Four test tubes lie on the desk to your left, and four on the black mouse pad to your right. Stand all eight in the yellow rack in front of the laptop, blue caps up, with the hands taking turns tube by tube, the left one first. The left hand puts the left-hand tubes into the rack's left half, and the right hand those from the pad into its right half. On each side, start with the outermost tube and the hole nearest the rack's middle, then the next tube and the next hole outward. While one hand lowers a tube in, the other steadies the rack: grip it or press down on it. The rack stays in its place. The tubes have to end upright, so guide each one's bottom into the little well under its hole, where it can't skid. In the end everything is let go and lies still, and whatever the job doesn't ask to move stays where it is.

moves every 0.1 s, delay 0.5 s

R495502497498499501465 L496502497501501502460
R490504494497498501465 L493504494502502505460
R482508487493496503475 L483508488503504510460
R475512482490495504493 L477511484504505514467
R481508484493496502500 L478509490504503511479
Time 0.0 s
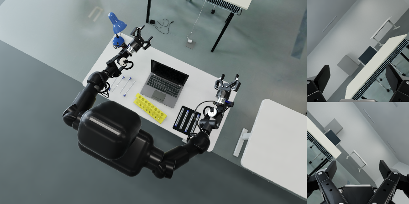C576 R617727356536482591555425464088e559723246 L491727433567483572444425535089e413718336

R481509484493496502500 L479509490504503510490
R476512482491495504500 L480509485504505512500
R474511482491495504500 L478510487504504512500
R476511481490495503500 L477509488504504512500
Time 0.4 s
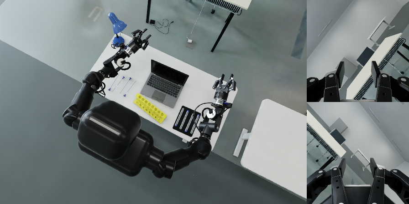C576 R610729352532492594560425473054e561723238 L487729428573489567455418535036e404718336

R472511480489494504500 L478511485504505513500
R475510482491495503500 L478509487504504512500
R475511482491495503500 L478509487504504512500
R473513481490495504500 L477510484504505513500
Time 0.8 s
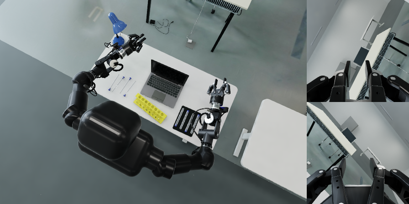C576 R600733346526503596565425485054e564721226 L480732423578496563470410532027e391716335

R475511482491495503500 L478509486504504512500
R476513482491495503500 L478509486504504512500
R475516481491496503500 L478510484505505514500
R477516484493496502500 L479510486504505512500
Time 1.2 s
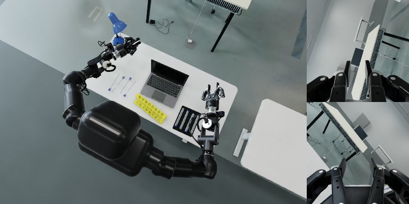C576 R589737340518517597569428500054e565716216 L473735417582506557487405528027e381711334

R477518485494496502500 L478513486504505512500
R476522483493497503500 L477519484504505513500
R477522484493497503500 L478519485504504512500
R480520486494497502500 L479522485504504511500
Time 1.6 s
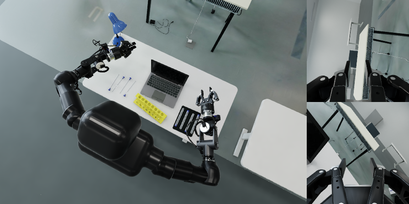C576 R579743333510530595573432513054e566711210 L465739410584517552507403522027e373705332

R480520486495497502500 L479526484503504511500
R478521485495497502500 L478529484503504511500
R486515490496499502500 L486518490502503507500
R486514490496499502500 L485519489502503507500
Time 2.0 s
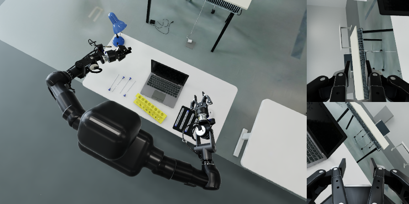C576 R569750327505538592574436523054e565709207 L457745404583528547524404515027e367701329

R482516488496498502500 L482523486503504509500
R478521485494497502500 L478530483503504511500
R486515490496498501500 L485519489502502508500
R485514490496498501500 L486519489502502508500
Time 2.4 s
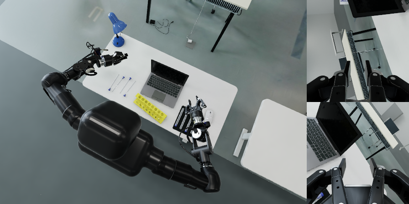C576 R562757322500544590575440529054e565709204 L450755399581538544538408509027e363698327

R481517488496497502500 L483523486504504509500
R477520486495497503500 L479529483503505511500
R484514491496498502500 L485520488502503507500
R484513491496498502500 L486519489502502507500
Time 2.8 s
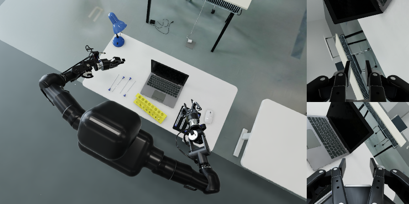C576 R555763318497549587575444534054e564709203 L443764393578546542549413503027e361697325

R481517488496497502500 L482524486503504510500
R477520486495497503500 L479529482503504511500
R484514490496498502500 L486518489502502507500
R483513491497498502500 L486520487502503507500
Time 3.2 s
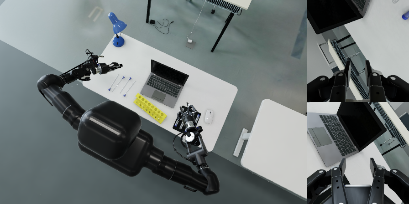C576 R549769313493554584575448540054e563710202 L437772388575553540560420496027e360697323

R480517488496498502500 L482524486503504510500
R476520486495497503500 L478529482503504511500
R484513491496498502500 L487518488502503507500
R485513491496498502500 L487520487501503507500
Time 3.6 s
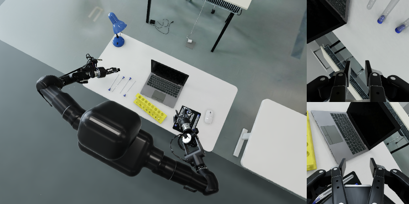C576 R542775309489558580575452545054e563711202 L430781383569561539569428490027e359697322

R483515490495497502500 L484524485503504509500
R479517488494496503500 L480529482503504511500
R486511493496498502500 L486520488502503507500
R490508495495497503500 L489517489502504508500
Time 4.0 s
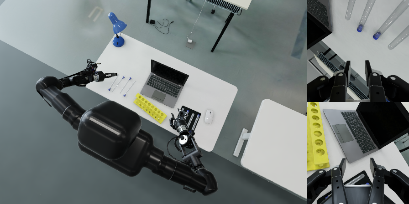C576 R535781305485563577575457550054e562713202 L423790378563567539577438483027e358698321

R490509495493496503500 L487518490504504511500
R492508496493496503500 L489518488503504511500
R495504499497498502500 L496510492501503505500
R497504499494496503500 L497508495503504508500
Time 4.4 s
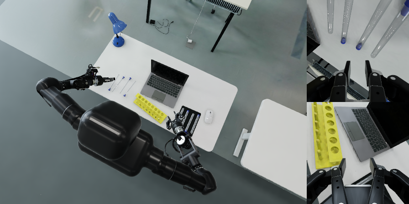C576 R529787301480567571574462556054e561715202 L417799373557573539582449476027e358699321

R495507497488493505500 L495509496505506515500
R496506500487492505500 L497508494505507516500
R496504502489493505500 L500506496505507514500
R497502502493496503500 L501504497504505509500
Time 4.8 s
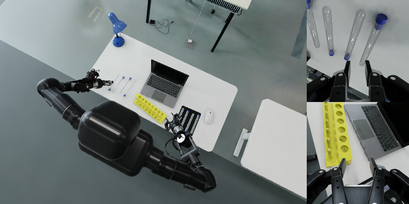C576 R526790299474572565572470562054e562715205 L413805370549578539587461469027e359700321

R498502502495497502500 L502504497503504506500
R496504499494496503500 L499505497503503507500
R496505499494496503500e506495518 L499506496502503508500
R496505500494497503500e506493519 L500506496502504508500
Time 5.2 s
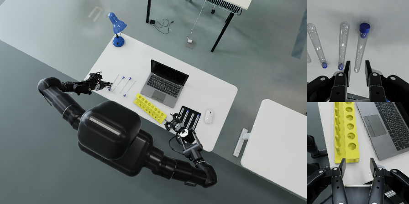C576 R524793297463579548567488573054e564716210 L409808368534584542590484460027e360700322

R500502502497498501500 L501504497501503505500
R501499503 L502501498
R498499501
hold
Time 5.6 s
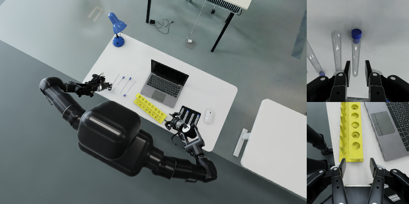C576 R522795296457582539564497577054e565716216 L408810367526586544589496455027e361701323

hold
hold
hold
hold
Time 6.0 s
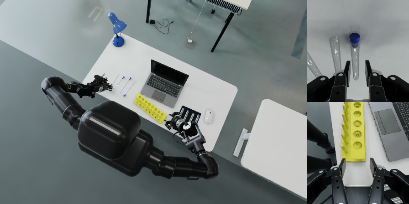C576 R523795296456582536563500578054e566715219 L409811367524586544588500453027e362702324

hold
R498504501 L501504499
R497507502 L501507499
R496509504 L501509499
R496509504e501500511 L501510499
R495508504e502498512 L501509499
R498506505 L501508499
R498505505 L500507499
R497506504 L500507499
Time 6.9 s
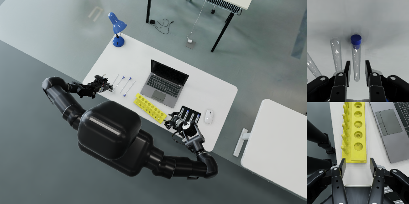C576 R521797297455582536563500578054e566715221 L409813367524586544588500453027e363704324

R498506503 L500507499
R499504502e502497508 L501505499
R500502501e503494507 L500503499
R503500502500499499473 L500502500500500500474
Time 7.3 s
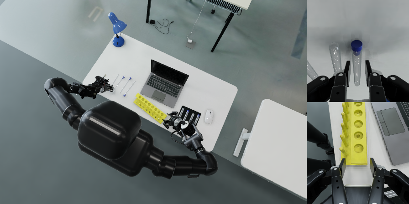C576 R519800298455582535563500578054e566716224 L409816366524586544588500453027e364706324

R504500502500500499473 L499502500500500500474
R502500501500500500483 L500501500500500500485
R501500500500500500492 L500501500500500500488
R501500500500500500492 L500501500500500500488
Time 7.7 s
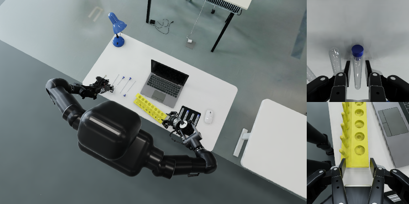C576 R518802298455582535562501578054e566716225 L410817366524587544588500453027e364707324

R501500500500500500492 L500501500500500500488
hold
hold
L500494499
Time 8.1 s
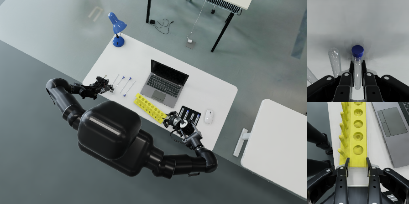C576 R519802299455582535562500578036e566716226 L410818367524586544588500453014e364707324

L500488499498499500490
L504476498495496498490
L508467499493494497490
L515468496490492497490
L520472494488491497490
L526474492487491496490
L527475492487490495490
L527475491486490495490
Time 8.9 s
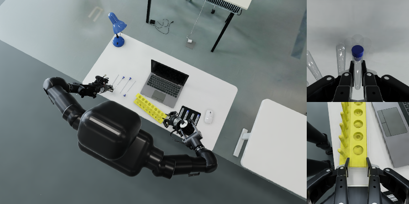C576 R519802299455582535562500578036e566716226 L411811364524589538590494457014e363702324

L527476490486490496490
L527476491487490496490
L529476490486490495490
L529477489486490495490e514487513
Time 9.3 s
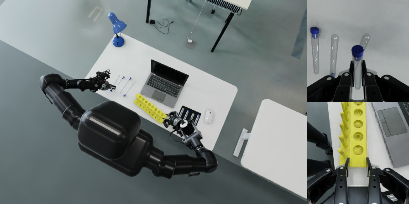C576 R519802299455582535562500578036e566716226 L420802359523595523595483474014e363697326

L529477491486490496490e515485515
L532475495488491496490
L534477493489491495490
L521487494493495497490
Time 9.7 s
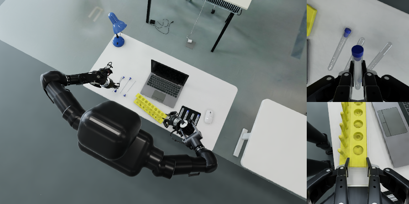C576 R519802299455582535562500578036e566716226 L429793353526596505596474494014e366694329

L522486495493495497490
L527485489489492497490e518488511
L525486494493494497490
L527485495493494496490
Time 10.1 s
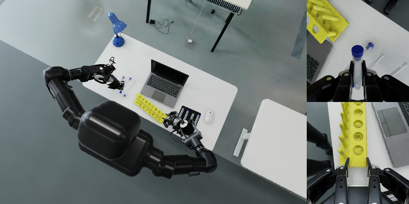C576 R519802299455582535562500578036e566716226 L440785347532594488594470515014e371690334

L529485489489492496490
L522489491492494498490
L523488492492494498490
L528485488488492497490e517492507
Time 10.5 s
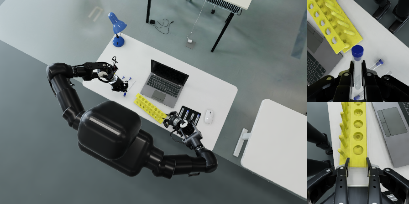C576 R519802299455582535562500578036e566716226 L449781343537591480591469526014e376687337

L523488491492494497490
L524487492493495497490
L528485487489492497490
L523488489491494497490e516492505
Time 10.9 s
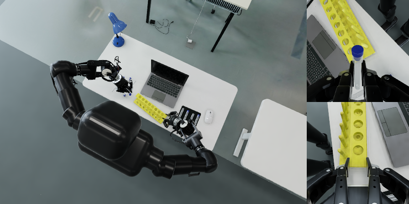C576 R519802299455582535562500578036e566716226 L458776338543586471586471541014e381686340

L522490489490494497490e517490505
L529486490489492496490
L522489492493494497490
L516496491491494498490
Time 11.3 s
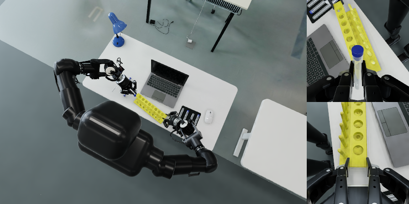C576 R519802299455582535562500578036e566716226 L469771333550579464580475554014e386685342

L518496490487492497490e512503503
L513499493491494498490e512498503
L512499495493495498490
L515497495491493496490
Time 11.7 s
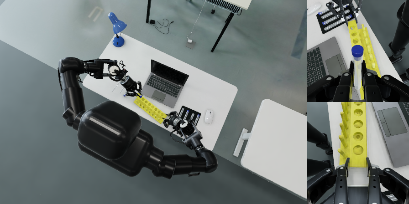C576 R519802299455582535562500578036e566716226 L477767329556571459574480565014e392684343

L512501494491493497490
L506502496495496499490e507501501
L506500497495497499490e509498501
L509498498496497498490
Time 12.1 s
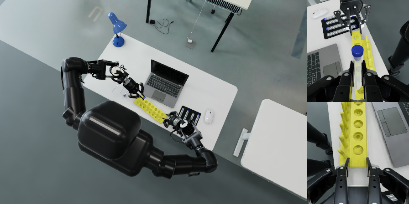C576 R519802299455582535562500578036e566716226 L483766326563563454566487574014e395685344

L509498497495497498490
L507500496494496499490
L507500497495496499490
L506500497496497499490
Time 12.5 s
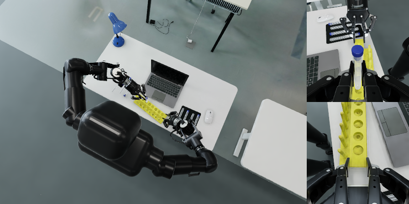C576 R519802299455582535562500578036e566716226 L486767324568557453560494580014e397688344

L504500499498498499490
Le505497501
Le505496501
L501497501
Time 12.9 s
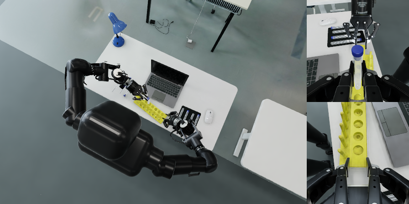C576 R519802299455582535562500578036e566716226 L489767322571552453556498583014e398689344

L502497501
L501498501
hold
hold
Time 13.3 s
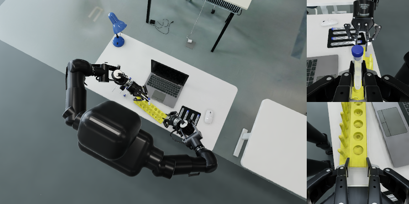C576 R519802299455582535562500578036e566716226 L489767322572551453555500584014e399690344

L499504501
L498508502499501500490
L499514501
L500517500
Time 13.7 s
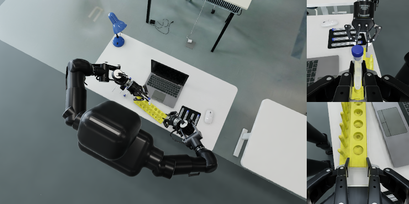C576 R519802299455582535562500578036e566716226 L490767322572551453555499584014e399690345

L500520498
L499522498
L499523498e513512499
L500522498e513511499
L502514499
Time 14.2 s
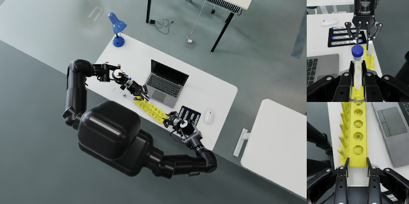C576 R519802299455582535562500578036e566716226 L490771323572550452555500583014e401693344

L501511499
L500511499
L500511498
L500510498
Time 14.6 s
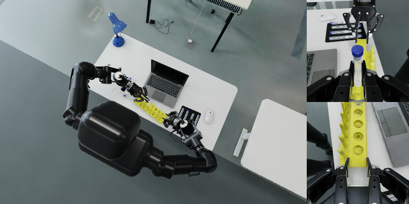C576 R519802299455582535562500578036e566716226 L489779323572550452555500583014e404697344

L499506498
L499506498e508500500
L500507499e509500500
L502507500
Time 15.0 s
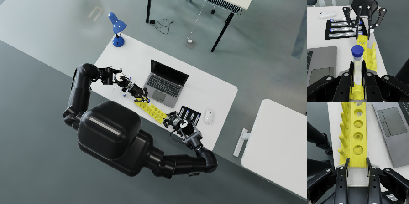C576 R519802299455582535562500578036e566716226 L490783323572550452555500583014e406700343

L502504500
L500503499
hold
hold
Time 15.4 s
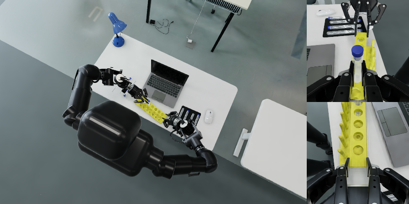C576 R519802299455582535562500578036e566716226 L489786322572550452555501583014e408702343

hold
L499501500500500500518
L499500500500500500518
L500500500500500500515
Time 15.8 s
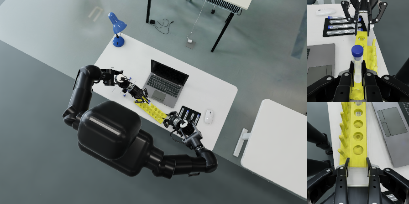C576 R519802299455582535562500578036e566716226 L490787323572550452556500583014e409702343

hold
hold
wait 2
R500500500500500500518 L499500500
R500500500500500500518 L498500501
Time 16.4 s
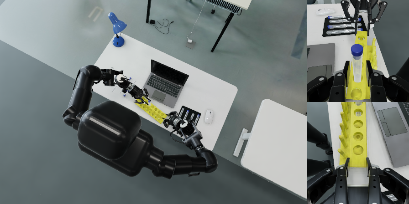C576 R519802299455582535562500578036e566716226 L490787322572550452556500583030e409703343

R502496498500500500513 L496499502
R505492496 L494499503501500501500
R515490495499504499500 L492499505
R524489495497508499500 L492499506501500502500
R533495496495513499500e505483494 L490501508502501503523e502489502
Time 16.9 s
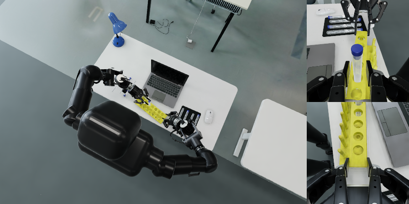C576 R519802299455582535562500578050e566715226 L490787323572550452555500583030e409702343

R537501497494515498500e504486496 L488501509503501503523e503488503
R527502499496510497500 L494499506502501502516
R525502500496510498500 L494499506502500502500
R530503501494514499500 L490501508503501504500
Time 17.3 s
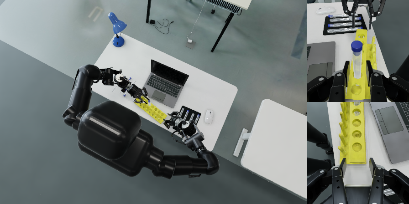C576 R524799297457583536566501575052e567712224 L487787324571552453555500583030e408701343

R525503501496511499500 L491501506502501503500
R525503501496511499500 L492501507502501503500
R531504500494514499500 L489504508503501505500
R525503500496510498500 L492503507503500503500
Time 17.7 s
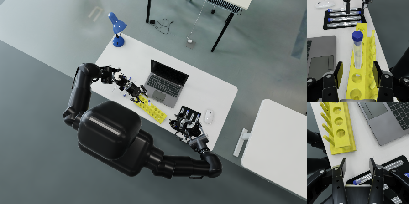C576 R535799296465586536578506563052e569708222 L484787327569556454556500583053e408698344

R524502501497510498479e502493505 L493502506503501503500
R531503500495515499479e502493507 L490504507503501505500e508490501
R527502500496511498486 L493502506503501504500e508490501
R526502501496510498500 L496501505503502503500
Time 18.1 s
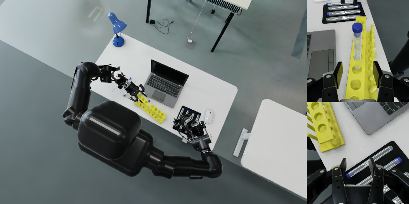C576 R547801296473590535588509546052e569707222 L479788330565561455557500582053e408695344

R530504500494514499500 L492503506504502504500
R523503502496510499500 L492503505503501504500
R521503502496510499500 L494502506502501504500
R528504501494514499500e501496515 L491504508503501505500
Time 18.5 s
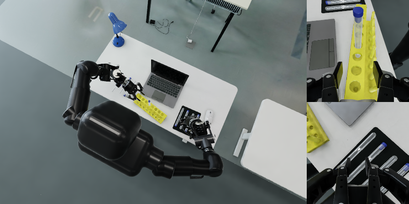C576 R557802297480592534595509531032e569706224 L476790333561567457557500582053e409693345

R523502502496510499500e501493514 L494503507503500503500
R521501504496510498500 L494502506503501503500e508492500
R520504503495513499500 L491504506503501505500e510491499
R515504502496509499500 L496501504503502503500
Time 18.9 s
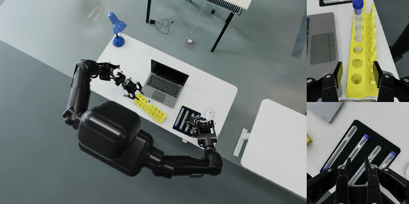C576 R567803296487595530598509515032e569706226 L473791335556571459559500581053e410690345

R508505502496510499500e499498514 L496501504503501503500
R507507502495515499500e499494521 L491504506504501505500
R508508502494515498500 L490504508504502506500
R507506504495512498500 L492503506503502505500
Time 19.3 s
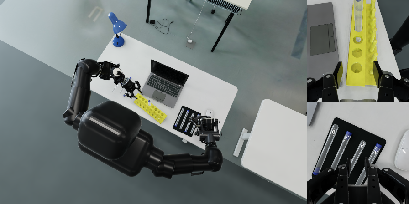C576 R578804296494597524600508495032e569705231 L470793338551577462560500580053e412688345

R503505502495509499500 L494503505503501504500
R503505502496507499500 L495503505503501503500
R503505503497507499500 L495502503502501503500
R503506502497507499500 L495502503502501503500
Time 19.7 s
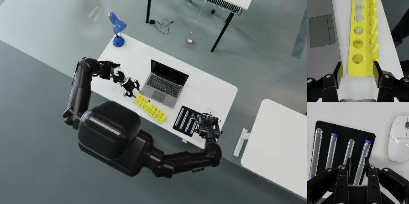C576 R582807296499598519597505476032e568705237 L467794340546581465561500579053e414686345

R503506501496507499500 L495502503502501503500e509496498
R501505501497504499500 L496501502e510496498
R500502503
R498501501 L502499499
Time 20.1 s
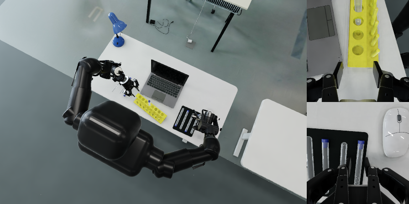C576 R584809296502599513593503463032e567705243 L464795343542585468562500579053e415685344

hold
R498500500
hold
hold
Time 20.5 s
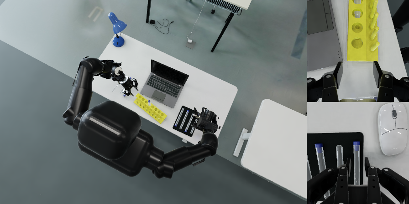C576 R585811296505599509590500457032e566705247 L463796344539587469562500578053e417683344

R499504500 L501504498
R499507500 L503507497
R499510500 L504510496
R499511500 L505510497
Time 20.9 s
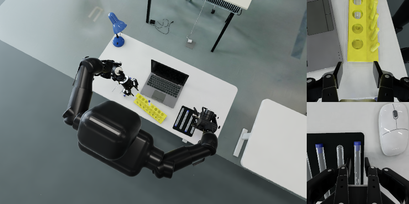C576 R585811296504600509590500457032e566705248 L463796344539587469562500578053e418684344

R499510499e496499511 L504509497
R498508499e496497511 L503508497
R500505502 L503507497
R499505504 L503507497
R499506501 L503506498
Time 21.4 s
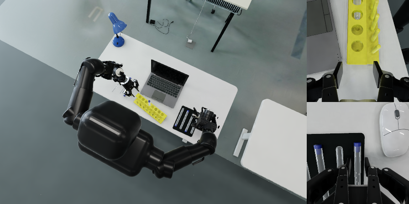C576 R585814296505599509590500457032e565706249 L465799342539587469562500578053e419686344

R499505499 L502504499
R499503499e497497507 L501503500
R499502500500500500468e497495508 L500502501500501500474e506501499
R501500503501500500468 L500501501500501500474e506500499
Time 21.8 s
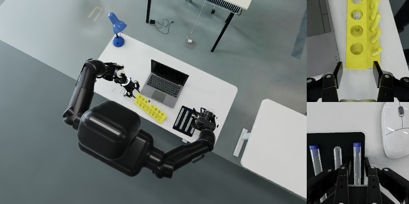C576 R585816296504599509590500457032e563707252 L466801341539587469563500578053e420688343

R500500503501500500480 L501500501501501500483
R500500500500500500487 L501500501500500500492
R499501499500500500487 L500500500500500500492
R499500499500500500487 L500500501500500500492
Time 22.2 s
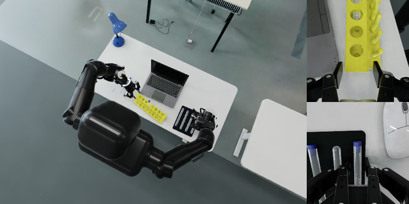C576 R584818295504600508590500456020e563707253 L466803341539586468562500578045e421689343

R500500500
hold
hold
hold
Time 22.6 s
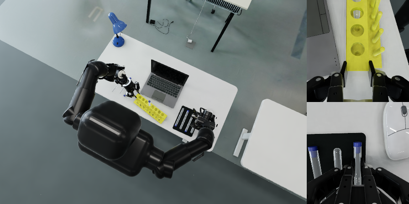C576 R584818296504599509590500457014e562707254 L466803341539587468563500578036e422689343

hold
R500493501
R500486501502499500490
R496472502506498499490
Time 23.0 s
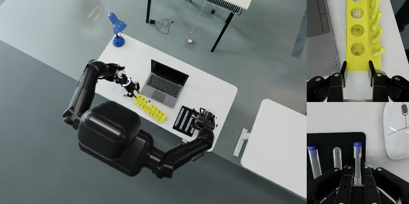C576 R584818296504599509590500456014e563706254 L466803341539587468563500578036e422689343

R492463503510497499490
R483460506515496499490
R479462507518495498490e511467465
R473463506519494499490e508473465
R473464506519493499490
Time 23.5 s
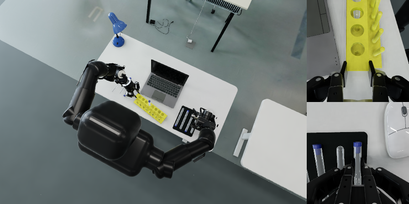C576 R583813296505599512591501458014e565701250 L466803341539587468563500578036e422689343

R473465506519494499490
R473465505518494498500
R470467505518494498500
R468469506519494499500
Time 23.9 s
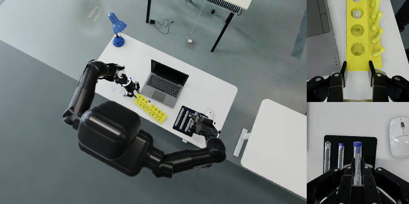C576 R574798300504593536594509467014e570690238 L466803341539587468563500578036e422689343

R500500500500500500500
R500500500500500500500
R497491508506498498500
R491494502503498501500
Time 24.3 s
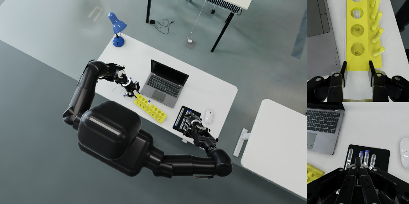C576 R562784304502580560597513480000e571685228 L466803341539587468563500578036e422689343

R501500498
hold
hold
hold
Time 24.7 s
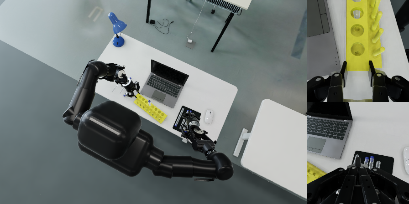C576 R558780305500575566598514484000e570684225 L466803341539587468563500578036e422689343

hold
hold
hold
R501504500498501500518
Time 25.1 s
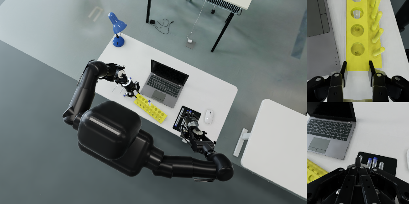C576 R558780304500575566598514484000e570684225 L466803341539587468563500578036e422689343

R503508500496502500518
R505516500490503500514
R507522500486503501500
R507525503485503501500
R508528502483504501500
R507529502483504501500
R508528503483503501500
R507526502484503501500
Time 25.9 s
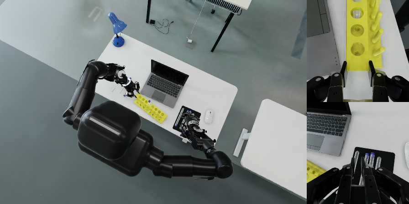C576 R561787303502584555597513477017e570685230 L466803341539587468563500578036e422689343

R505522503487503501500
R503519502489502501500
R500512501494501500500
R500510501495501500500
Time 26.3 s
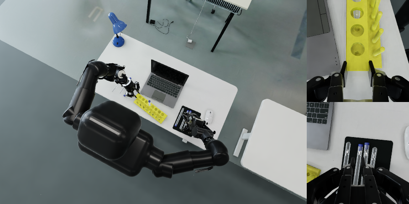C576 R565798302503595532594508468017e569689241 L466803341539587468563500578036e422689343

R501511499494501501500
R502511500495501501500
R500510499495501501500
R500509499495501500500
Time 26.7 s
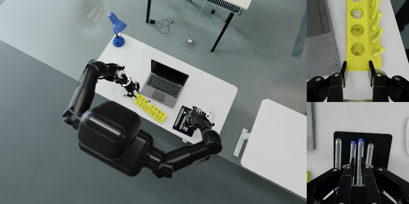C576 R567805303503598518593503464017e566694251 L466803341539587468563500578036e422689343

R500509500495501500500
R501509499495501500500
R500507499497500500500
R498504499
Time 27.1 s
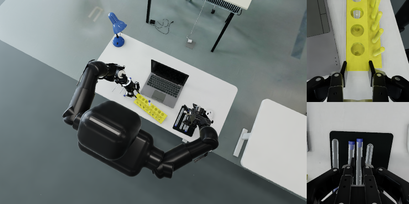C576 R568808302503599510592502462017e563697255 L466803341539587468563500578036e422689343

R498502499
R499502499
R499502499
R499502499
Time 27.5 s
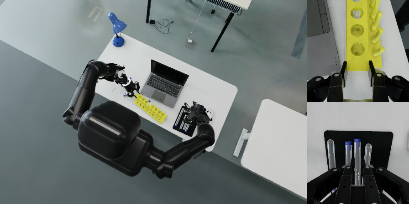C576 R569810303503600505592499461017e561699259 L466803341539587468563500578036e422689343

hold
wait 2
R501504499
R501507499
R500506499
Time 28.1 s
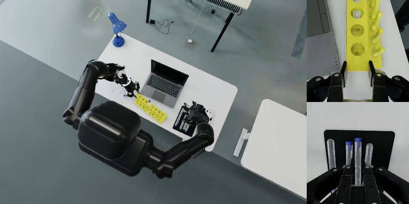C576 R568811302503600505592499461017e561700259 L466803341539587468563500578036e422689343

R500506500
R500507501
R500507501
R500506501
R500505500
R500504500
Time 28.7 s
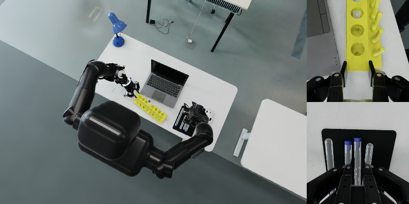C576 R569813302503600504592499461017e560702260 L466803341539587468563500578036e422689343

R500502500
hold
hold
hold
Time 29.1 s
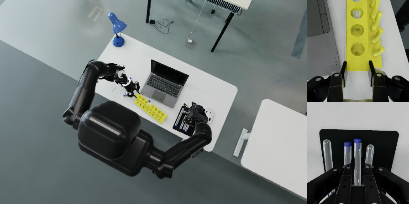C576 R569816302503600504592499461017e560704260 L466803341539587468563500578036e422689343

hold
hold
hold
R500502500
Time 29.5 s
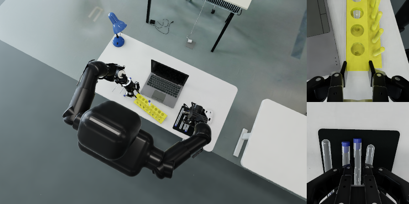C576 R569816302503600504592499461017e559704260 L466803341539587468563500578036e422689343

R500504500
R499504500
R499503500
R500502501500500501483
R500501501500500501483
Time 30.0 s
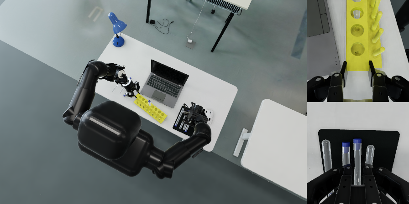C576 R569816302503600505592499461017e559704260 L466803341539587468563500578036e422689343

R500501500499500500486
R499501499499500500486
R499501499500500500486
hold
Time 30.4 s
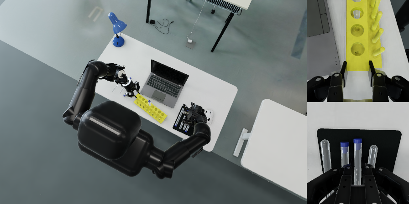C576 R569818302502600505592500461015e559705261 L466803341539587468563500578036e422689343

hold
hold
hold
R499493499
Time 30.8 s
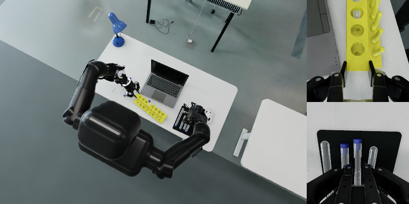C576 R569818302502600505592500461015e559706261 L466803341539587468563500578036e422689343

R499486499501500500490
R496473502506498500490
R494463505511497499490
R487460506515496499490
R483462507518495499490
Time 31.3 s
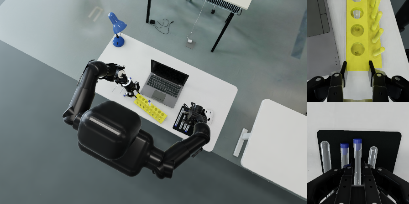C576 R568817302502600504592500461015e560704259 L466803341539587468563500578036e422689343

R479464506519494500490
R479465505519495500490
R479465506519495499490
R478466505519494499490
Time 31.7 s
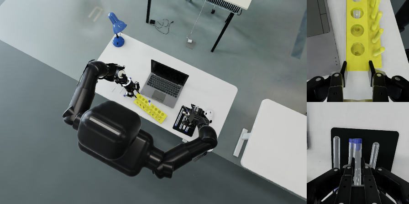C576 R564806303503598517594503466015e565695252 L466803341539587468563500578036e422689343

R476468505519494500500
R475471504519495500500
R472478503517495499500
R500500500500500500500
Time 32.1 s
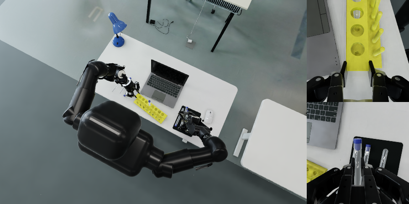C576 R555792306501590544597510477000e569688240 L466803341539587468563500578036e422689343

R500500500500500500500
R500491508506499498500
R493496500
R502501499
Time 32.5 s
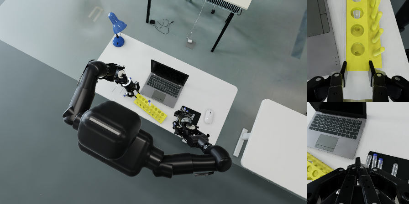C576 R544780309497574567599513489000e570686233 L466803341539587468563500578036e422689343

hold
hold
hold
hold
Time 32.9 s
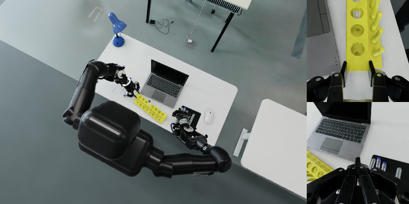C576 R544780309497574567599514490000e570686232 L466803341539587468563500578036e422689343

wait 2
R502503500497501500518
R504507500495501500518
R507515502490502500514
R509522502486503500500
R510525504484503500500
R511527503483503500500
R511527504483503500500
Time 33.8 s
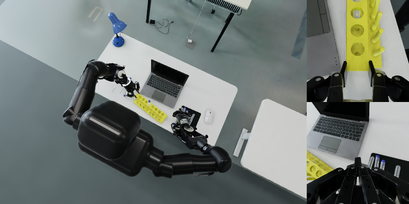C576 R545782309498577564598513488014e570687234 L466803341539587468563500578036e422689343

R510527504482503500500
R504516505490501500500
R503513506492501500500
R505517502489502501500
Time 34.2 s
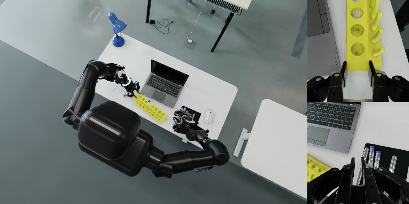C576 R550792307501590544597510479017e569688242 L466803341539587468563500578036e422689343

R506518503489502501500
R501511502494501500500
R500509501495501500500
R501510499494501500500
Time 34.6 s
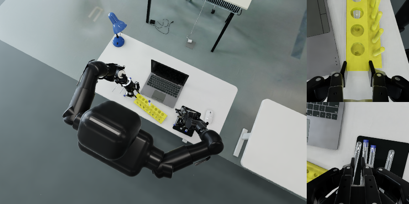C576 R554801308502596527596506473017e565692252 L466803341539587468563500578036e422689343

R502510500494501500500
R500509500495500501500
R501508500495500501500
R501507500495501500500
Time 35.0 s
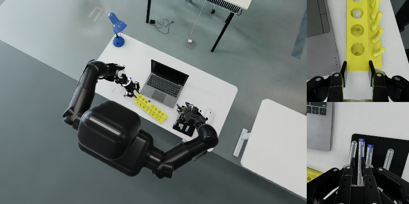C576 R556806308502599516595503470017e562696258 L466803341539587468563500578036e422689343

R500507501496501500500
R499506500497500500500
R499504499
R498502500
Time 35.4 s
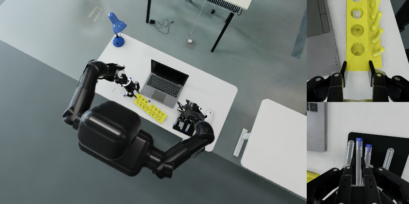C576 R558809308502600508595501468017e560698262 L466803341539587468563500578036e422689343

R498501500
R498500500
R498500499
R498501499
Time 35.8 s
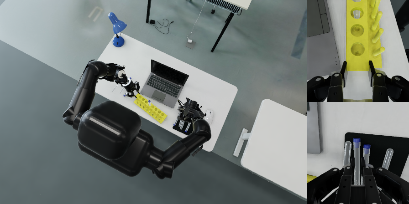C576 R559811308502600505594500467017e558701264 L466803341539587468563500578036e422689343

hold
hold
hold
hold
R500504500
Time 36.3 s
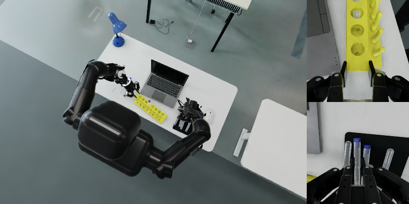C576 R559811308502600504595500467017e557701264 L466803341539587468563500578036e422689343

R499508500
R499509499
R500509500
R501507501
R500506501
R500505500
R501505500
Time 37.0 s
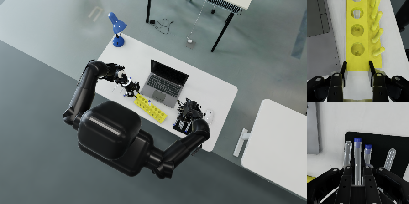C576 R558813308502600504595500468017e557703265 L466803341539587468563500578036e422689343

R501504501
R500504501
R500504501
R500503500
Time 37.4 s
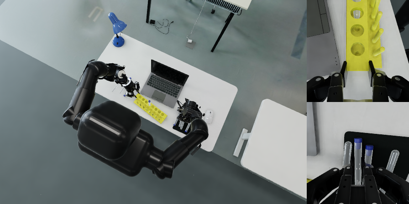C576 R558816308502600504595500468017e556705265 L466803341539587468563500578036e422689343

R501502500
R501502501
R501501501500500500483
R500500500500500500483
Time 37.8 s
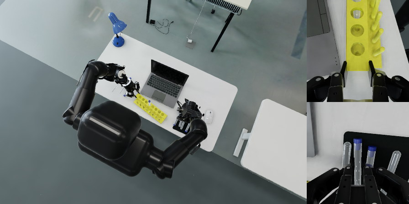C576 R558817308502600504595500468017e555706265 L466803341539587468563500578036e422689343

R500500500500499500486
R500500500500499500486
R501500500500500500486
hold
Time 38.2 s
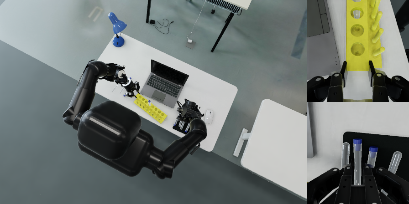C576 R558818308502600504595500467015e555707265 L466803341539587468563500578036e422689343

hold
hold
hold
hold
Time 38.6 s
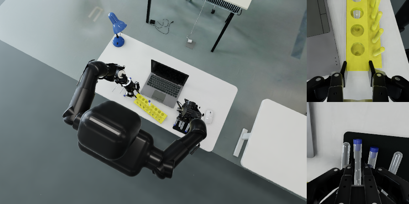C576 R558818308501600504595500468015e555706265 L466803341539587468563500578036e422689343

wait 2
R500497500
R500494500
R500488501
R501483502
R501481502
R502482502
R502489502
R501495503
R500498502
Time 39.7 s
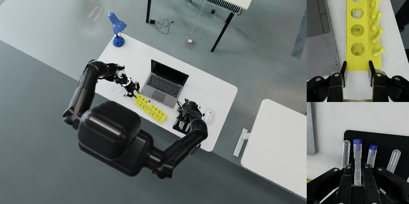C576 R558815308501600503595500468015e556704265 L466803341539587468563500578036e422689343

R500498502
R500498502
R500498502
hold
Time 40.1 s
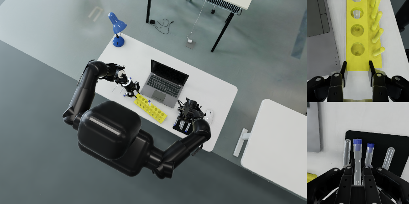C576 R558811308501600504595500468015e558700264 L466803341539587468563500578036e422689343

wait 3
R500493500
R500487500501500500490
R497476502506498500490
R493468503511497500490
R488468503515496499490
R485472504517495499490
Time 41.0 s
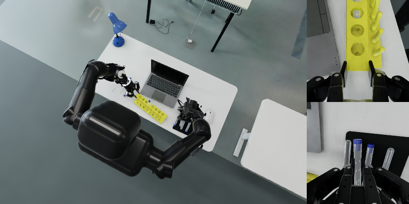C576 R558810308501600504595500468015e559698263 L466803341539587468563500578036e422689343

R481475502518495500490
R481476503519495500490
R480477502519495501490
R479478501518495501490
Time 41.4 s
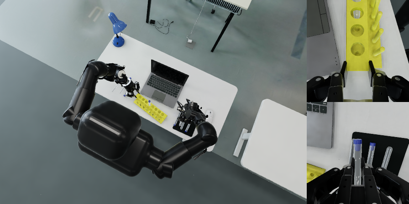C576 R555799309502598517596503472015e563692256 L466803341539587468563500578036e422689343

R479479499518495500490
R478481499518495500490
R474485499517495501490
R470488500517495501490
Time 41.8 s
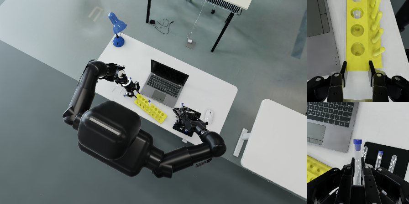C576 R547789312500590544598509482015e568687246 L466803341539587468563500578036e422689343

R467490500517494501490
R464492500517494501490
R463493500517494501490
R461494500517494501490
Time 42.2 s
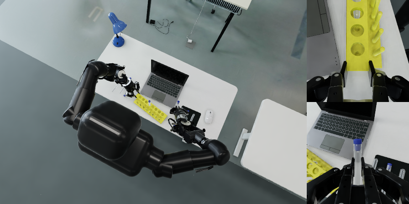C576 R538779314496575566599512493015e569688239 L466803341539587468563500578036e422689343

R462494500517494501490e495550480
R463494500517494502490
R469499497515496502490
R470501497513496501490
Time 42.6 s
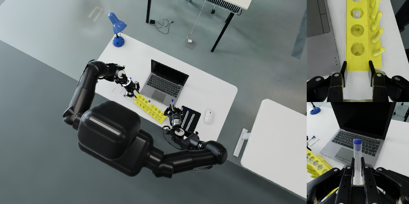C576 R526773316490554584599511505015e569697238 L466803341539587468563500578036e422689343

R479501498509497501490
R482503499508497502490
R481500501511496501490e485526488
R481500501510497501490e483527485
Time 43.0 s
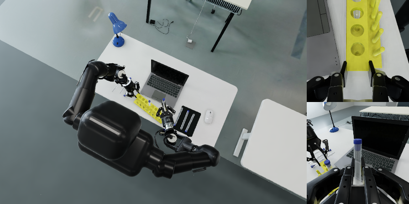C576 R511768318482529594598507517015e566713233 L466803341539587468563500578036e422689343

R489504498505499501490
R489503499505498501490
R490501501506498501490e487516489
R489502501506498501490e485517486
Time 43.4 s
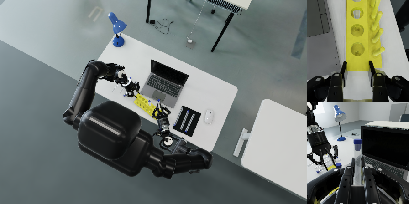C576 R503767318476514596597504523015e562724228 L466803341539587468563500578036e422689343

R491504499505499501490
R490503499505498501490
R490501500505498501490
R492501500504499500490e486512486
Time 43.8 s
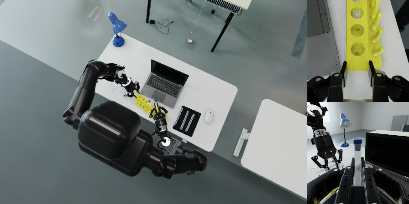C576 R500767319474505596597502526015e557731225 L466803341539587468563500578036e422689343

R496501500e489509485
R499503498
R498502498
R498500499
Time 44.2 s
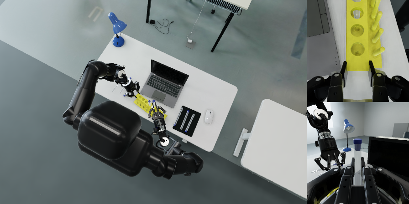C576 R497768319472498596596500528015e553736222 L466803341539587468563500578036e422689343

R498500499
hold
hold
hold
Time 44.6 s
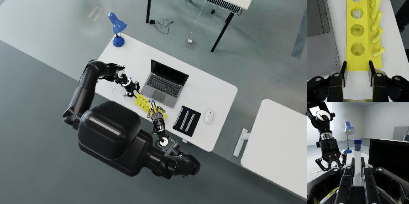C576 R496768319472496596596499528015e550738220 L466803341539587468563500578036e422689343

hold
R500503501
R500507502500499501490
R501512501
R501515501e488509493
R500519500e484512492
R501523499
R500524499
R500520500
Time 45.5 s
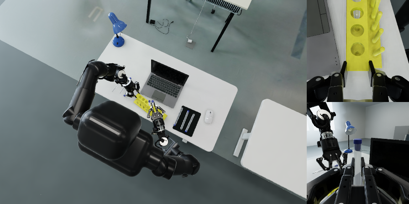C576 R496770319471495596596500529015e548739219 L466803341539587468563500578036e422689343

R499515500
R499512500e490506498
R500511500e490506497
R501510500
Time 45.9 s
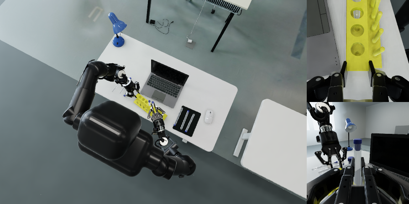C576 R496778319471495596596500529015e544743219 L466803341539587468563500578036e422689343

R500509500
R500505500
R500505500
R501506500
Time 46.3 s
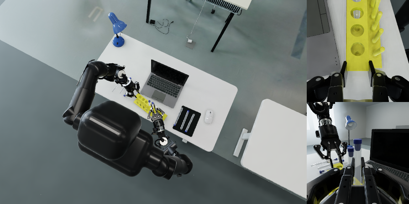C576 R496783319471496596596500529015e540745220 L466803341539587468563500578036e422689343

R501508500
R500505500
R500502501e496502497
Re497501497
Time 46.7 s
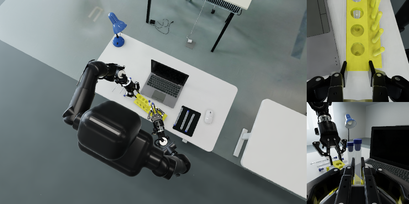C576 R496786319471495596596500529015e538747220 L466803341539587468563500578036e422689343

hold
hold
hold
R500501500500500499516
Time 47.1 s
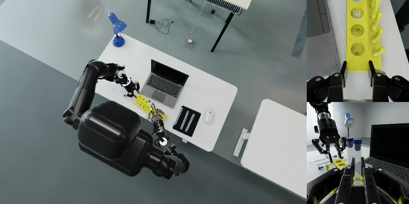C576 R496787319471495595596500529015e537747220 L466803341539587468563500578036e422689343

R500500500500500499516
R500500500500500500513
hold
hold
hold
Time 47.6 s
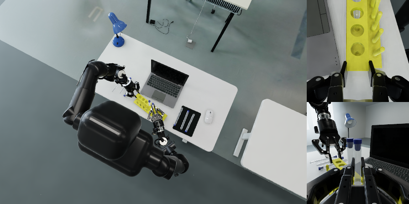C576 R496788319471496596596500529016e536748220 L466803341539587468563500578036e422689343

hold
R501499498 L500500500500500500518
R502499495499500499500 L500500500500500500518
R503499491497498498500 L498496502500499500514
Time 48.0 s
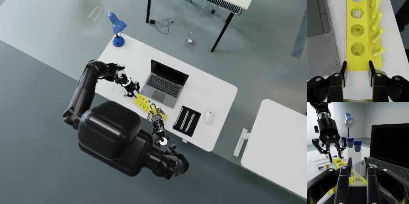C576 R496788319471496596596500529029e536747220 L466803341539587468563500578036e422689343

R506500488496498497500 L496491503
R508501485494496496524 L490488509500495501500
R509502484493495495524 L486487515500492502500
R512502486492495494516e520482486 L482493519500487504500
R512502490491495493500e520481489 L482499520500483505500
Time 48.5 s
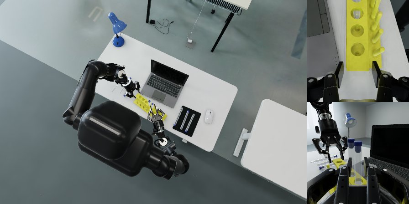C576 R496787318470497595595500530029e538746218 L466802341539587468563500578052e422688343

R513502491491495494500 L481503519499482506500
R513502492492494493500 L482504518499482506500
R513503493492494493500 L481504518499482506481
R513503493491494493500 L481504518499482506481
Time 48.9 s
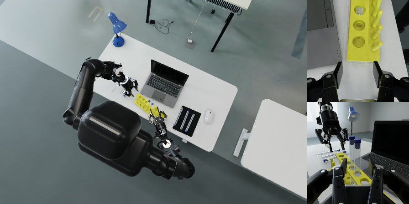C576 R498788312464508593593497536052e545741214 L461799346539588472554502584053e418685344

R513502493491494493500 L481505518499482506486
R513502494492494493500 L481505519499482506500
R513502494492494493500 L482504520500482506500
R512502494491494493500 L482504519500482505500
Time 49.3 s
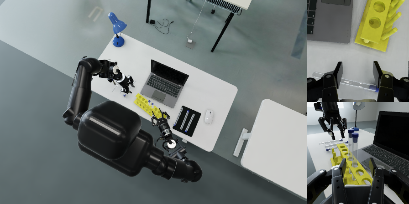C576 R503789309459522588590495543052e553733212 L455800353538591481530507595047e414684344

R512502494491494493500 L482504518499482505500
R512502494492494493500 L481504519499482506500
R513502494492494493500 L482504519500482506500
R512503494491494494500 L482504519500482506500e489506500
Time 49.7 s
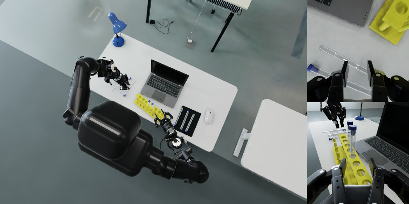C576 R507790306454537581585493552052e559726212 L447802360534594489504510599034e411684345

R512503495491494493500 L481505518499482506500e489507500
R512502495492494493500 L480505519499482505500
R512501495492494493500 L483506515499482506500
R512502495492494493500 L487506512499482506500
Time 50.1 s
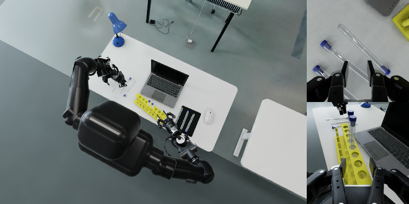C576 R511792303452551571580493560052e563719214 L440803368528596496478510597034e408685345

R511502496492494494500 L492507507499483505500
R511502495491494494500 L495508505500483506500
R512503496492495493500 L496509503499483506500
R511502497493495494500 L497508502499486505500
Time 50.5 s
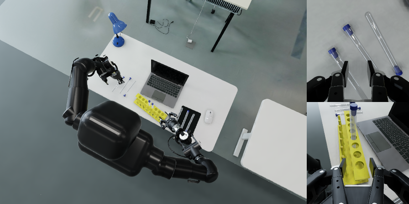C576 R515793300451564559574494567052e566714216 L433805375520598501453509588034e406688345

R508501497495496496500 L497506502499490503500
R508501499496497496500 L497505501499492502500
R507502498496497496500 L496506503500492503500
R507501498496497496500 L496507503500491503500
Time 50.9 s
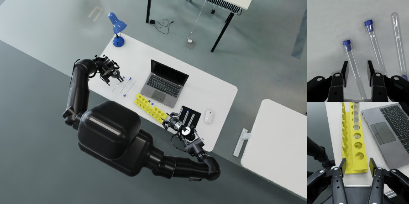C576 R519795298452574547568497573052e568711219 L431808377512599504431505573034e407691345

R505501498496497497500 L498507502499492503500e497512498
R503501499498498498500 L498504500499496502500e496509499
L497503499
L497501500
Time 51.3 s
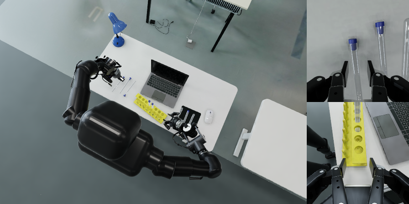C576 R521795297454580539564499577052e568709222 L429810378507600505422502562034e408694344

hold
hold
hold
hold
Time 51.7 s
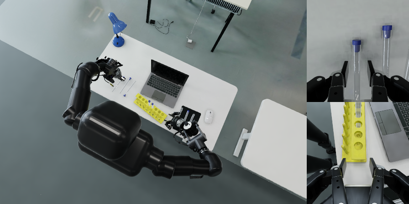C576 R523796296455582535562500579052e569708224 L429812379504600504418501557034e408697344

R498503502 L500503500
R496507503 L500507500
R495509504 L500510499
R495509504 L500510499
R495508503 L500509499
R496507502 L500508499
R496507502e500500508 L500507499
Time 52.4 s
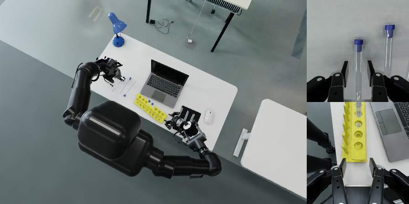C576 R522797297455582535562500579052e568709225 L428813379504600505417501557034e409699344

R496507502e500500509 L501507499
R497504504 L501506499e498510497
R499502503 L501504499e497508498
R499502501 L499503499
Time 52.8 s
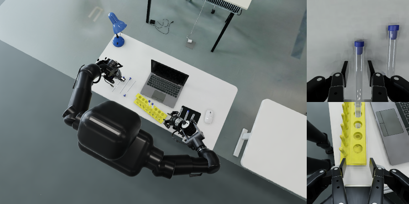C576 R520800298455582535562500579052e568712227 L428816379504600505418501557034e409702343

R500501500500501500474 L498502500500499501467
R500500500500501500474 L500501500500499501467
R499500499499500501483 L501500500500500500479
R500500499499500501492 L502500500500500499487
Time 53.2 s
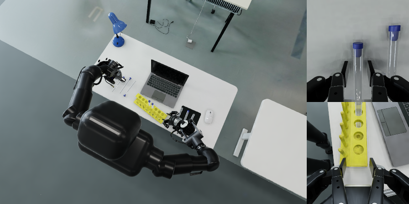C576 R519802299455582535562500579052e567712229 L429818379504600504418501557034e410705342

R500501500500500500492 L501500500500500499487
R500501500500500500492 L501500500500500500487
hold
hold
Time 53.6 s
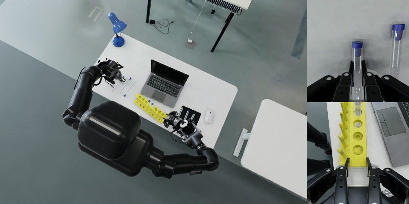C576 R519802299455582535562500579036e567712229 L428819379503600504417500556014e409706342

hold
hold
hold
hold
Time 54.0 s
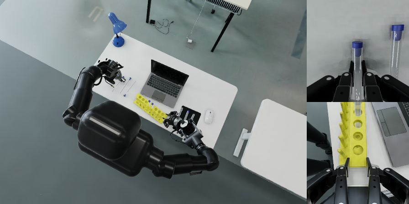C576 R519802299455582535562500579036e567712229 L428819379503600504417500556014e409704342

L500493500
L500486500501500499490
L504475498504502495490
L507466496507503492490
L513464490509503488490
L517467487511504486490
L518470481511505486490
L519471481511505485490e464486492
L520472480511505485490e466491490
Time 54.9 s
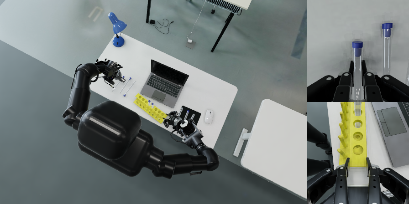C576 R519802299455582535562500579036e567712229 L431811377509599509419502559014e403696344

L516474479511504485490
L517475476511504486490
L519475476511504486490
L520479475509505487490
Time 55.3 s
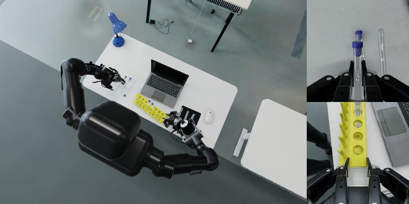C576 R519802299455582535562500579036e567712229 L440799371531592523426508566014e391686343

L520482475508505488490
L515488481506503491490
L516489479506503491490
L520486477508504489490
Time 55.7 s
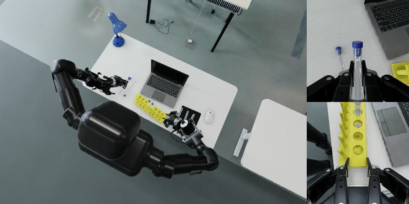C576 R519802299455582535562500579036e567712229 L449787363551578536433510573014e382684340

L518490477505504491490
L518491477505503492490
L521486476508504490490
L519489475505504491490e495526494
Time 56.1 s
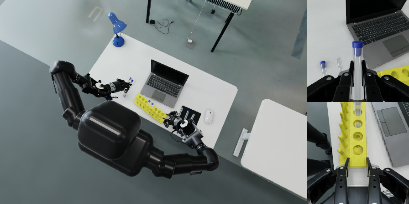C576 R519802299455582535562500579036e567712229 L456780356564564542438511578014e381688340

L517490476505504491490e473537479
L516489477507503490490
L506499479504501493490
L508502478504502493490
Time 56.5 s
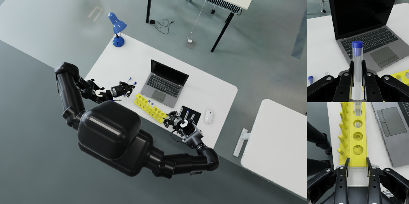C576 R519802299455582535562500579036e567712229 L465774348575548545445509583014e381695339

L514496479507503490490
L511499482504503492490
L509504484504503492490
L511501488507503491490e500525480
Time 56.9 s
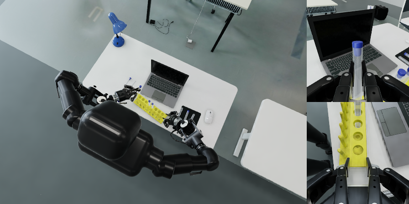C576 R519802299455582535562500579036e567712229 L473767340584532544451508587014e376708332

L510503489506503492490e499525477
L503506491502501496490
L503505492502501497490
L505500494503502495490
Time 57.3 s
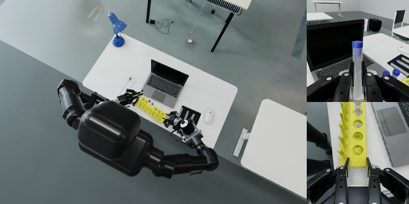C576 R519802299455582535562500579036e567712229 L479765334589516542457505590014e373719324

L506501494504502495490e498515480
L506501494504502495490e497516476
L503506492502501496490
L503504492502501496490
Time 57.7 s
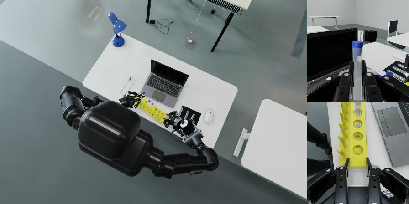C576 R519802299455582535562500579036e567712229 L482766330591506540460502592014e374726318

L503501496501501497490
Le498504492
Le496502493
L498502499
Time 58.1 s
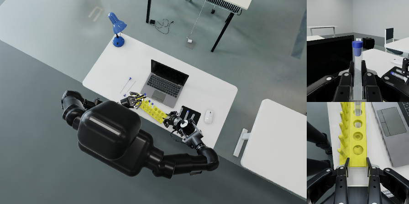C576 R519802299455582535562500579036e567712229 L484766328593497538462500593014e374731313

hold
hold
hold
hold
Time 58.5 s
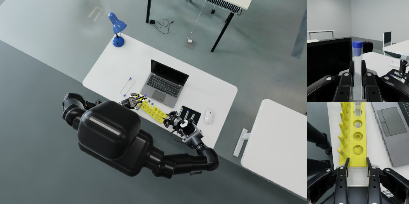C576 R519802299455582535562500579036e567712229 L485766328593494537463500593014e375733310

L500503502
L500507502
L500512501e502509485
L501514500e503511482
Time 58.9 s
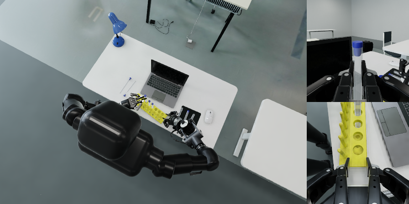C576 R519802299455582535562500579036e567712229 L485766327593494537463500593014e375733309

L499521498
L500525497
L501523499
L501520499e511511488
L502514499e507508488
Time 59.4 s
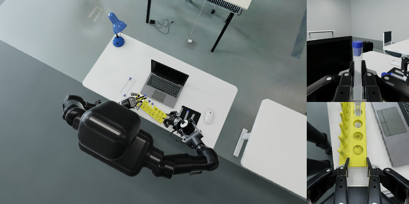C576 R519802299455582535562500579036e567712229 L485769329593493536463499593014e376735307

L501512498
L501511498
L501509499
L501507499
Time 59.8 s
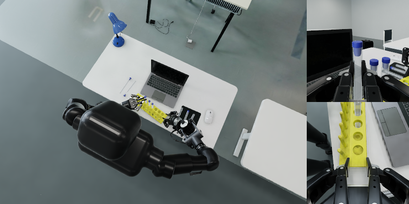C576 R519802299455582535562500579036e567712229 L484778329593494536464499593014e379739303

L501504499
L501505500e503504492
L502506499e505505491
L500508498
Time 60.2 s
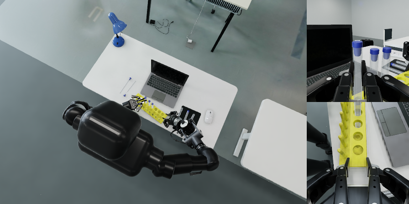C576 R519802299455582535562500579036e567712229 L484783328593494537463500593014e381741301

L501505499
L501502500
hold
hold
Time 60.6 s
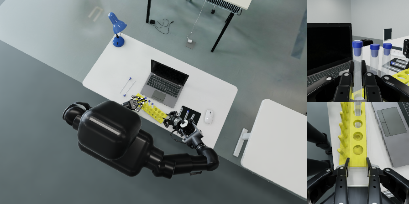C576 R519802299455582535562500579036e567712229 L484785328593494537463499593014e383742299

hold
L500501500500499500517
L500501500500499500517
L500501500500500500515
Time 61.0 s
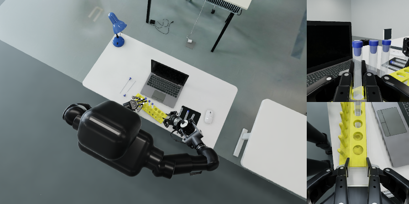C576 R519802299455582535562500579036e567713229 L485786328593494536464500593014e384743298

hold
hold
hold
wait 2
R500500500500500500518 L497499499500500501500
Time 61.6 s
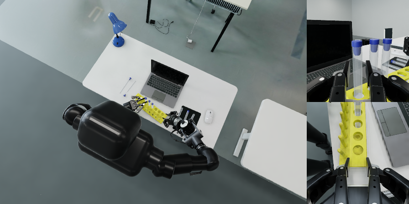C576 R519802299455582535562500579036e567713229 L485787328593494537463500593030e384743298

R500500500500500500518 L494499497500501502500
R502494498500500500513 L489499497501503504500
R505489497 L486500496501505506500
R513487495502496496500 L484500498501507509523
R518486494503492493500 L484501501501508510523
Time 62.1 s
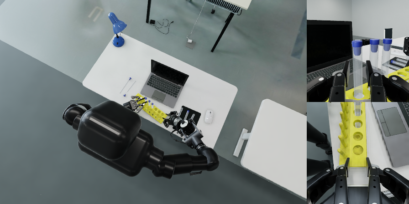C576 R519802299455582535562501579039e567712229 L485786328593494537463500593030e383742298

R520491494503488491500 L487501506502508511516e480482513
R521497495503485489500 L491503508503509511500e485483513
R520500496503484489500e503483509 L492502509502509510500
R519500496504485489500e503482509 L492503509502509511500
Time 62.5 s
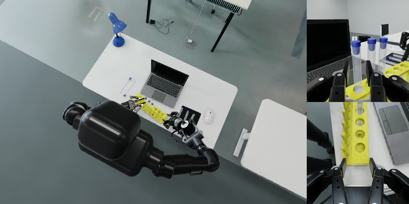C576 R521800297456583533560500580052e568710228 L480786326595502531469497595037e378739301

R521499498504484488481 L493501510503509511500
R520499498504484488481 L493501509503508510500
R519500497504484488487 L494501509503508510500
R519500495503484489500 L494502509502509511500
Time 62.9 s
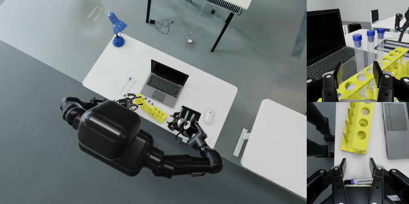C576 R528800292462588527542491590052e569705228 L477788328597516519483491598053e371732307

R518500495503484489500 L494501510502509511500
R518500495503485489500e501485506 L494501510503509510500
R517500495503485489500e501485507 L495501509503509510500
R519499498504483488500 L495501509502509510500
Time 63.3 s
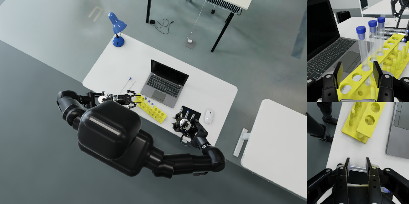C576 R537801290472593524517481597034e570700230 L474789330595530508496487599053e369725314

R518499497504483489500 L495500509502509510500
R517500495503484489500 L495501510502508510500
R517500495503485489500 L495501510503508511500
R517501495503485489500 L495501510503509511500
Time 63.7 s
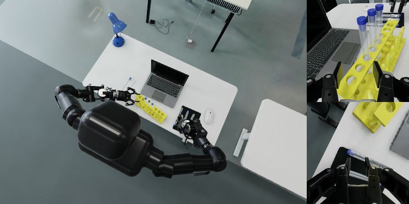C576 R545803287483596521492477597034e571696231 L471791333589545496512485598053e369719321

R517501494503485489500e500492501 L496500510503509510500
R517501494503484489500e500492502 L496501510502509510500
R515501497503484489500 L496501508502509510500
R513502498503485489500 L497501509503509510500e519483518
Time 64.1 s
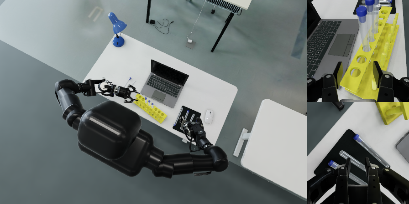C576 R552804285494597522465477591034e571693232 L469793335580558487526486596053e372715326

R508505498503484489500 L497501509503509510500e521481519
R505506498503484490500 L499498512503509510500
R502508498502485490500 L500498511503508509500
R502508498502486491500 L499500508502508509500
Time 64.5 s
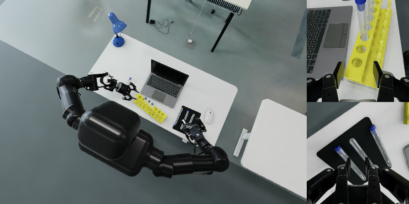C576 R560805282505596526442482579034e571692232 L467794338568570478540489591053e377711332

R498506498501490495500 L499500505501506506500e519485511
R500505498500493496500 L502498506502504504500
R502505500501493495500 L501498506502504504500
R502506499501493495500 L500500505501504505500
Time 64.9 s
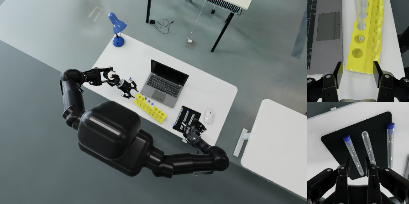C576 R564807281515593532423491563034e571692233 L464795341554580473552494585053e384705338

R502506498501493495500 L501499506501505505500
R501504499500495497500 L503497505502504502500
R499502499 L505496504
L502498501
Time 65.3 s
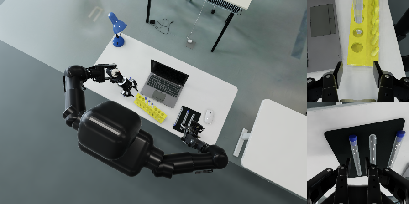C576 R565809281519591536415497553034e570694234 L463796342545584470558498581053e391701341

hold
hold
R499503501 L502503497
R499506501 L503507496
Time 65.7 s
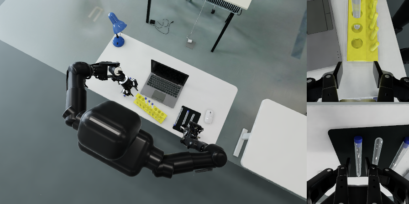C576 R566811280521590538412501547034e570696235 L463796344540586469562499579053e397696343

R499509500 L504510495
R499509501 L504511495e514500502
R499508501 L504509496e516497502
R499506501 L506505499
R499506501 L506504499
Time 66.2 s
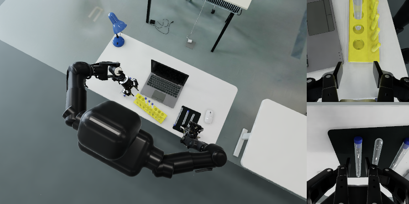C576 R566812280521590537412501547034e570697236 L464796343540586469562499578053e398696344

R499506501 L504506497499500500500
R499506501 L503507497e512500500
R500504500 L502505498e512497501
L503501501
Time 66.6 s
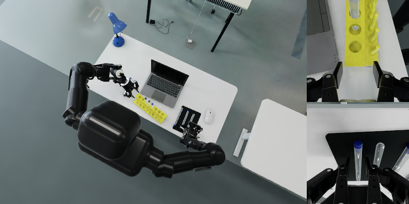C576 R566815280520591537411501547034e570699237 L465800341540586469562499578053e402697344

R500501501501500501466 L503499502500500499474
R499501501501500501466 L500500501500500500474
R500500500500501500479 L500501500500500500482e505496501
R500500500500501500486 L500501500500500500492e505496501
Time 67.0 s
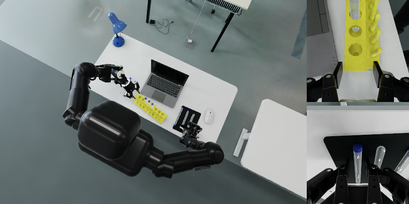C576 R566817280520591537411501546034e569701238 L465803340539586468562501578053e404698344

R499500501500500501486 L500500500500500500492
R499500501500500501486 L499500500500500500492
hold
hold
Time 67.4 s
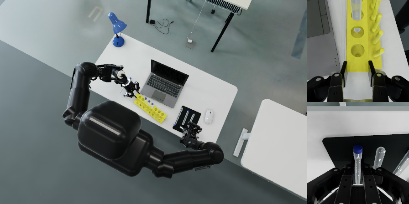C576 R566818280520590537412500547015e569701238 L466802341540586468562500578036e406697344

hold
hold
hold
R501493500
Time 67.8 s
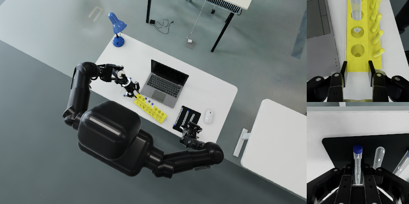C576 R565818280519591538412500547015e569701238 L467802340540586468562500578036e407696344

R500486500500501501490
R497475502499504505490
R494469504498507509490
R490468511499510512490
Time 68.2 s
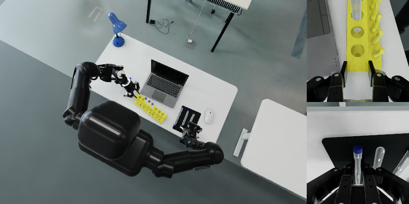C576 R565818280519591537412500547015e569700237 L466802341540586468562500578036e407696344

R486473512498511513490
R483476513497511514490
R482477513497511515490
R483477513497512515490
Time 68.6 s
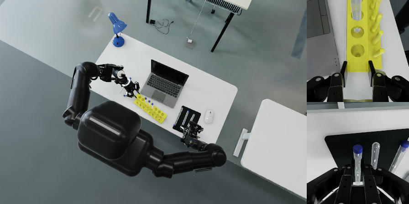C576 R563810280514593534415495552015e570695235 L466802341540586468562500578036e407696344

R484477513497512514490
R484477513497512514490
R483478512497512515490
R484479512497511514490
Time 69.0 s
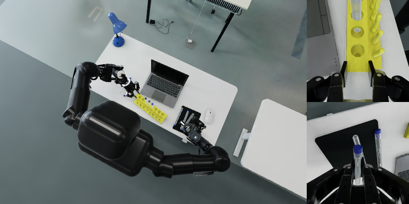C576 R556800284499596527427481566015e571688232 L466802341540586468562500578036e407696344

R484479512497511514490
R481480513497512514490
R479481514497512514490
R476483514497511515490
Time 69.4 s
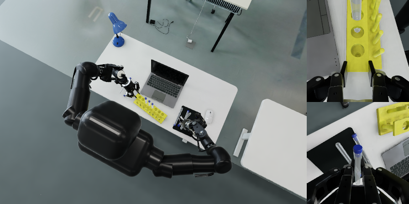C576 R547792288481595523446470579015e570685231 L466802341540586468562500578036e407696344

R474484515496511515490
R474484514496511515490e497495514
R474483515496511515490e497493514
R475483515496511514490
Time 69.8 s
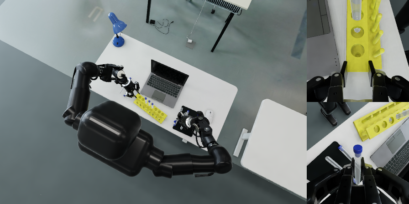C576 R539784293465591523468465588015e570683232 L466802341540586468562500578036e407696344

R473484515496511514490
R473485513496511515490
R472485512496510515490
R474487511496511515490e498500509
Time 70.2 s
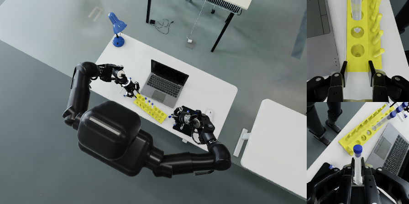C576 R528776299449582526493466594015e570683235 L466802341540586468562500578036e407696344

R475488510496511515490e498500509
R485494506497506509490
R486497505497506509490
R485499506496509512490
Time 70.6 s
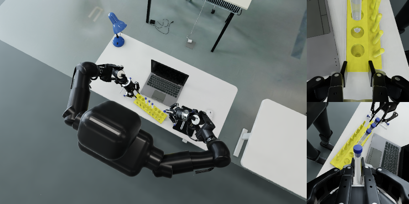C576 R518769305437571532515472595015e569683238 L466802341540586468562500578036e407696344

R488500503497506509490
R490502502498506509490
R490502504498507510490
R490504503497507509490
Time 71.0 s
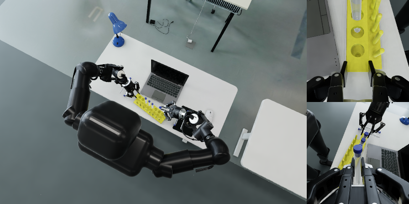C576 R510765309431562537532480593015e569684241 L466802341540586468562500578036e407696344

R493503501498504505490
R494501501498503505490
R493501502498504507490e499504505
R492502502498505507490
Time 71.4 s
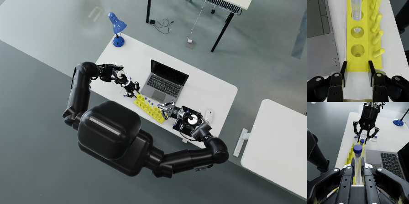C576 R506765311426552543544488589015e569687241 L466802341540586468562500578036e407696344

R492503501497505507490
R493502501498504506490
R496502500499501503490
R498501500
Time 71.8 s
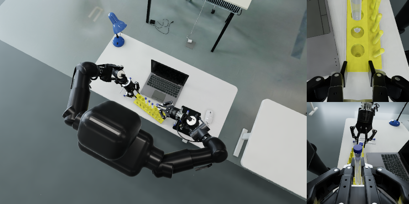C576 R504765313425547547550494586015e569690242 L466802341540586468562500578036e407696344

hold
hold
hold
hold
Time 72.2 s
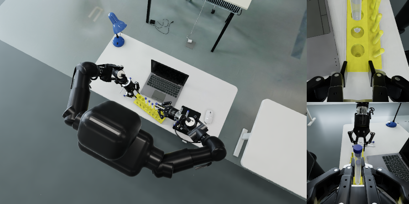C576 R502766313424542550555500583015e569692243 L466802341540586468562500578036e407696344

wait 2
R500506499
R501511499
R501515499
R500517499
R500521498
R500523499
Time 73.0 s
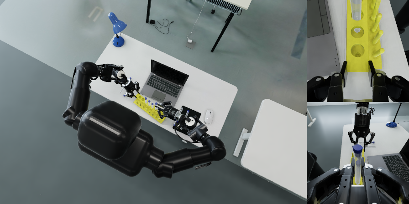C576 R501766313424542549555500584015e568693244 L466802341540586468562500578036e407696344

R500524499
R499521499
R499516498
R499512498
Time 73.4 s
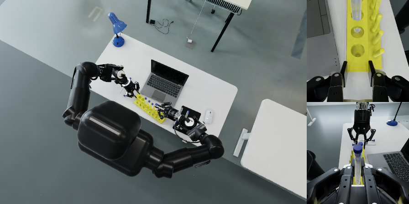C576 R502772313424542550555500584015e568697246 L466802341540586468562500578036e407696344

R500511499
R500511499
R500510499
R500506499
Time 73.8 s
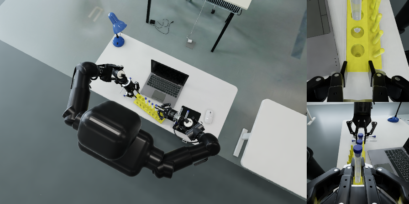C576 R502780313424542550555500584015e566702248 L466802341540586468562500578036e407696344

R500506499
R500507499
R500508498
R500505498
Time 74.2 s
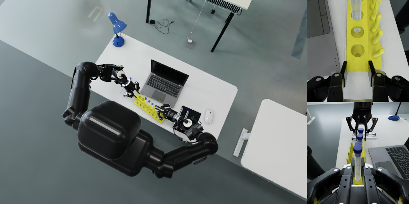C576 R502784313424542550555500584015e565705249 L466802341540586468562500578036e407696344

R500503499
hold
hold
hold
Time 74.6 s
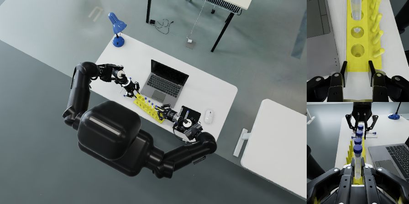C576 R502786313424542550555500583015e565707249 L466802341540586468562500578036e407696344

hold
R500500499499500499516
R500500499499500499516
R500500500500500500514
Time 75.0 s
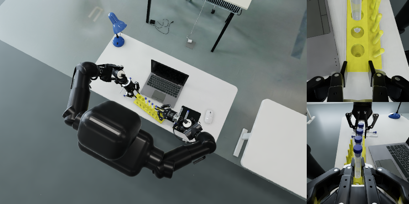C576 R502786313424542550555500584015e564707249 L466802341540586468562500578036e407696344

hold
hold
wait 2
R501500500 L500500500500500500518
R501500499 L500500500500500500518
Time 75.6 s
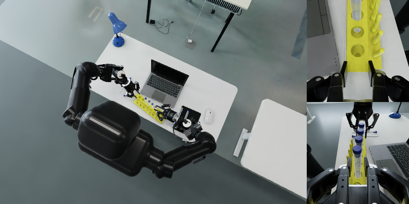C576 R502787313424543549555501584029e564707250 L466802341540586468562500578036e407696344

R503499498 L499496502500500500514
R505499498500500499500 L497491504
R506499497499500499500 L494488509500495501500e498484502
R507499496499500499500 L491487514500491502500e497481502
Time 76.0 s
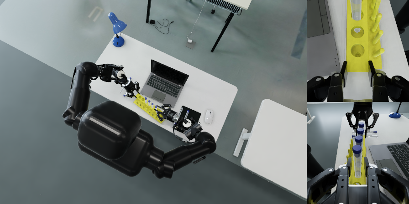C576 R502787313424543549555501584029e564707249 L466802341540586468562500578039e407696344

R509500495499501498500 L492492518500487503500
R509500494499501497500 L493497520500484504500
R510501494498501497523 L492502518500482505500
R511501494498501496523 L492503518499482505500
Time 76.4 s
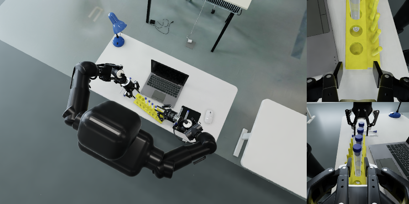C576 R503786312424543549555501584029e565706249 L464801341540586469560502580052e406694344

R511502493497501496515 L492503517499482504481
R511502493497501496500 L491504518500481504481
R510503493497501495500 L491504517499481505487
R510503494497501494500 L491504517498482505500
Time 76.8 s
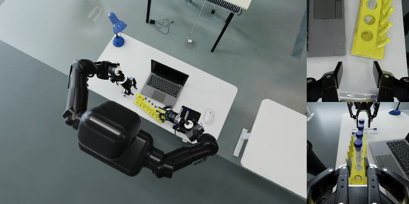C576 R506787310426547549555501583037e566704247 L461799349540589477541504591052e404690345

R509503494496501495500 L492503519499482505500
R509504494496501495500 L491504519500481505500
R509504494497501495500 L492504518500481505500
R509504494497501494500 L491504518499482505500
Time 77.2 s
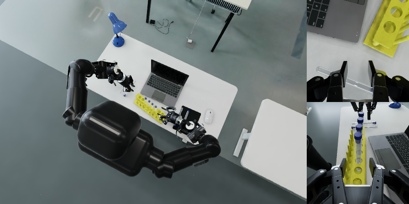C576 R510788307430553547557501582052e567701245 L457801355538591486515508598035e401690345

R509504494496501494500 L492504519499482504500
R508503495496501495500 L492504518500482504500
R508503495497501495500 L492504517500482505500
R508504495497501494500 L492504516499482505500
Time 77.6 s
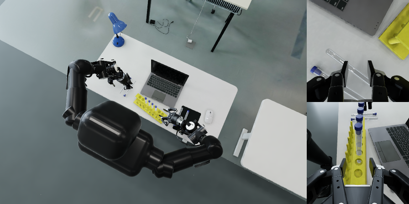C576 R513790304435561545558501582052e568698244 L453803362534594495488510599035e400692345

R508504494497501494500 L494505514499482505500
R507503495497501495500 L495507512499482505500
R508504495496501495500 L498508508499482505500
R508504495496501495500 L498508506499482505500e514505500
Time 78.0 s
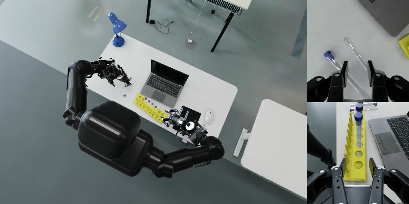C576 R516792302440568542559502581052e568695244 L449804370527596502462509592035e400693344

R508503495497501495500 L499509504499483504500e516505500
R507502495497501495500 L500506507500485504500
R505502497498501496500 L502504505500490503500
R503501499 L501505503500492502500
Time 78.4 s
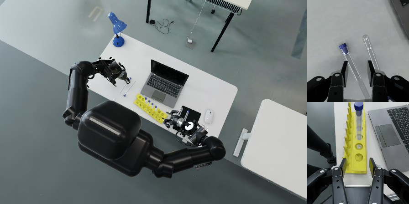C576 R519794299446575539560501580052e569693243 L446806375519598507438506578035e403696344

R503502498498501498500 L500506503500492502500
R504502497498501497500 L499506503500491502500
R504501498498500497500 L500506503499491502500
R502500498 L501504502499495501500
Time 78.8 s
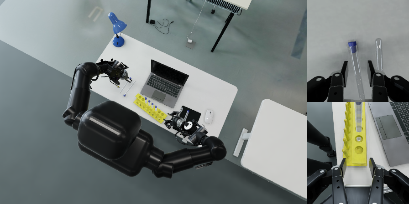C576 R521795297452580537561501579052e569691244 L445809377511599509422503563035e407699344

R501500500 L502501501
hold
hold
hold
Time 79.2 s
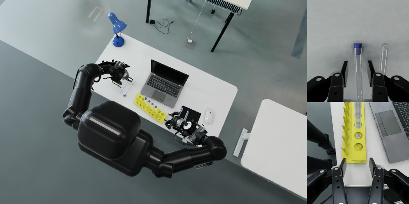C576 R522796296455582535562501579052e568690244 L444811378507599510415501553035e409701343

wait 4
R498503501 L500504500
R496506503 L500507500
R494509504 L500510500
R494509504 L500511500
R494508503 L500510500
R495506503 L499508500
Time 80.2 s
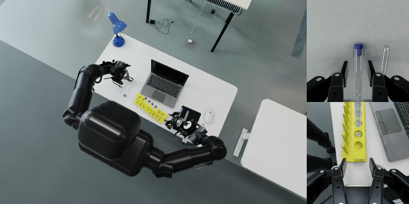C576 R523796296455583534562500579052e568691244 L445812378507599509414501552035e411703343

R495506503 L499507500
R495506504 L499507500
R495505503 L499507499
R497503502 L499505499
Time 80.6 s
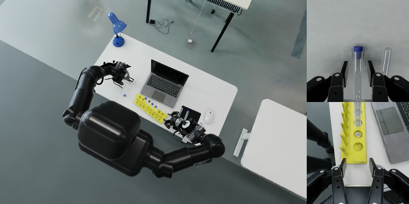C576 R521800298455583534562501579052e567693247 L445815379507599510414501552035e412706342

R499502501 L499503500
R500501501501500500475 L499501500500501501466
R499500501501500500475 L499501500500501501466
R499500500500500500483 L500501500500500501478
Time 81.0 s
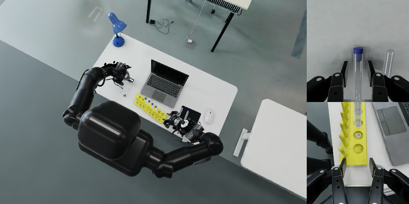C576 R519802299455583534561501579052e567695248 L445818379507599510414501552035e413708341

R499500500500500501492 L500500501500500500487
R499500500500500501492 L500500500500500500487
R499500500500500500492 L499500500500500500487
hold
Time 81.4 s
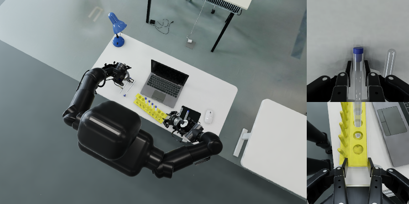C576 R519802299455583535562500579036e567696249 L445818378506599509415501552014e414709340

hold
hold
hold
L500493500
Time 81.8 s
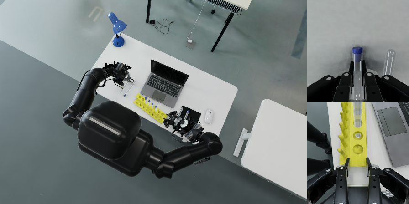C576 R519802299455582535562500579036e567696249 L445818378506599509415501552014e414709340

L500487500501502499490
L504474499504504495490
L505465497507505493490
L508463493509507490490
L510467490511508487490
L510470485511508486490e459482497
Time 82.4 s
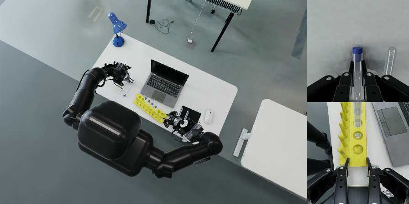C576 R519802299455582535562500579036e567696249 L445817378507599509415501553014e411705341

L509471484511508486490e462486494
L509472483510508486490
L508473482510509487490
L509473483511508487490
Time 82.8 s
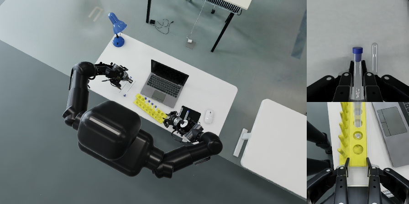C576 R519802299455582535562500579036e567696249 L449804374522596520422505562014e399695344

L509474482511507487490
L512475479510506486490
L513476477510505486490
L514478474510503485490
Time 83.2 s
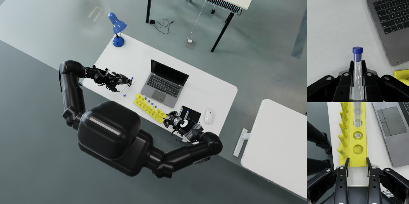C576 R519802299455582535562500579036e567696249 L454792368544585531432508573014e387690342

L516480472510502485490
L517481469510502485490
L518481468509503484490e495531492
L518482468509503484490e485540483
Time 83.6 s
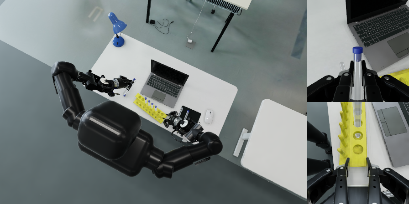C576 R519802299455582535562500579036e567696249 L460781361563568539442508581014e380690339

L514485469509501485490
L510492470507500487490
L504501475505499490490
L503505481503499493490
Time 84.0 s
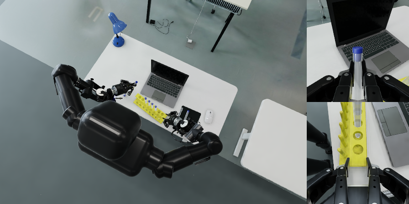C576 R519802299455582535562500579036e567696249 L468771350578543546447506585014e377698336

L505504485505497492490e494535464
L506502488507497491490e497536461
L503508486504497493490
L502506491502498495490
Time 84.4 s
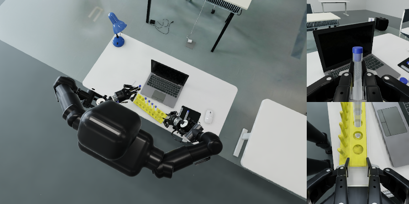C576 R519802299455582535562500579036e567696249 L474763341585519548450503587014e371715325

L503503494503498495490e502517477
L504501495505498495490e503519472
L503505492503497495490
L504504492504497494490
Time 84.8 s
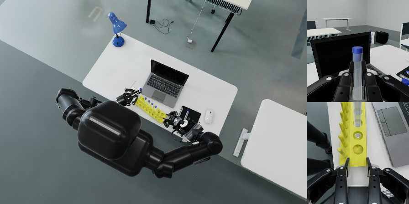C576 R519802299455582535562500579036e567696249 L476763336585504552448501585014e369727312

L504502494504498494490
L503502497501499497490e504510481
Le500505485
L499502499
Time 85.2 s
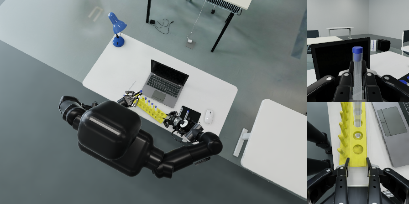C576 R519802299455582535562500579036e567696249 L477763334584495554446499584014e370733304

hold
hold
hold
L500504501
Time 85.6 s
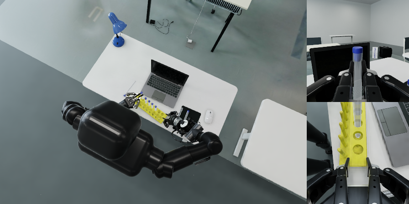C576 R519802299455582535562500579036e567696249 L478763333583489555444499583014e373737299

L500508502500499499490
L500514502e506508484
L500516501e506509480
L499522498
L499526498
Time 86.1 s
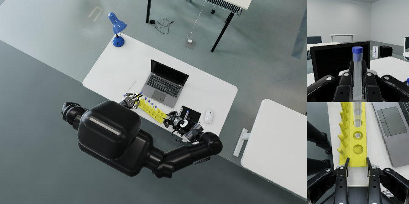C576 R519802299455582535562500579036e567696249 L478764332583489555444500583014e373738296

L499525499
L501520500e513509483
L502514500e510507482
L500513498
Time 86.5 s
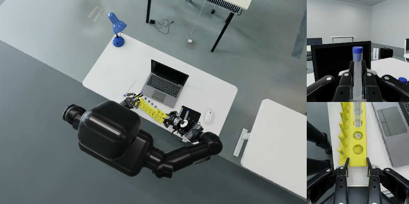C576 R519802299455582535562500579036e567696249 L478769333582487556444500583014e375740292

L500511498
L500510500
L501508500
L501505500
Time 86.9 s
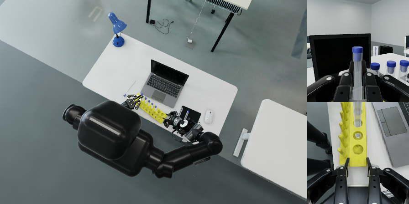C576 R519802299455582535561500579036e567696249 L478777333582488556444500583014e380743289

L501504500e505502494
L501506500e506503494
L500508499
L500505499
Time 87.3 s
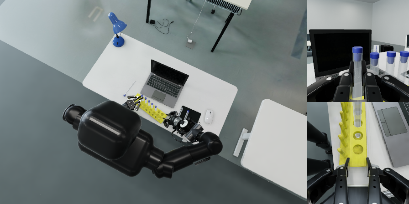C576 R519802299455582535561500579036e567696249 L478782333582489556443500582014e382744287

L500503500
hold
hold
hold
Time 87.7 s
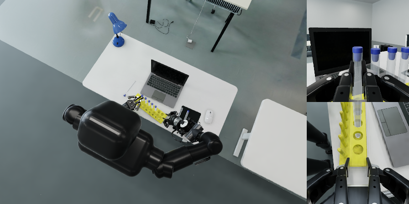C576 R519802299455582535561500579036e567696249 L478783333582488556444500583014e384745285

hold
hold
L499501501500500500518
L499500501500500500517
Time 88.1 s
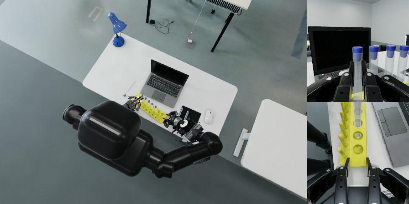C576 R519802299455582535561500579036e567696249 L478784332582488556444500583014e385745285

L500500501500500500514
hold
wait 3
R500500500500500500518 L497499497500501502500
R500500500500500500518 L493498494500503503500
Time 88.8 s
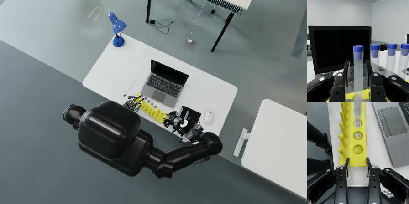C576 R519802299455582535561500579036e567696249 L478784333582489556444500583029e385745285

R503496498500500500514 L487500492500506507524
R505493497 L483501492501508510524
R512490496499504500500 L485502497501511512516
R517489497498507499500 L489505502501512513500
R522494499495511498500 L492504507502512513500
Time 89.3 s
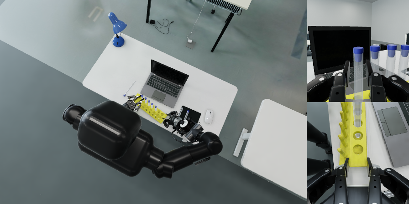C576 R519802299455582535561500579050e567695249 L477783332583490554445499584029e381744287

R524499502494514498500 L494504508502512513500
R524502505494515498500 L495503508501512513500
R525504506494515498500 L495503509501512513500
R525504506493516498500 L495503508502512513500
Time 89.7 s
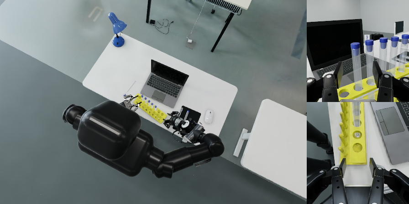C576 R523799298457583535565502576053e568693246 L473785330591503542458492591052e372738292

R525504506493516498500 L495503509502512513500
R524504506494515498480 L495502509502512513500
R524504506494515497480 L495502510502512513500
R523504506493515497487 L496502509502512513500
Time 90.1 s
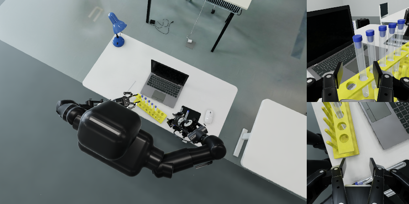C576 R531800298466587535579507561053e568691245 L471787332594521526476486596052e366730303

R522504506493515498500 L496502509502512513500
R523504507494515498500 L497502509502512513500
R523504506494516498500 L497502509502511512500
R522505505493516498500 L498501509502511512500
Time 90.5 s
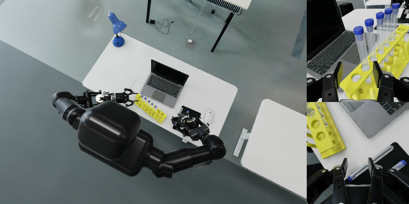C576 R542802300476592532591510540036e568691245 L469789334592538510496482598052e365723312

R522506504493515498500 L497503510502512513500
R519506504493515498500 L497502511502512513500
R516507504493515498500 L498502511502511512500
R510508503493515498500 L499502509501512512500
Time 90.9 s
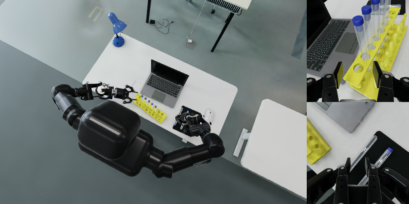C576 R551803302485595527598510517034e567692247 L467791336584554496517482597052e367717320

R507509502493515498500 L499502509501512512500e526484525
R504509501493514498500 L500501510502512512500e528481525
R504509501494513498500e490505518 L501498512503511511500
R502507501496508499500e492502515 L504497510502507506500
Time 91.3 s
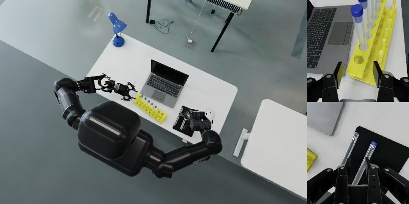C576 R559805304493598520599508493034e566694251 L465793339570569483536486592052e373713328

R504504503497505499500 L503498507502505505500
R505505502497507499500 L501500507502506506500
R505507501496508499500 L501500506501507506500e530476515
R503507500496507499500 L504497508502506505500
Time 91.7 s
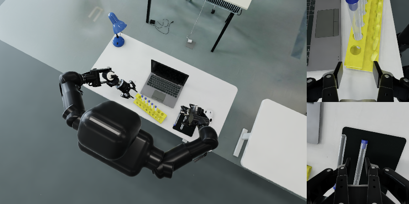C576 R562809303498599511596505471034e563697256 L463795341553581473552494585052e382707336

R501504501498504499500 L506496508502504502500
R499502500 L505497504e510493503
hold
hold
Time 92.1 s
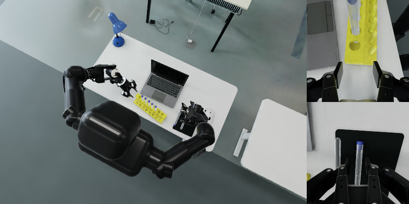C576 R564810304501600506592502462034e561699260 L461797341543585469559500581052e390701341

hold
hold
hold
hold
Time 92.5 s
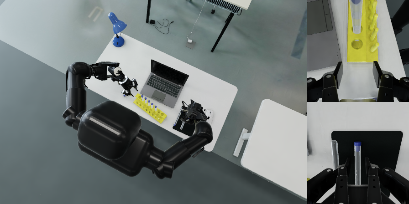C576 R564811305502600505591500459034e560700261 L463796343540586469562500579052e396697343

R500504500 L501504498
R500507500 L503507497
R500509500 L504510495
R500509500 L504510495e514499502
R500509500 L503510495e516496502
R500508499 L506505498
R500507499499499500500 L507504498
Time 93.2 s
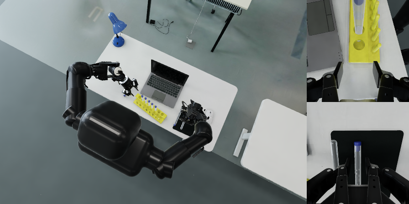C576 R564813304502600504591500458034e559701262 L464797343541586469561499579052e397697343

R500506499 L504506497
R500506500e499508498 L502507497
R500504499e500507497 L501505497e511497501
R500503498 L500503498e511494502
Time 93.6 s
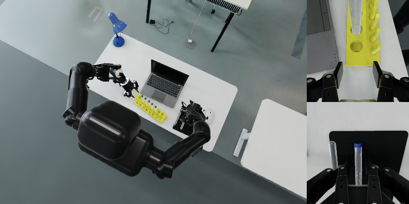C576 R564816305502600504591500458034e558704262 L465800341540586469562500579052e401697344

R500501499500500500466 L502499501501501500475
R501501499500500500466 L502499501500501500475
R501500500500500500478 L500500500500500500483
R501500500500500500486 L500500500500500500492
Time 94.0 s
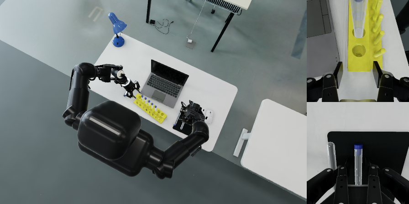C576 R564818305502600504591500459034e557706262 L465803340540586468561500579052e403698344

R500500500500499500486 L500500500500500500492
R500500499500499500486 L499500500500500501492
hold
hold
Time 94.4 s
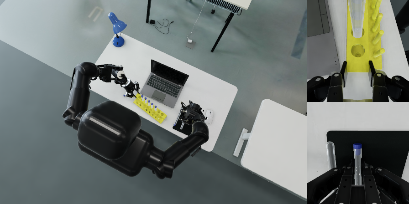C576 R564818305502600504591500459015e557707262 L466803341540586469562500579036e406697344

hold
hold
R500493500
R500487500502500500490
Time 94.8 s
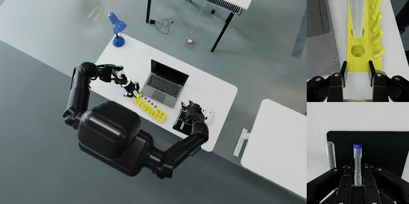C576 R564818305502600504591500460015e557707262 L466803341540586469562500579036e406697344

R498475502506499499490
R495466503510498498490
R488465504515496498490
R485468504518495498490
R481471501518495498490
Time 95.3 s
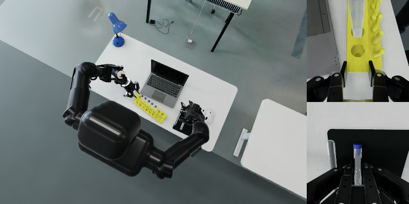C576 R563816304501600504592501460015e559704260 L466803341540586469562500579036e406697344

R480471501518496498490
R479472501519495499490e509493468
R480473501519495498490e507496471
R480475498518496498490
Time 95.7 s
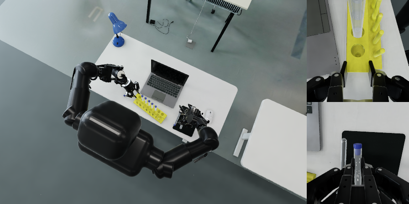C576 R558804305503597523594505466015e565695251 L466803341540586469562500579036e406697344

R478476498518495499490
R478479498517495499490
R478481498517496498490
R476483498517496499490
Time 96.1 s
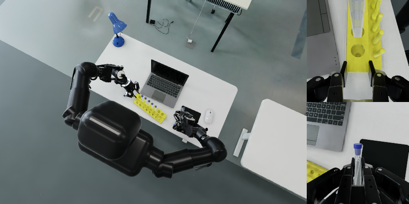C576 R550793307504587550597510476015e569691240 L466803341540586469562500579036e406697344

R475484497517495499490
R475485498517495499490
R473486498517495499490
R473486498517495499490
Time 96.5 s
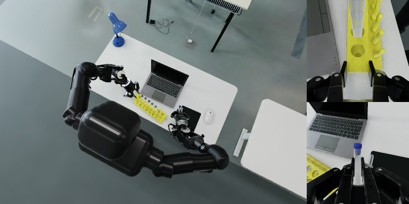C576 R541783308501570571598511487015e570693234 L466803341540586469562500579036e406697344

R475487498517495499490
R480491494516497499490
R478491495516497499490e485535469
R477493496515496500490
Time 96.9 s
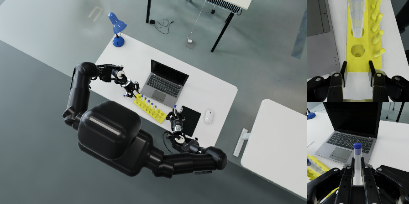C576 R531774309497548588599510498015e570700229 L466803341540586469562500579036e406697344

R478496497513496500490
R483497500510498499490e485524487
R487501500508499500490
R488505499506499500490
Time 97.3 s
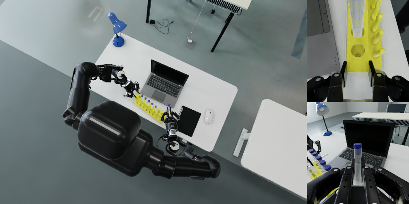C576 R521766309490523597599506509015e566714219 L466803341540586469562500579036e406697344

R490504500505499500490
R492502502505499500490e486515487
R493502502504499500490e484515484
R494504499503500501490
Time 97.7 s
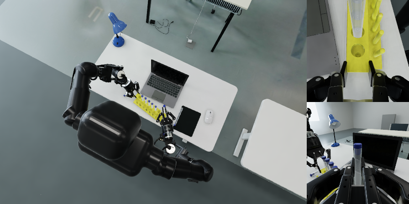C576 R514764309486507599599502514015e561724214 L466803341540586469562500579036e406697344

R493503499504499500490
R494502501504499500490
R498501501e490507491
Re492504490
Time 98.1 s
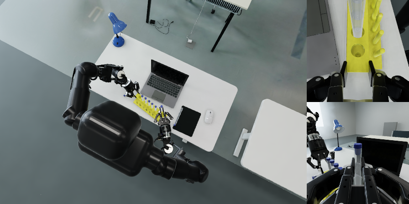C576 R510765309483500599599500517015e556729212 L466803341540586469562500579036e406697344

hold
hold
hold
hold
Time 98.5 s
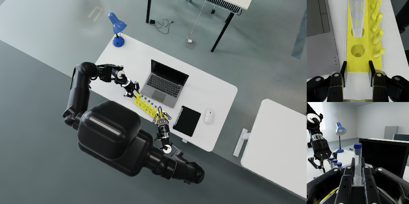C576 R508765309481495598598500519015e553732209 L466803341540586469562500579036e406697344

hold
hold
hold
hold
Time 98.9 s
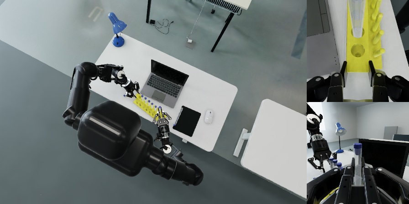C576 R508766309482496598598500518015e551733208 L466803341540586469562500579036e406697344

R500505501
R500509502
R500512501
R499514501e484511491
R499518500e480514490
R501522499
R500523499
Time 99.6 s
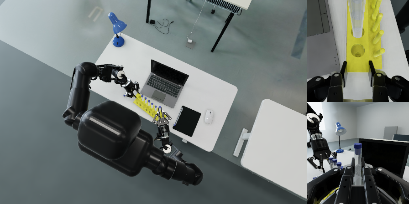C576 R508768309482496598598500518015e550735207 L466803341540586469562500579036e406697344

R499519500
R499513501e487508499
R499510501e488507498
R500510500
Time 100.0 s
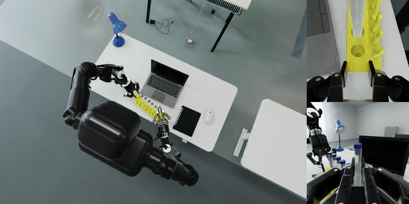C576 R508775309482496598598500518015e545738206 L466803341540586469562500579036e406697344

R499509499
R500507500
R500504500
R500504501
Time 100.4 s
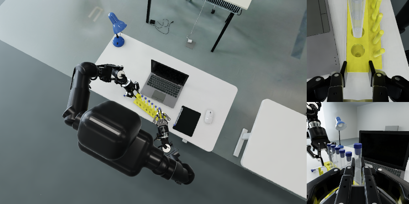C576 R508781310482496598598500518015e541742207 L466803341540586469562500579036e406697344

R499505501
R499506501e491505500
R499503501e492504497
hold
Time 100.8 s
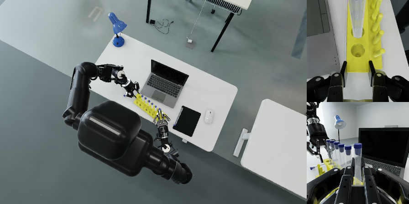C576 R508784309482496598598500518015e539743208 L466803341540586469562500579036e406697344

hold
hold
hold
R500500499500500500516
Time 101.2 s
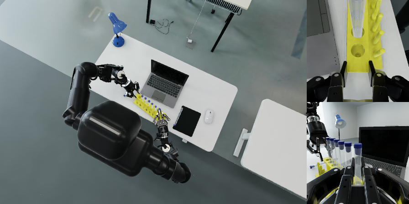C576 R508786310482495598598500518015e537744208 L466803341540586469562500579036e406697344

R500500499500500500516
R500500500500500500514
hold
hold
hold
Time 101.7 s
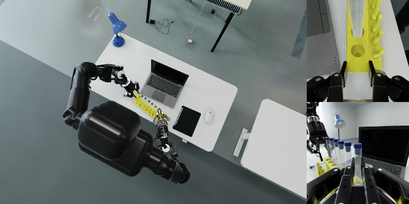C576 R508786310482495598598500518016e536745208 L466803341540586469562500579036e406697344

hold
R501500498 L500500500500500500518
R501499495499499500500 L500500500500500500518
R502499490497498498500 L498496502500500500514
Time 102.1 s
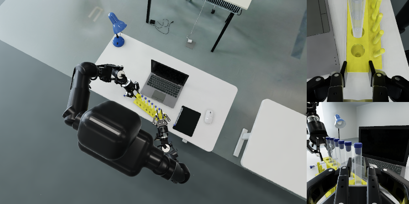C576 R508786309482496598598500518030e536745207 L466803341540586469562500579036e406697344

R504500487495497497500 L496491503
R505501485493495496523 L492488507503504500500e501481502
R506502485492494495523 L489488510506507500500e503477502
R507503489492494494515e517482489 L492491511510511500500
R507504492491494494500e516483493 L493497509511514501500
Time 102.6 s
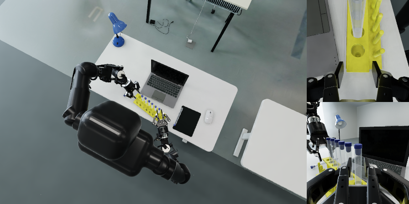C576 R508785308481497598598500519030e538743206 L466802340539586468562500578052e406695344

R508504495491494495500 L492501506511515502500
R508504496491493494500 L493502505512515501500
R507504497491492494500 L493503504512515501481
R507503497491493494500 L493503504511515502481e513488499
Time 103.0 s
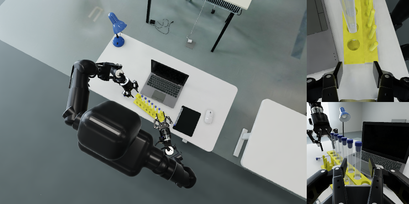C576 R509786303473508596596496527052e545737203 L462799343536589471569495572053e406690345

R508503498491493493500 L493503504511515502486e513489499
R507503498491493494500 L495501504512516501500
R508503498492493494500 L494502504511516501500
R507503497492493494500 L493503504511516501500
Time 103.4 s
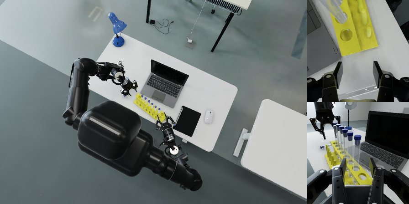C576 R511788302466523591593493537052e551730202 L458800345528594480583487554047e409686345

R507503497491493494500 L493503505511515501500
R507502498491493494500 L492503503511515502500
R508502499491493493500 L493503504512515502500
R507502499491493493500 L494503503511516501500
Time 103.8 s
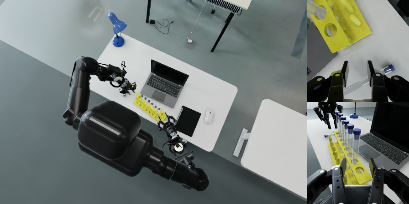C576 R514790301460537584588492546052e557724204 L454802347522597490593482531034e412683345

R507502499492493494500 L493503503511516501500
R507502498492493495500 L492503503511515502500
R507502498491493494500 L494504502511515502500
R507502499491493494500 L495505502511515502500
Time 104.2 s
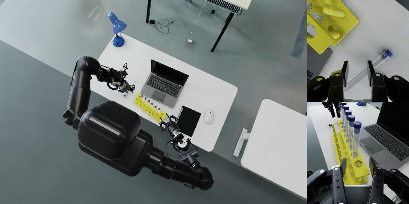C576 R516792299455552573582491556052e561719207 L451803349518598502598481507034e415681344

R506501500492493494500 L495507501510515502500
R507502500492493494500 L495508500510516502500
R507502499492493494500 L495509500511516501500
R507502500493494494500 L496509498509514501500
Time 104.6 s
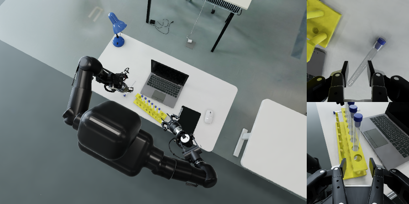C576 R518794298453564561576493565052e564715211 L447805351518597514597485482034e418682344

R504501501495496496500 L497507496505509501500
R503501501496496497500 L498505498504507501500
R502501500496496498500 L497506501505507501500
R503501501496497497500 L496507501505507501500e496512501
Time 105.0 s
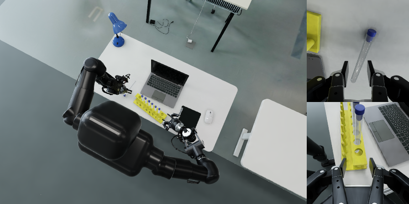C576 R520795297453575547568497573052e566713215 L445807353520594527591492459034e423684343

R503502500496497497500e504492514 L496507501505507501500e493512501
R501501500498498498500e503492511 L496504501503503501500
R502498503 L497502501
R502499502
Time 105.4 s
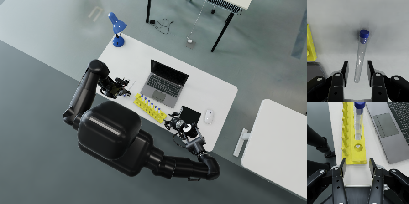C576 R522796296454580539564499577052e567712220 L444809353522592531585497448034e425688342

hold
hold
hold
hold
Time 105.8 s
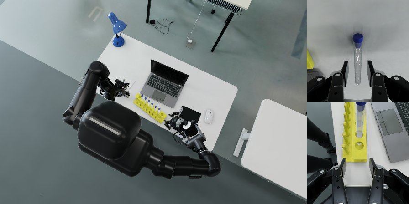C576 R522796296455582535561500579052e568710223 L443811353523591534582501443034e424691342

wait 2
R499503501 L500503500
R497506503 L499507500
R493509504 L499510499
R492509504 L500510498e490511501
R493508502e499502510 L500509498e488510502
R494507502e500500510 L497507501
R495505504 L497507501500500500500
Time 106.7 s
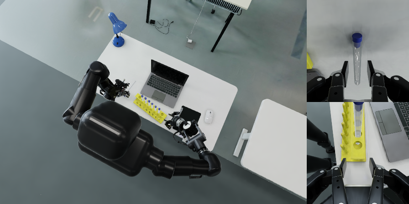C576 R522797297456583535562500579052e568711224 L443812353523591535582501443034e424693342

R495505505 L500507500
R494505503 L499506499
R496503502 L499504499e491505501
R497502501 L500502499e489503502
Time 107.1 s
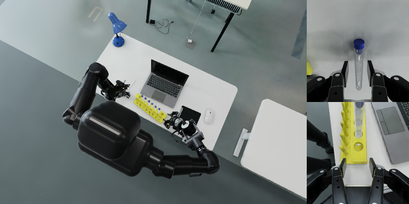C576 R520800298456583535562500579052e567712226 L442816353523591534582501443034e422696342

R498502500500499501475 L498501501500498500467
R497501500500499501475 L498501501500499500467
R498501499500499501483e501496505 L500500501500500499479
R498501499500500500492e501496504 L500500500500500500487
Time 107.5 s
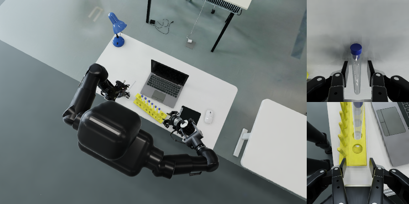C576 R519802299456583535562500579052e567713228 L443818353524591534581500441034e420698342

R500501499499500500492 L499500500500500500487
R500500499499500500492 L500500500500500500487
R500500500
hold
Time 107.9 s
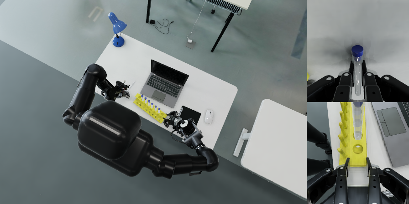C576 R519802299455582535561500579036e567713229 L443818353524591534582500442014e418699343

hold
hold
hold
L500493500499499500490
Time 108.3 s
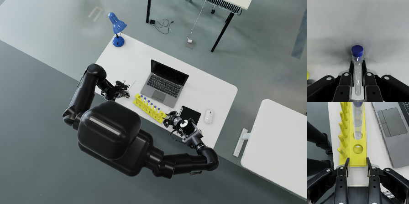C576 R519802299455582535561500579036e567713229 L442818353524591534582500442014e418699343

L500487500498498499490
L502477501496495498490
L503470500493493497490
L507470500490491495490
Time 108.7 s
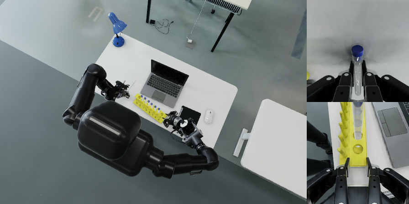C576 R519802299455582534561501579036e567713230 L442818353524591534582500442014e418698343

L508474501489489494490e474474503
L508478501488487494490e474480501
L506479500487486494490
L507479500487487494490
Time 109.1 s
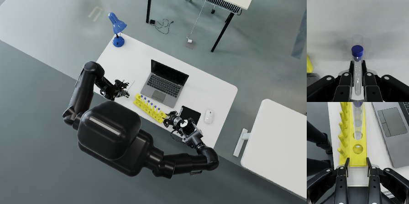C576 R519802299455582534561501579036e567713230 L443811351524593528585495447014e414692344

L508479499487487494490
L508480500488487494490
L508480501488487495490
L507480500487488495490
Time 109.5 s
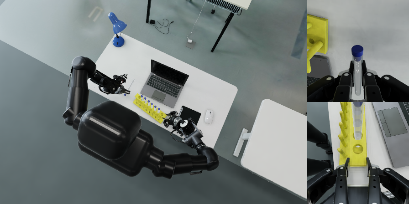C576 R519802299455582534561501579036e567712230 L446802350527595515591480465014e406682345

L508480501488488494490
L508481501488487494490
L509481499487487494490
L509482499487487495490
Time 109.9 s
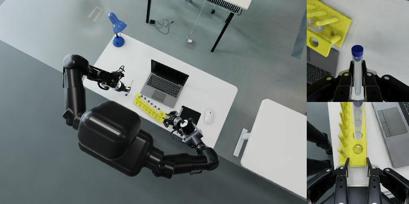C576 R519802299455582534561501579036e567713230 L449795347533595501594468487014e399677344

L509483499488487495490
L510484498488488494490
L510484497487488494490
L509485496487487495490
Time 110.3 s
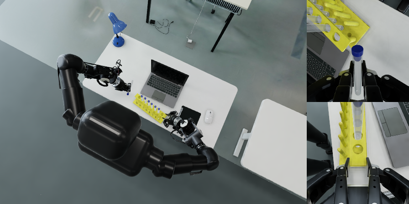C576 R519802299455582534561501579036e567713230 L452787346541591489591460511014e394675343

L509486496487487495490
L510486496486488495490
L509486496487488495490
L509485496487488495490
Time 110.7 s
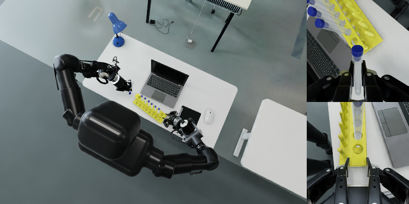C576 R519802299455582534561501579036e567713230 L457780344551584481584457534014e391674342

L509485495486488494490
L510486495487488494490
L509487496487487495490
L509488494486488495490
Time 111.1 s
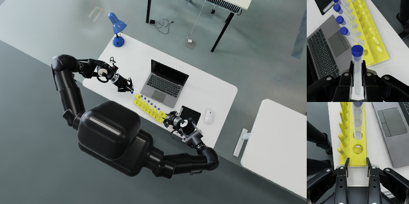C576 R519802299455582534561501579036e567713230 L461774342560576475573461556014e388674341

L508490494486488495490
L506496495486488495490
L506499495486488495490
L505503496486488495490
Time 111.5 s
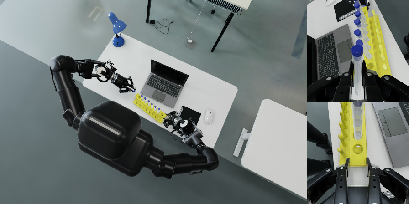C576 R519802299455582534561501579036e567713230 L465768340571565473558468575014e386676341

L505503496486488495490
L504504496486488495490
L505503496486488495490
L502503497491493497490
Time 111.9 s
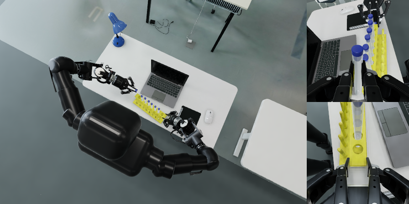C576 R519802299455582534561501579036e567713230 L468765338580554474541481589014e384679340

L500502497497498499490
hold
hold
hold
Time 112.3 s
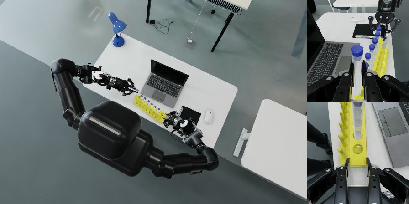C576 R519802299455582534561501579036e567713230 L471766337588543480524497597014e383683341

hold
L499504500
L498508500500500501490
L498514500
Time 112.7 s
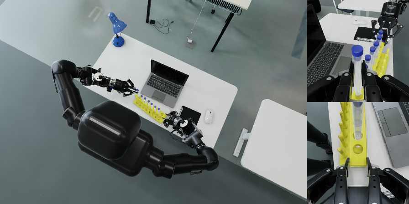C576 R519802299455582534561501579036e567713230 L471766337589541480522499598014e383685340

L499516500
L499520500
L500523499
L500524499
L500521498e500521497
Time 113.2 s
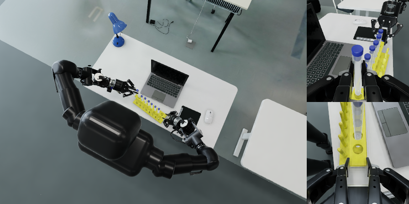C576 R519802299455582534561501579036e567713230 L471769337589542480522499598014e384687341

L500515499e497517496
L497514499
L498513499
L500511499
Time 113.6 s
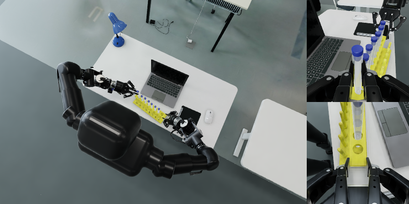C576 R519802299455582534561501579036e567713230 L470777337589542480522499598014e385693341

L500509500
L500506500
L500505500e496508497
L500506500e496510496
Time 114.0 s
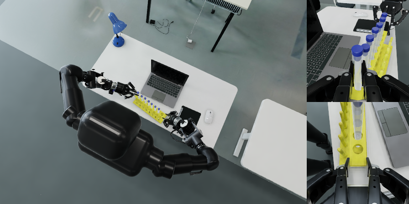C576 R519802299455582534561501579036e567713230 L470782337589542480522500598014e386698340

L497510501
L497508500
L500503500
hold
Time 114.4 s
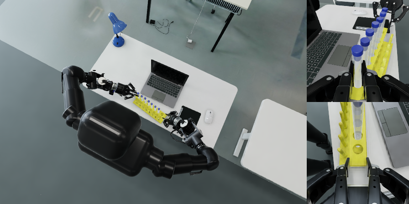C576 R519802299455582534561501579036e567713230 L471784336589541480523499597014e387701340

hold
hold
hold
hold
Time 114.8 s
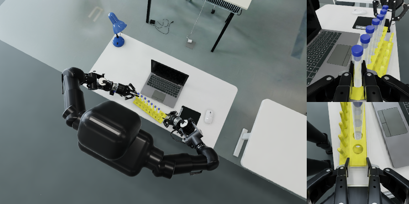C576 R519802299455582534561501579036e567713230 L471786336589542480522500597014e386703339

L499501501500500500517
L499501501500500500517
L500500500500500500515
hold
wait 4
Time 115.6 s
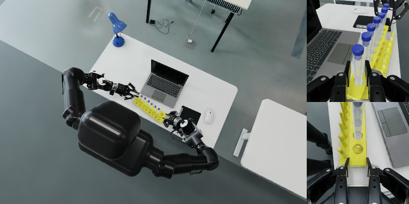C576 R519802299455582534561501579036e567713230 L470787337589542480522499598029e386704339

R500500500500500500518 L499500500
R500500500500500500518 L498499500
R503496498501500500514 L496499501500501501500
R505492497 L494499502
R510489494501496497500 L493499504501500502500
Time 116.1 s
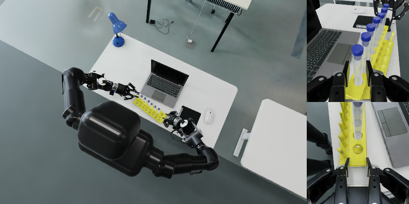C576 R519802299455582534561501579036e567712230 L470787337589542480522500598030e386703339

R512487494501493495500 L491500504501501502500
R512492497503489492500 L491500504502502502500
R511498499503486489500 L491501505502502503500
R508501499503485489500e502486514 L492501506502502504523
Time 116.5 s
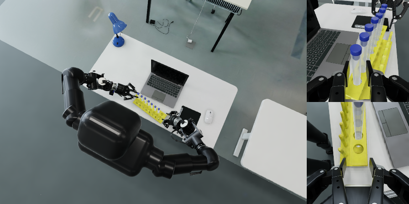C576 R519801298455582534561500579052e568711229 L469786336588542479523500597030e386703339

R507500501503485489500e502486516 L493501505502503505523e495494500
R507499502504484489480 L495501504503503505516e497494500
R506500502504484490480 L496501504503503505500
R505501500503484490487 L497503503503504505500
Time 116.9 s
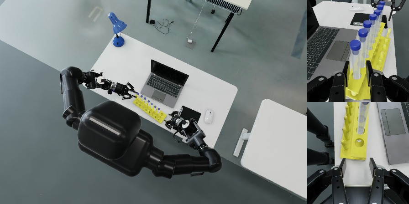C576 R524799296459586530548493587052e569707229 L466787337586546477526499597030e384701339

R505501500503484489500 L500502505503504505500
R505501500503484489500e499488516 L500504503503504505500
R505502500503485490500e499486517 L500503504503504505500
R506500503504484489500 L499504504503504506500
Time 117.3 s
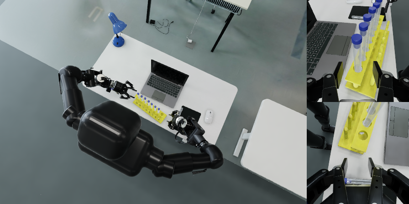C576 R527800295467591525527483595036e569703234 L464788338581553475530499595053e384699340

R506500502503484489500 L500503504503505506500
R505501500502484490500 L501503503503505505500e513491505
R506501500503484490500 L501503504504504505500e514491505
R505501499503484490500e497489515 L502502505504504505500
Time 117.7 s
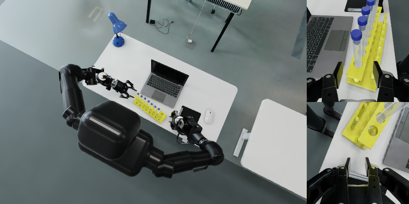C576 R530802294477595522502478597034e569700238 L463789339576559473535498593053e386696341

R505502499503485489500e496489517 L502501503503505505500
R506501502503484489500 L500503502503505505500
R505501501503484490500 L501503504503504505500
R505502499503484489500 L500503504503504506500
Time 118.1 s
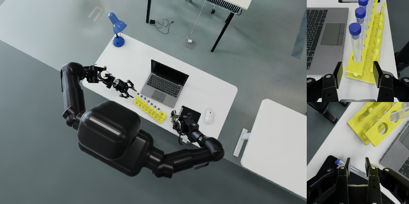C576 R533803294487597522476475594034e568697243 L462791340569566471541497591053e390694342

R505502499502485489500e493493517 L500503503503505506500
R504503499502485490500e492493519 L501502503503505505500
R505503502503484489500 L501503503503504505500e517492503
R504505500503484489500 L500503504503504506500e518491503
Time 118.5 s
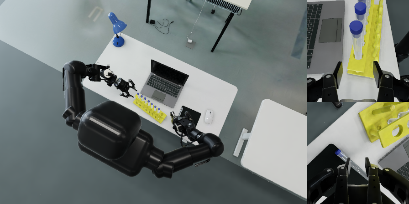C576 R536804294497597524453477585034e567694249 L463792341562572469547497588053e394692344

R503507499502484490500 L503501504504505505500
R503508499502485490500 L503501504504505505500
R504507499502487491500e489502518 L500503503503504505500
R502505499501491494500e490501515 L501501502502503503500
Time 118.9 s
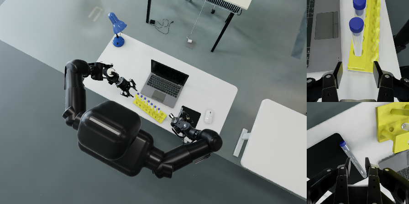C576 R540805293507596528433484572034e564693254 L462794341554578468552499585053e398690344

R502503501501492495500 L500501502501502502500
R503504502502492495500 L500502502501502503500e513495500
R504506499501492494500 L500502503502502503500e515494500
R504507498501493495500 L503500503503503502500
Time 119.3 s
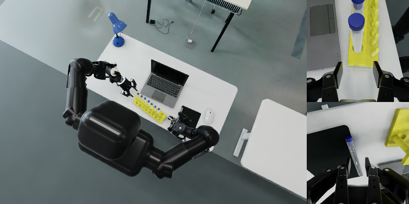C576 R542808292515593534418493556034e562694259 L462795342546583469557499582053e403688345

R501504499500496497500 L503499502
R500502499
hold
hold
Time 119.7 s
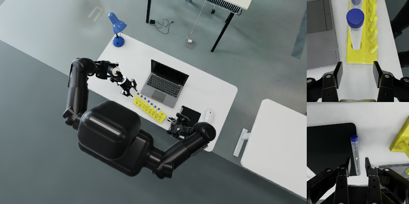C576 R543810293518591538411498547034e559695263 L461796342541586469560501580053e407687345

hold
R500503500 L501504499
R500506500 L503507498
R499509500 L504510497
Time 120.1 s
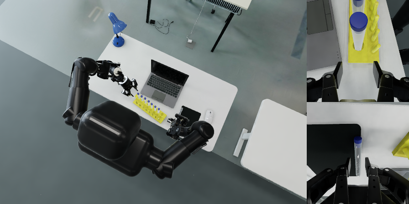C576 R544811293519590538410501543034e558696264 L462796343540586469561500579053e409686345

R499510500 L504510497
R499509499 L504509497
R498507499 L504508497
R498506500 L504507498e511504499
R498506501 L504507498e511504499
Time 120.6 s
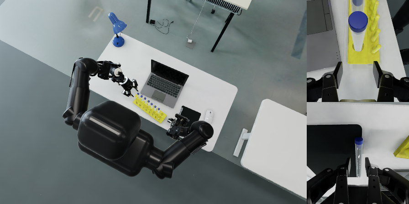C576 R544813293519590538410501543034e557698265 L463798342540586470561500579053e410687345

R499506500 L504505498
R498504500 L504503499
R499502500 L501502500
R499501500500499501466 L501501501499500500474
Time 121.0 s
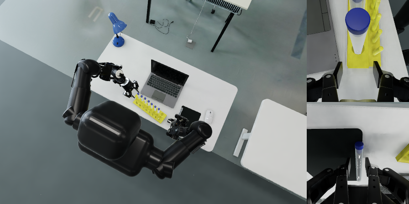C576 R544816293519590538410501543034e557700265 L464801341540586469561500580053e412690345

R499501500500500501466 L501500500499500500474
R500501499500500501478 L501500500500500499482
R501501499500500500487 L501500500500500499492
R501501499499500500487 L501500500500499500492e504499500
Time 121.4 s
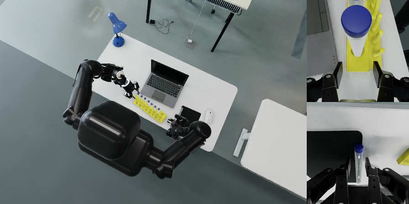C576 R544817293519590538410501543034e557702265 L465803340540587470561500579053e414691344

R500500499499500500487 L500500500500499500492e504499499
hold
hold
hold
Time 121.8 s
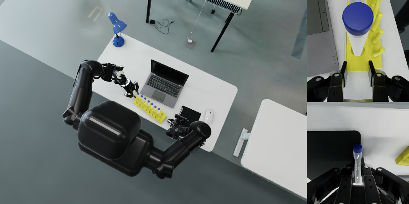C576 R544817293518590539410500543015e557702265 L465803340540586469561500579036e415691344

hold
R500494499500501501490
R500488499
R499477502499504505490
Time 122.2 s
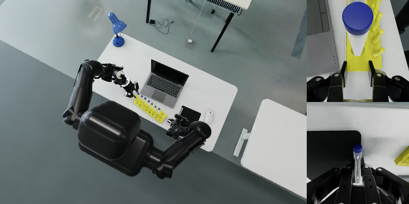C576 R544817293518591538410500543015e557701264 L465803340540586469561500579036e415691344

R498470504498506508490
R496469509499509511490
R495473509499511512490
R494476508498511514490
R494477508498511514490
R495477509498512514490
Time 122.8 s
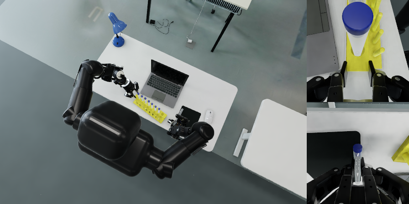C576 R542811291514593533412496547015e560695262 L465803340540586469561500579036e415691344

R495478509498512514490
R495478509498512514490
R495478509498512513490
R495478509498512513490
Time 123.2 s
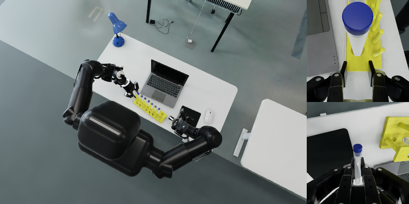C576 R539802292500596527423483561015e564686255 L465803340540586469561500579036e415691344

R495479508498512514490
R495480508497512514490
R495480508497512513490
R493481508497511513490
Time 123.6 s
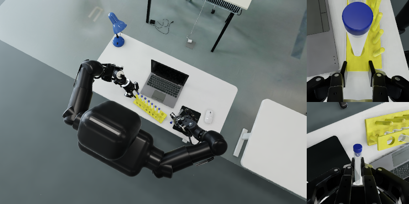C576 R535794294484596523439472574015e566681248 L465803340540586469561500579036e415691344

R492482508497512514490
R492483508497512513490
R492484507497512513490
R491485506497511514490
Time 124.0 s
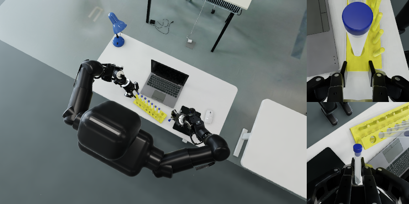C576 R531786295467592521460466585015e567679244 L465803340540586469561500579036e415691344

R492485506496511514490
R492485505496512514490
R491485506496512513490
R491485505496512513490
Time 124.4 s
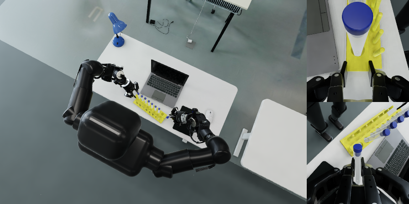C576 R526779298453585523482465592015e568678241 L465803341540586469561500579036e415691344

R491484505497511514490
R491487504496511514490e500498500
R492490504496512514490e499498503
R493494505496511513490
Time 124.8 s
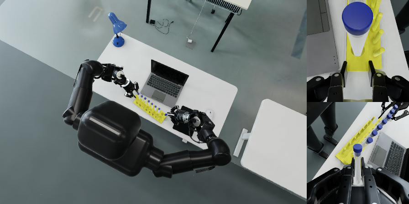C576 R522772300440575527504470595015e568679240 L465803341540586469561500579036e415691344

R494497504496511513490
R494502502495511514490
R494504501495511514490
R494504501495511514490
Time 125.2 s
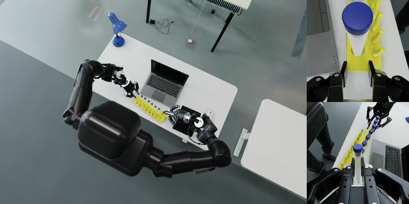C576 R517766301430563534526478594015e569680238 L465803341540586469561500579036e415691344

R493503501496511514490
R496503500497506508490
R498503499499502502490
hold
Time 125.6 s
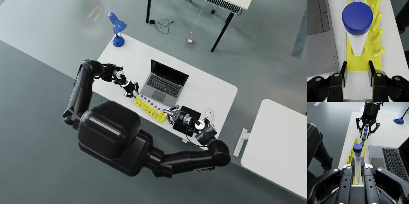C576 R515765303425550543545491589015e569683239 L465803341540586469561500579036e415691344

hold
hold
hold
R502506501
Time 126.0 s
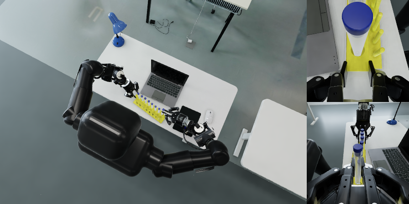C576 R514766303424543548554500584015e570687239 L465803341540586469561500579036e415691344

R504510502499500500490
R502514501
R499516501
R499520500
R499522500
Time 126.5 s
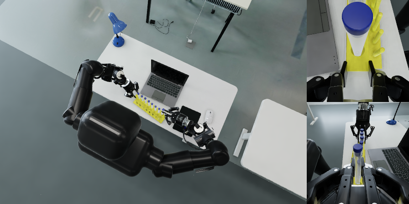C576 R514766303424542549554500584015e569688239 L465803341540586469561500579036e415691344

R499523499
R498521499
R498515499
R499512500
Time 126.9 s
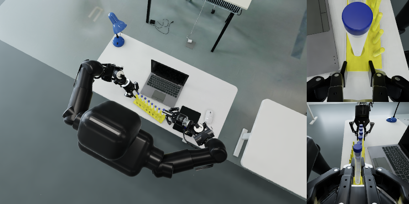C576 R514773304424543548554500584015e569692242 L465803341540586469561500579036e415691344

R500510500
R499510500
R498508500e499510497
R499505501e500508495
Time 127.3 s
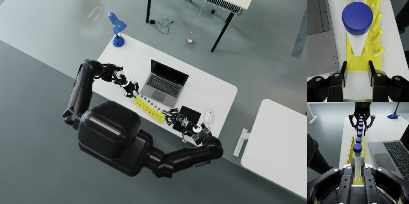C576 R514780304424543548554501584015e568698244 L465803341540586469561500579036e415691344

R500506499
R502508499
R501508499
R499505500
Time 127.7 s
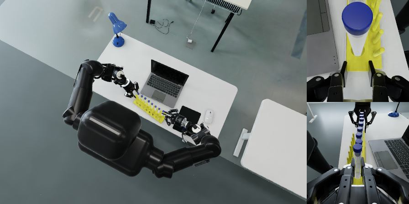C576 R514784304424543548553500585015e567701245 L465803341540586469561500579036e415691344

R499502500
hold
hold
hold
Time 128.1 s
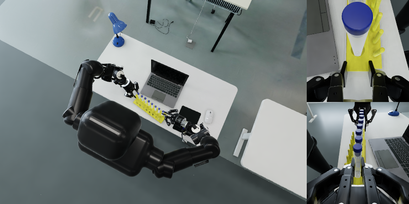C576 R514786304424543548554501584015e567703244 L465803341540586469561500579036e415691344

R500500501500499500517
R500500501500499500517
R500500500500500500514
hold
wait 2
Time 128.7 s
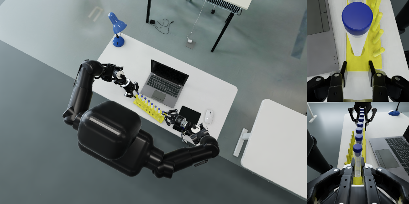C576 R514787304423543548553501585016e567704245 L465803341540586469561500579036e415691344

hold
R503500498 L500500500500500500518
R506500496 L500500500500500500518
R513497493 L498497501500500500514
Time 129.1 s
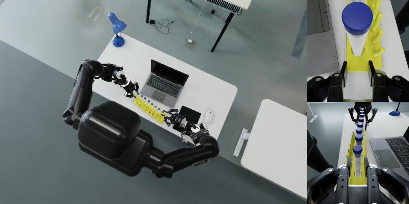C576 R514787304423543548553501585030e567704245 L465803341540586469561500579036e415691344

R518494490499501499500 L497493503
R523486488498501496523 L492484507
R523477489497501495523 L487476510
R523467491497502494515 L481468514
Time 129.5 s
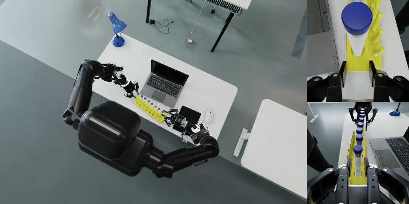C576 R515786303423543548553501585030e567703244 L465803341540586469561500579050e415690344

R521461492497502494500 L478464516e484468499
R513474496499501496500 L482471514e489474498
R506489501 L491479511
L495486506
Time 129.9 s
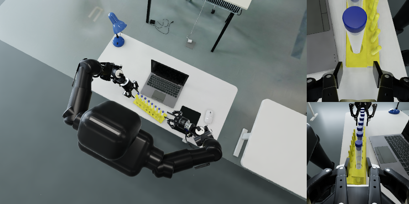C576 R522781298425547546553501585049e569697239 L462797342540586469561501579053e412685344

L494490505
L495492503
L495493503
L496493503e504493498
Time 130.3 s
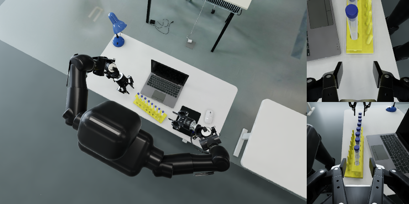C576 R527772296428552546554501584052e570687233 L455787346540586469561500579053e408676344

Re499496507 L496493503e506492498
Re499495508 L498493502
R499499502 L500495501
L499498500
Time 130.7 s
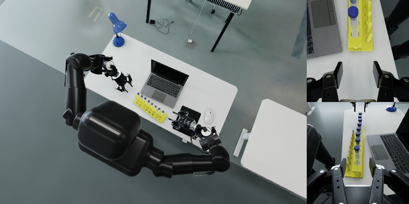C576 R527772296428552546554501584052e570686233 L453784348540586469561500579053e406673344

hold
hold
hold
hold
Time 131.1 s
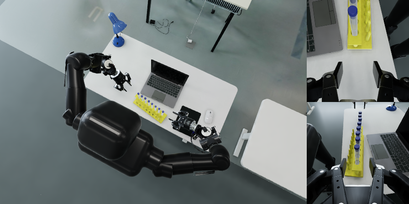C576 R527772296428552546554500584052e570686234 L451781349540586469561500579053e407671343

hold
hold
hold
hold
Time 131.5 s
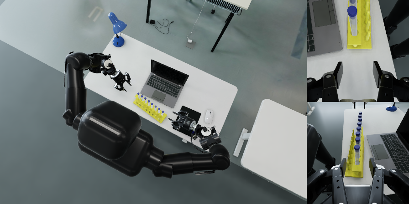C576 R527772296428552546554501584052e570686234 L451781349540586469561500579053e406671343

hold
hold
hold
hold
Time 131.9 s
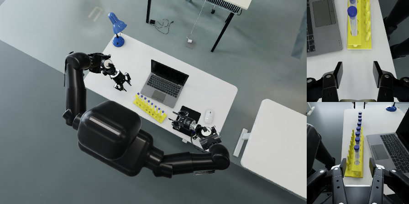C576 R527772296428552546554501584052e570685234 L451781349540586469561500579053e406671343

hold
hold
hold
hold
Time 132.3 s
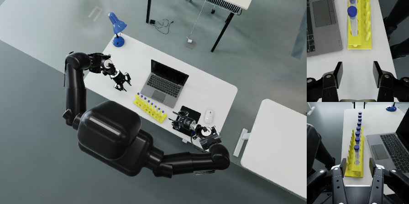C576 R527772296428552546554501584052e570685234 L451781349540586469561500579053e406671343

hold
hold
hold
hold
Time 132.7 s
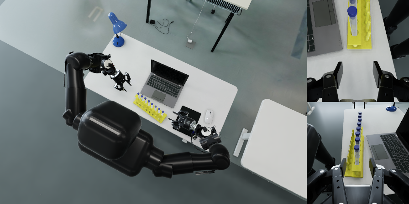C576 R527772296428552546554501584052e570685234 L451781349540586469561500579053e406671343

done
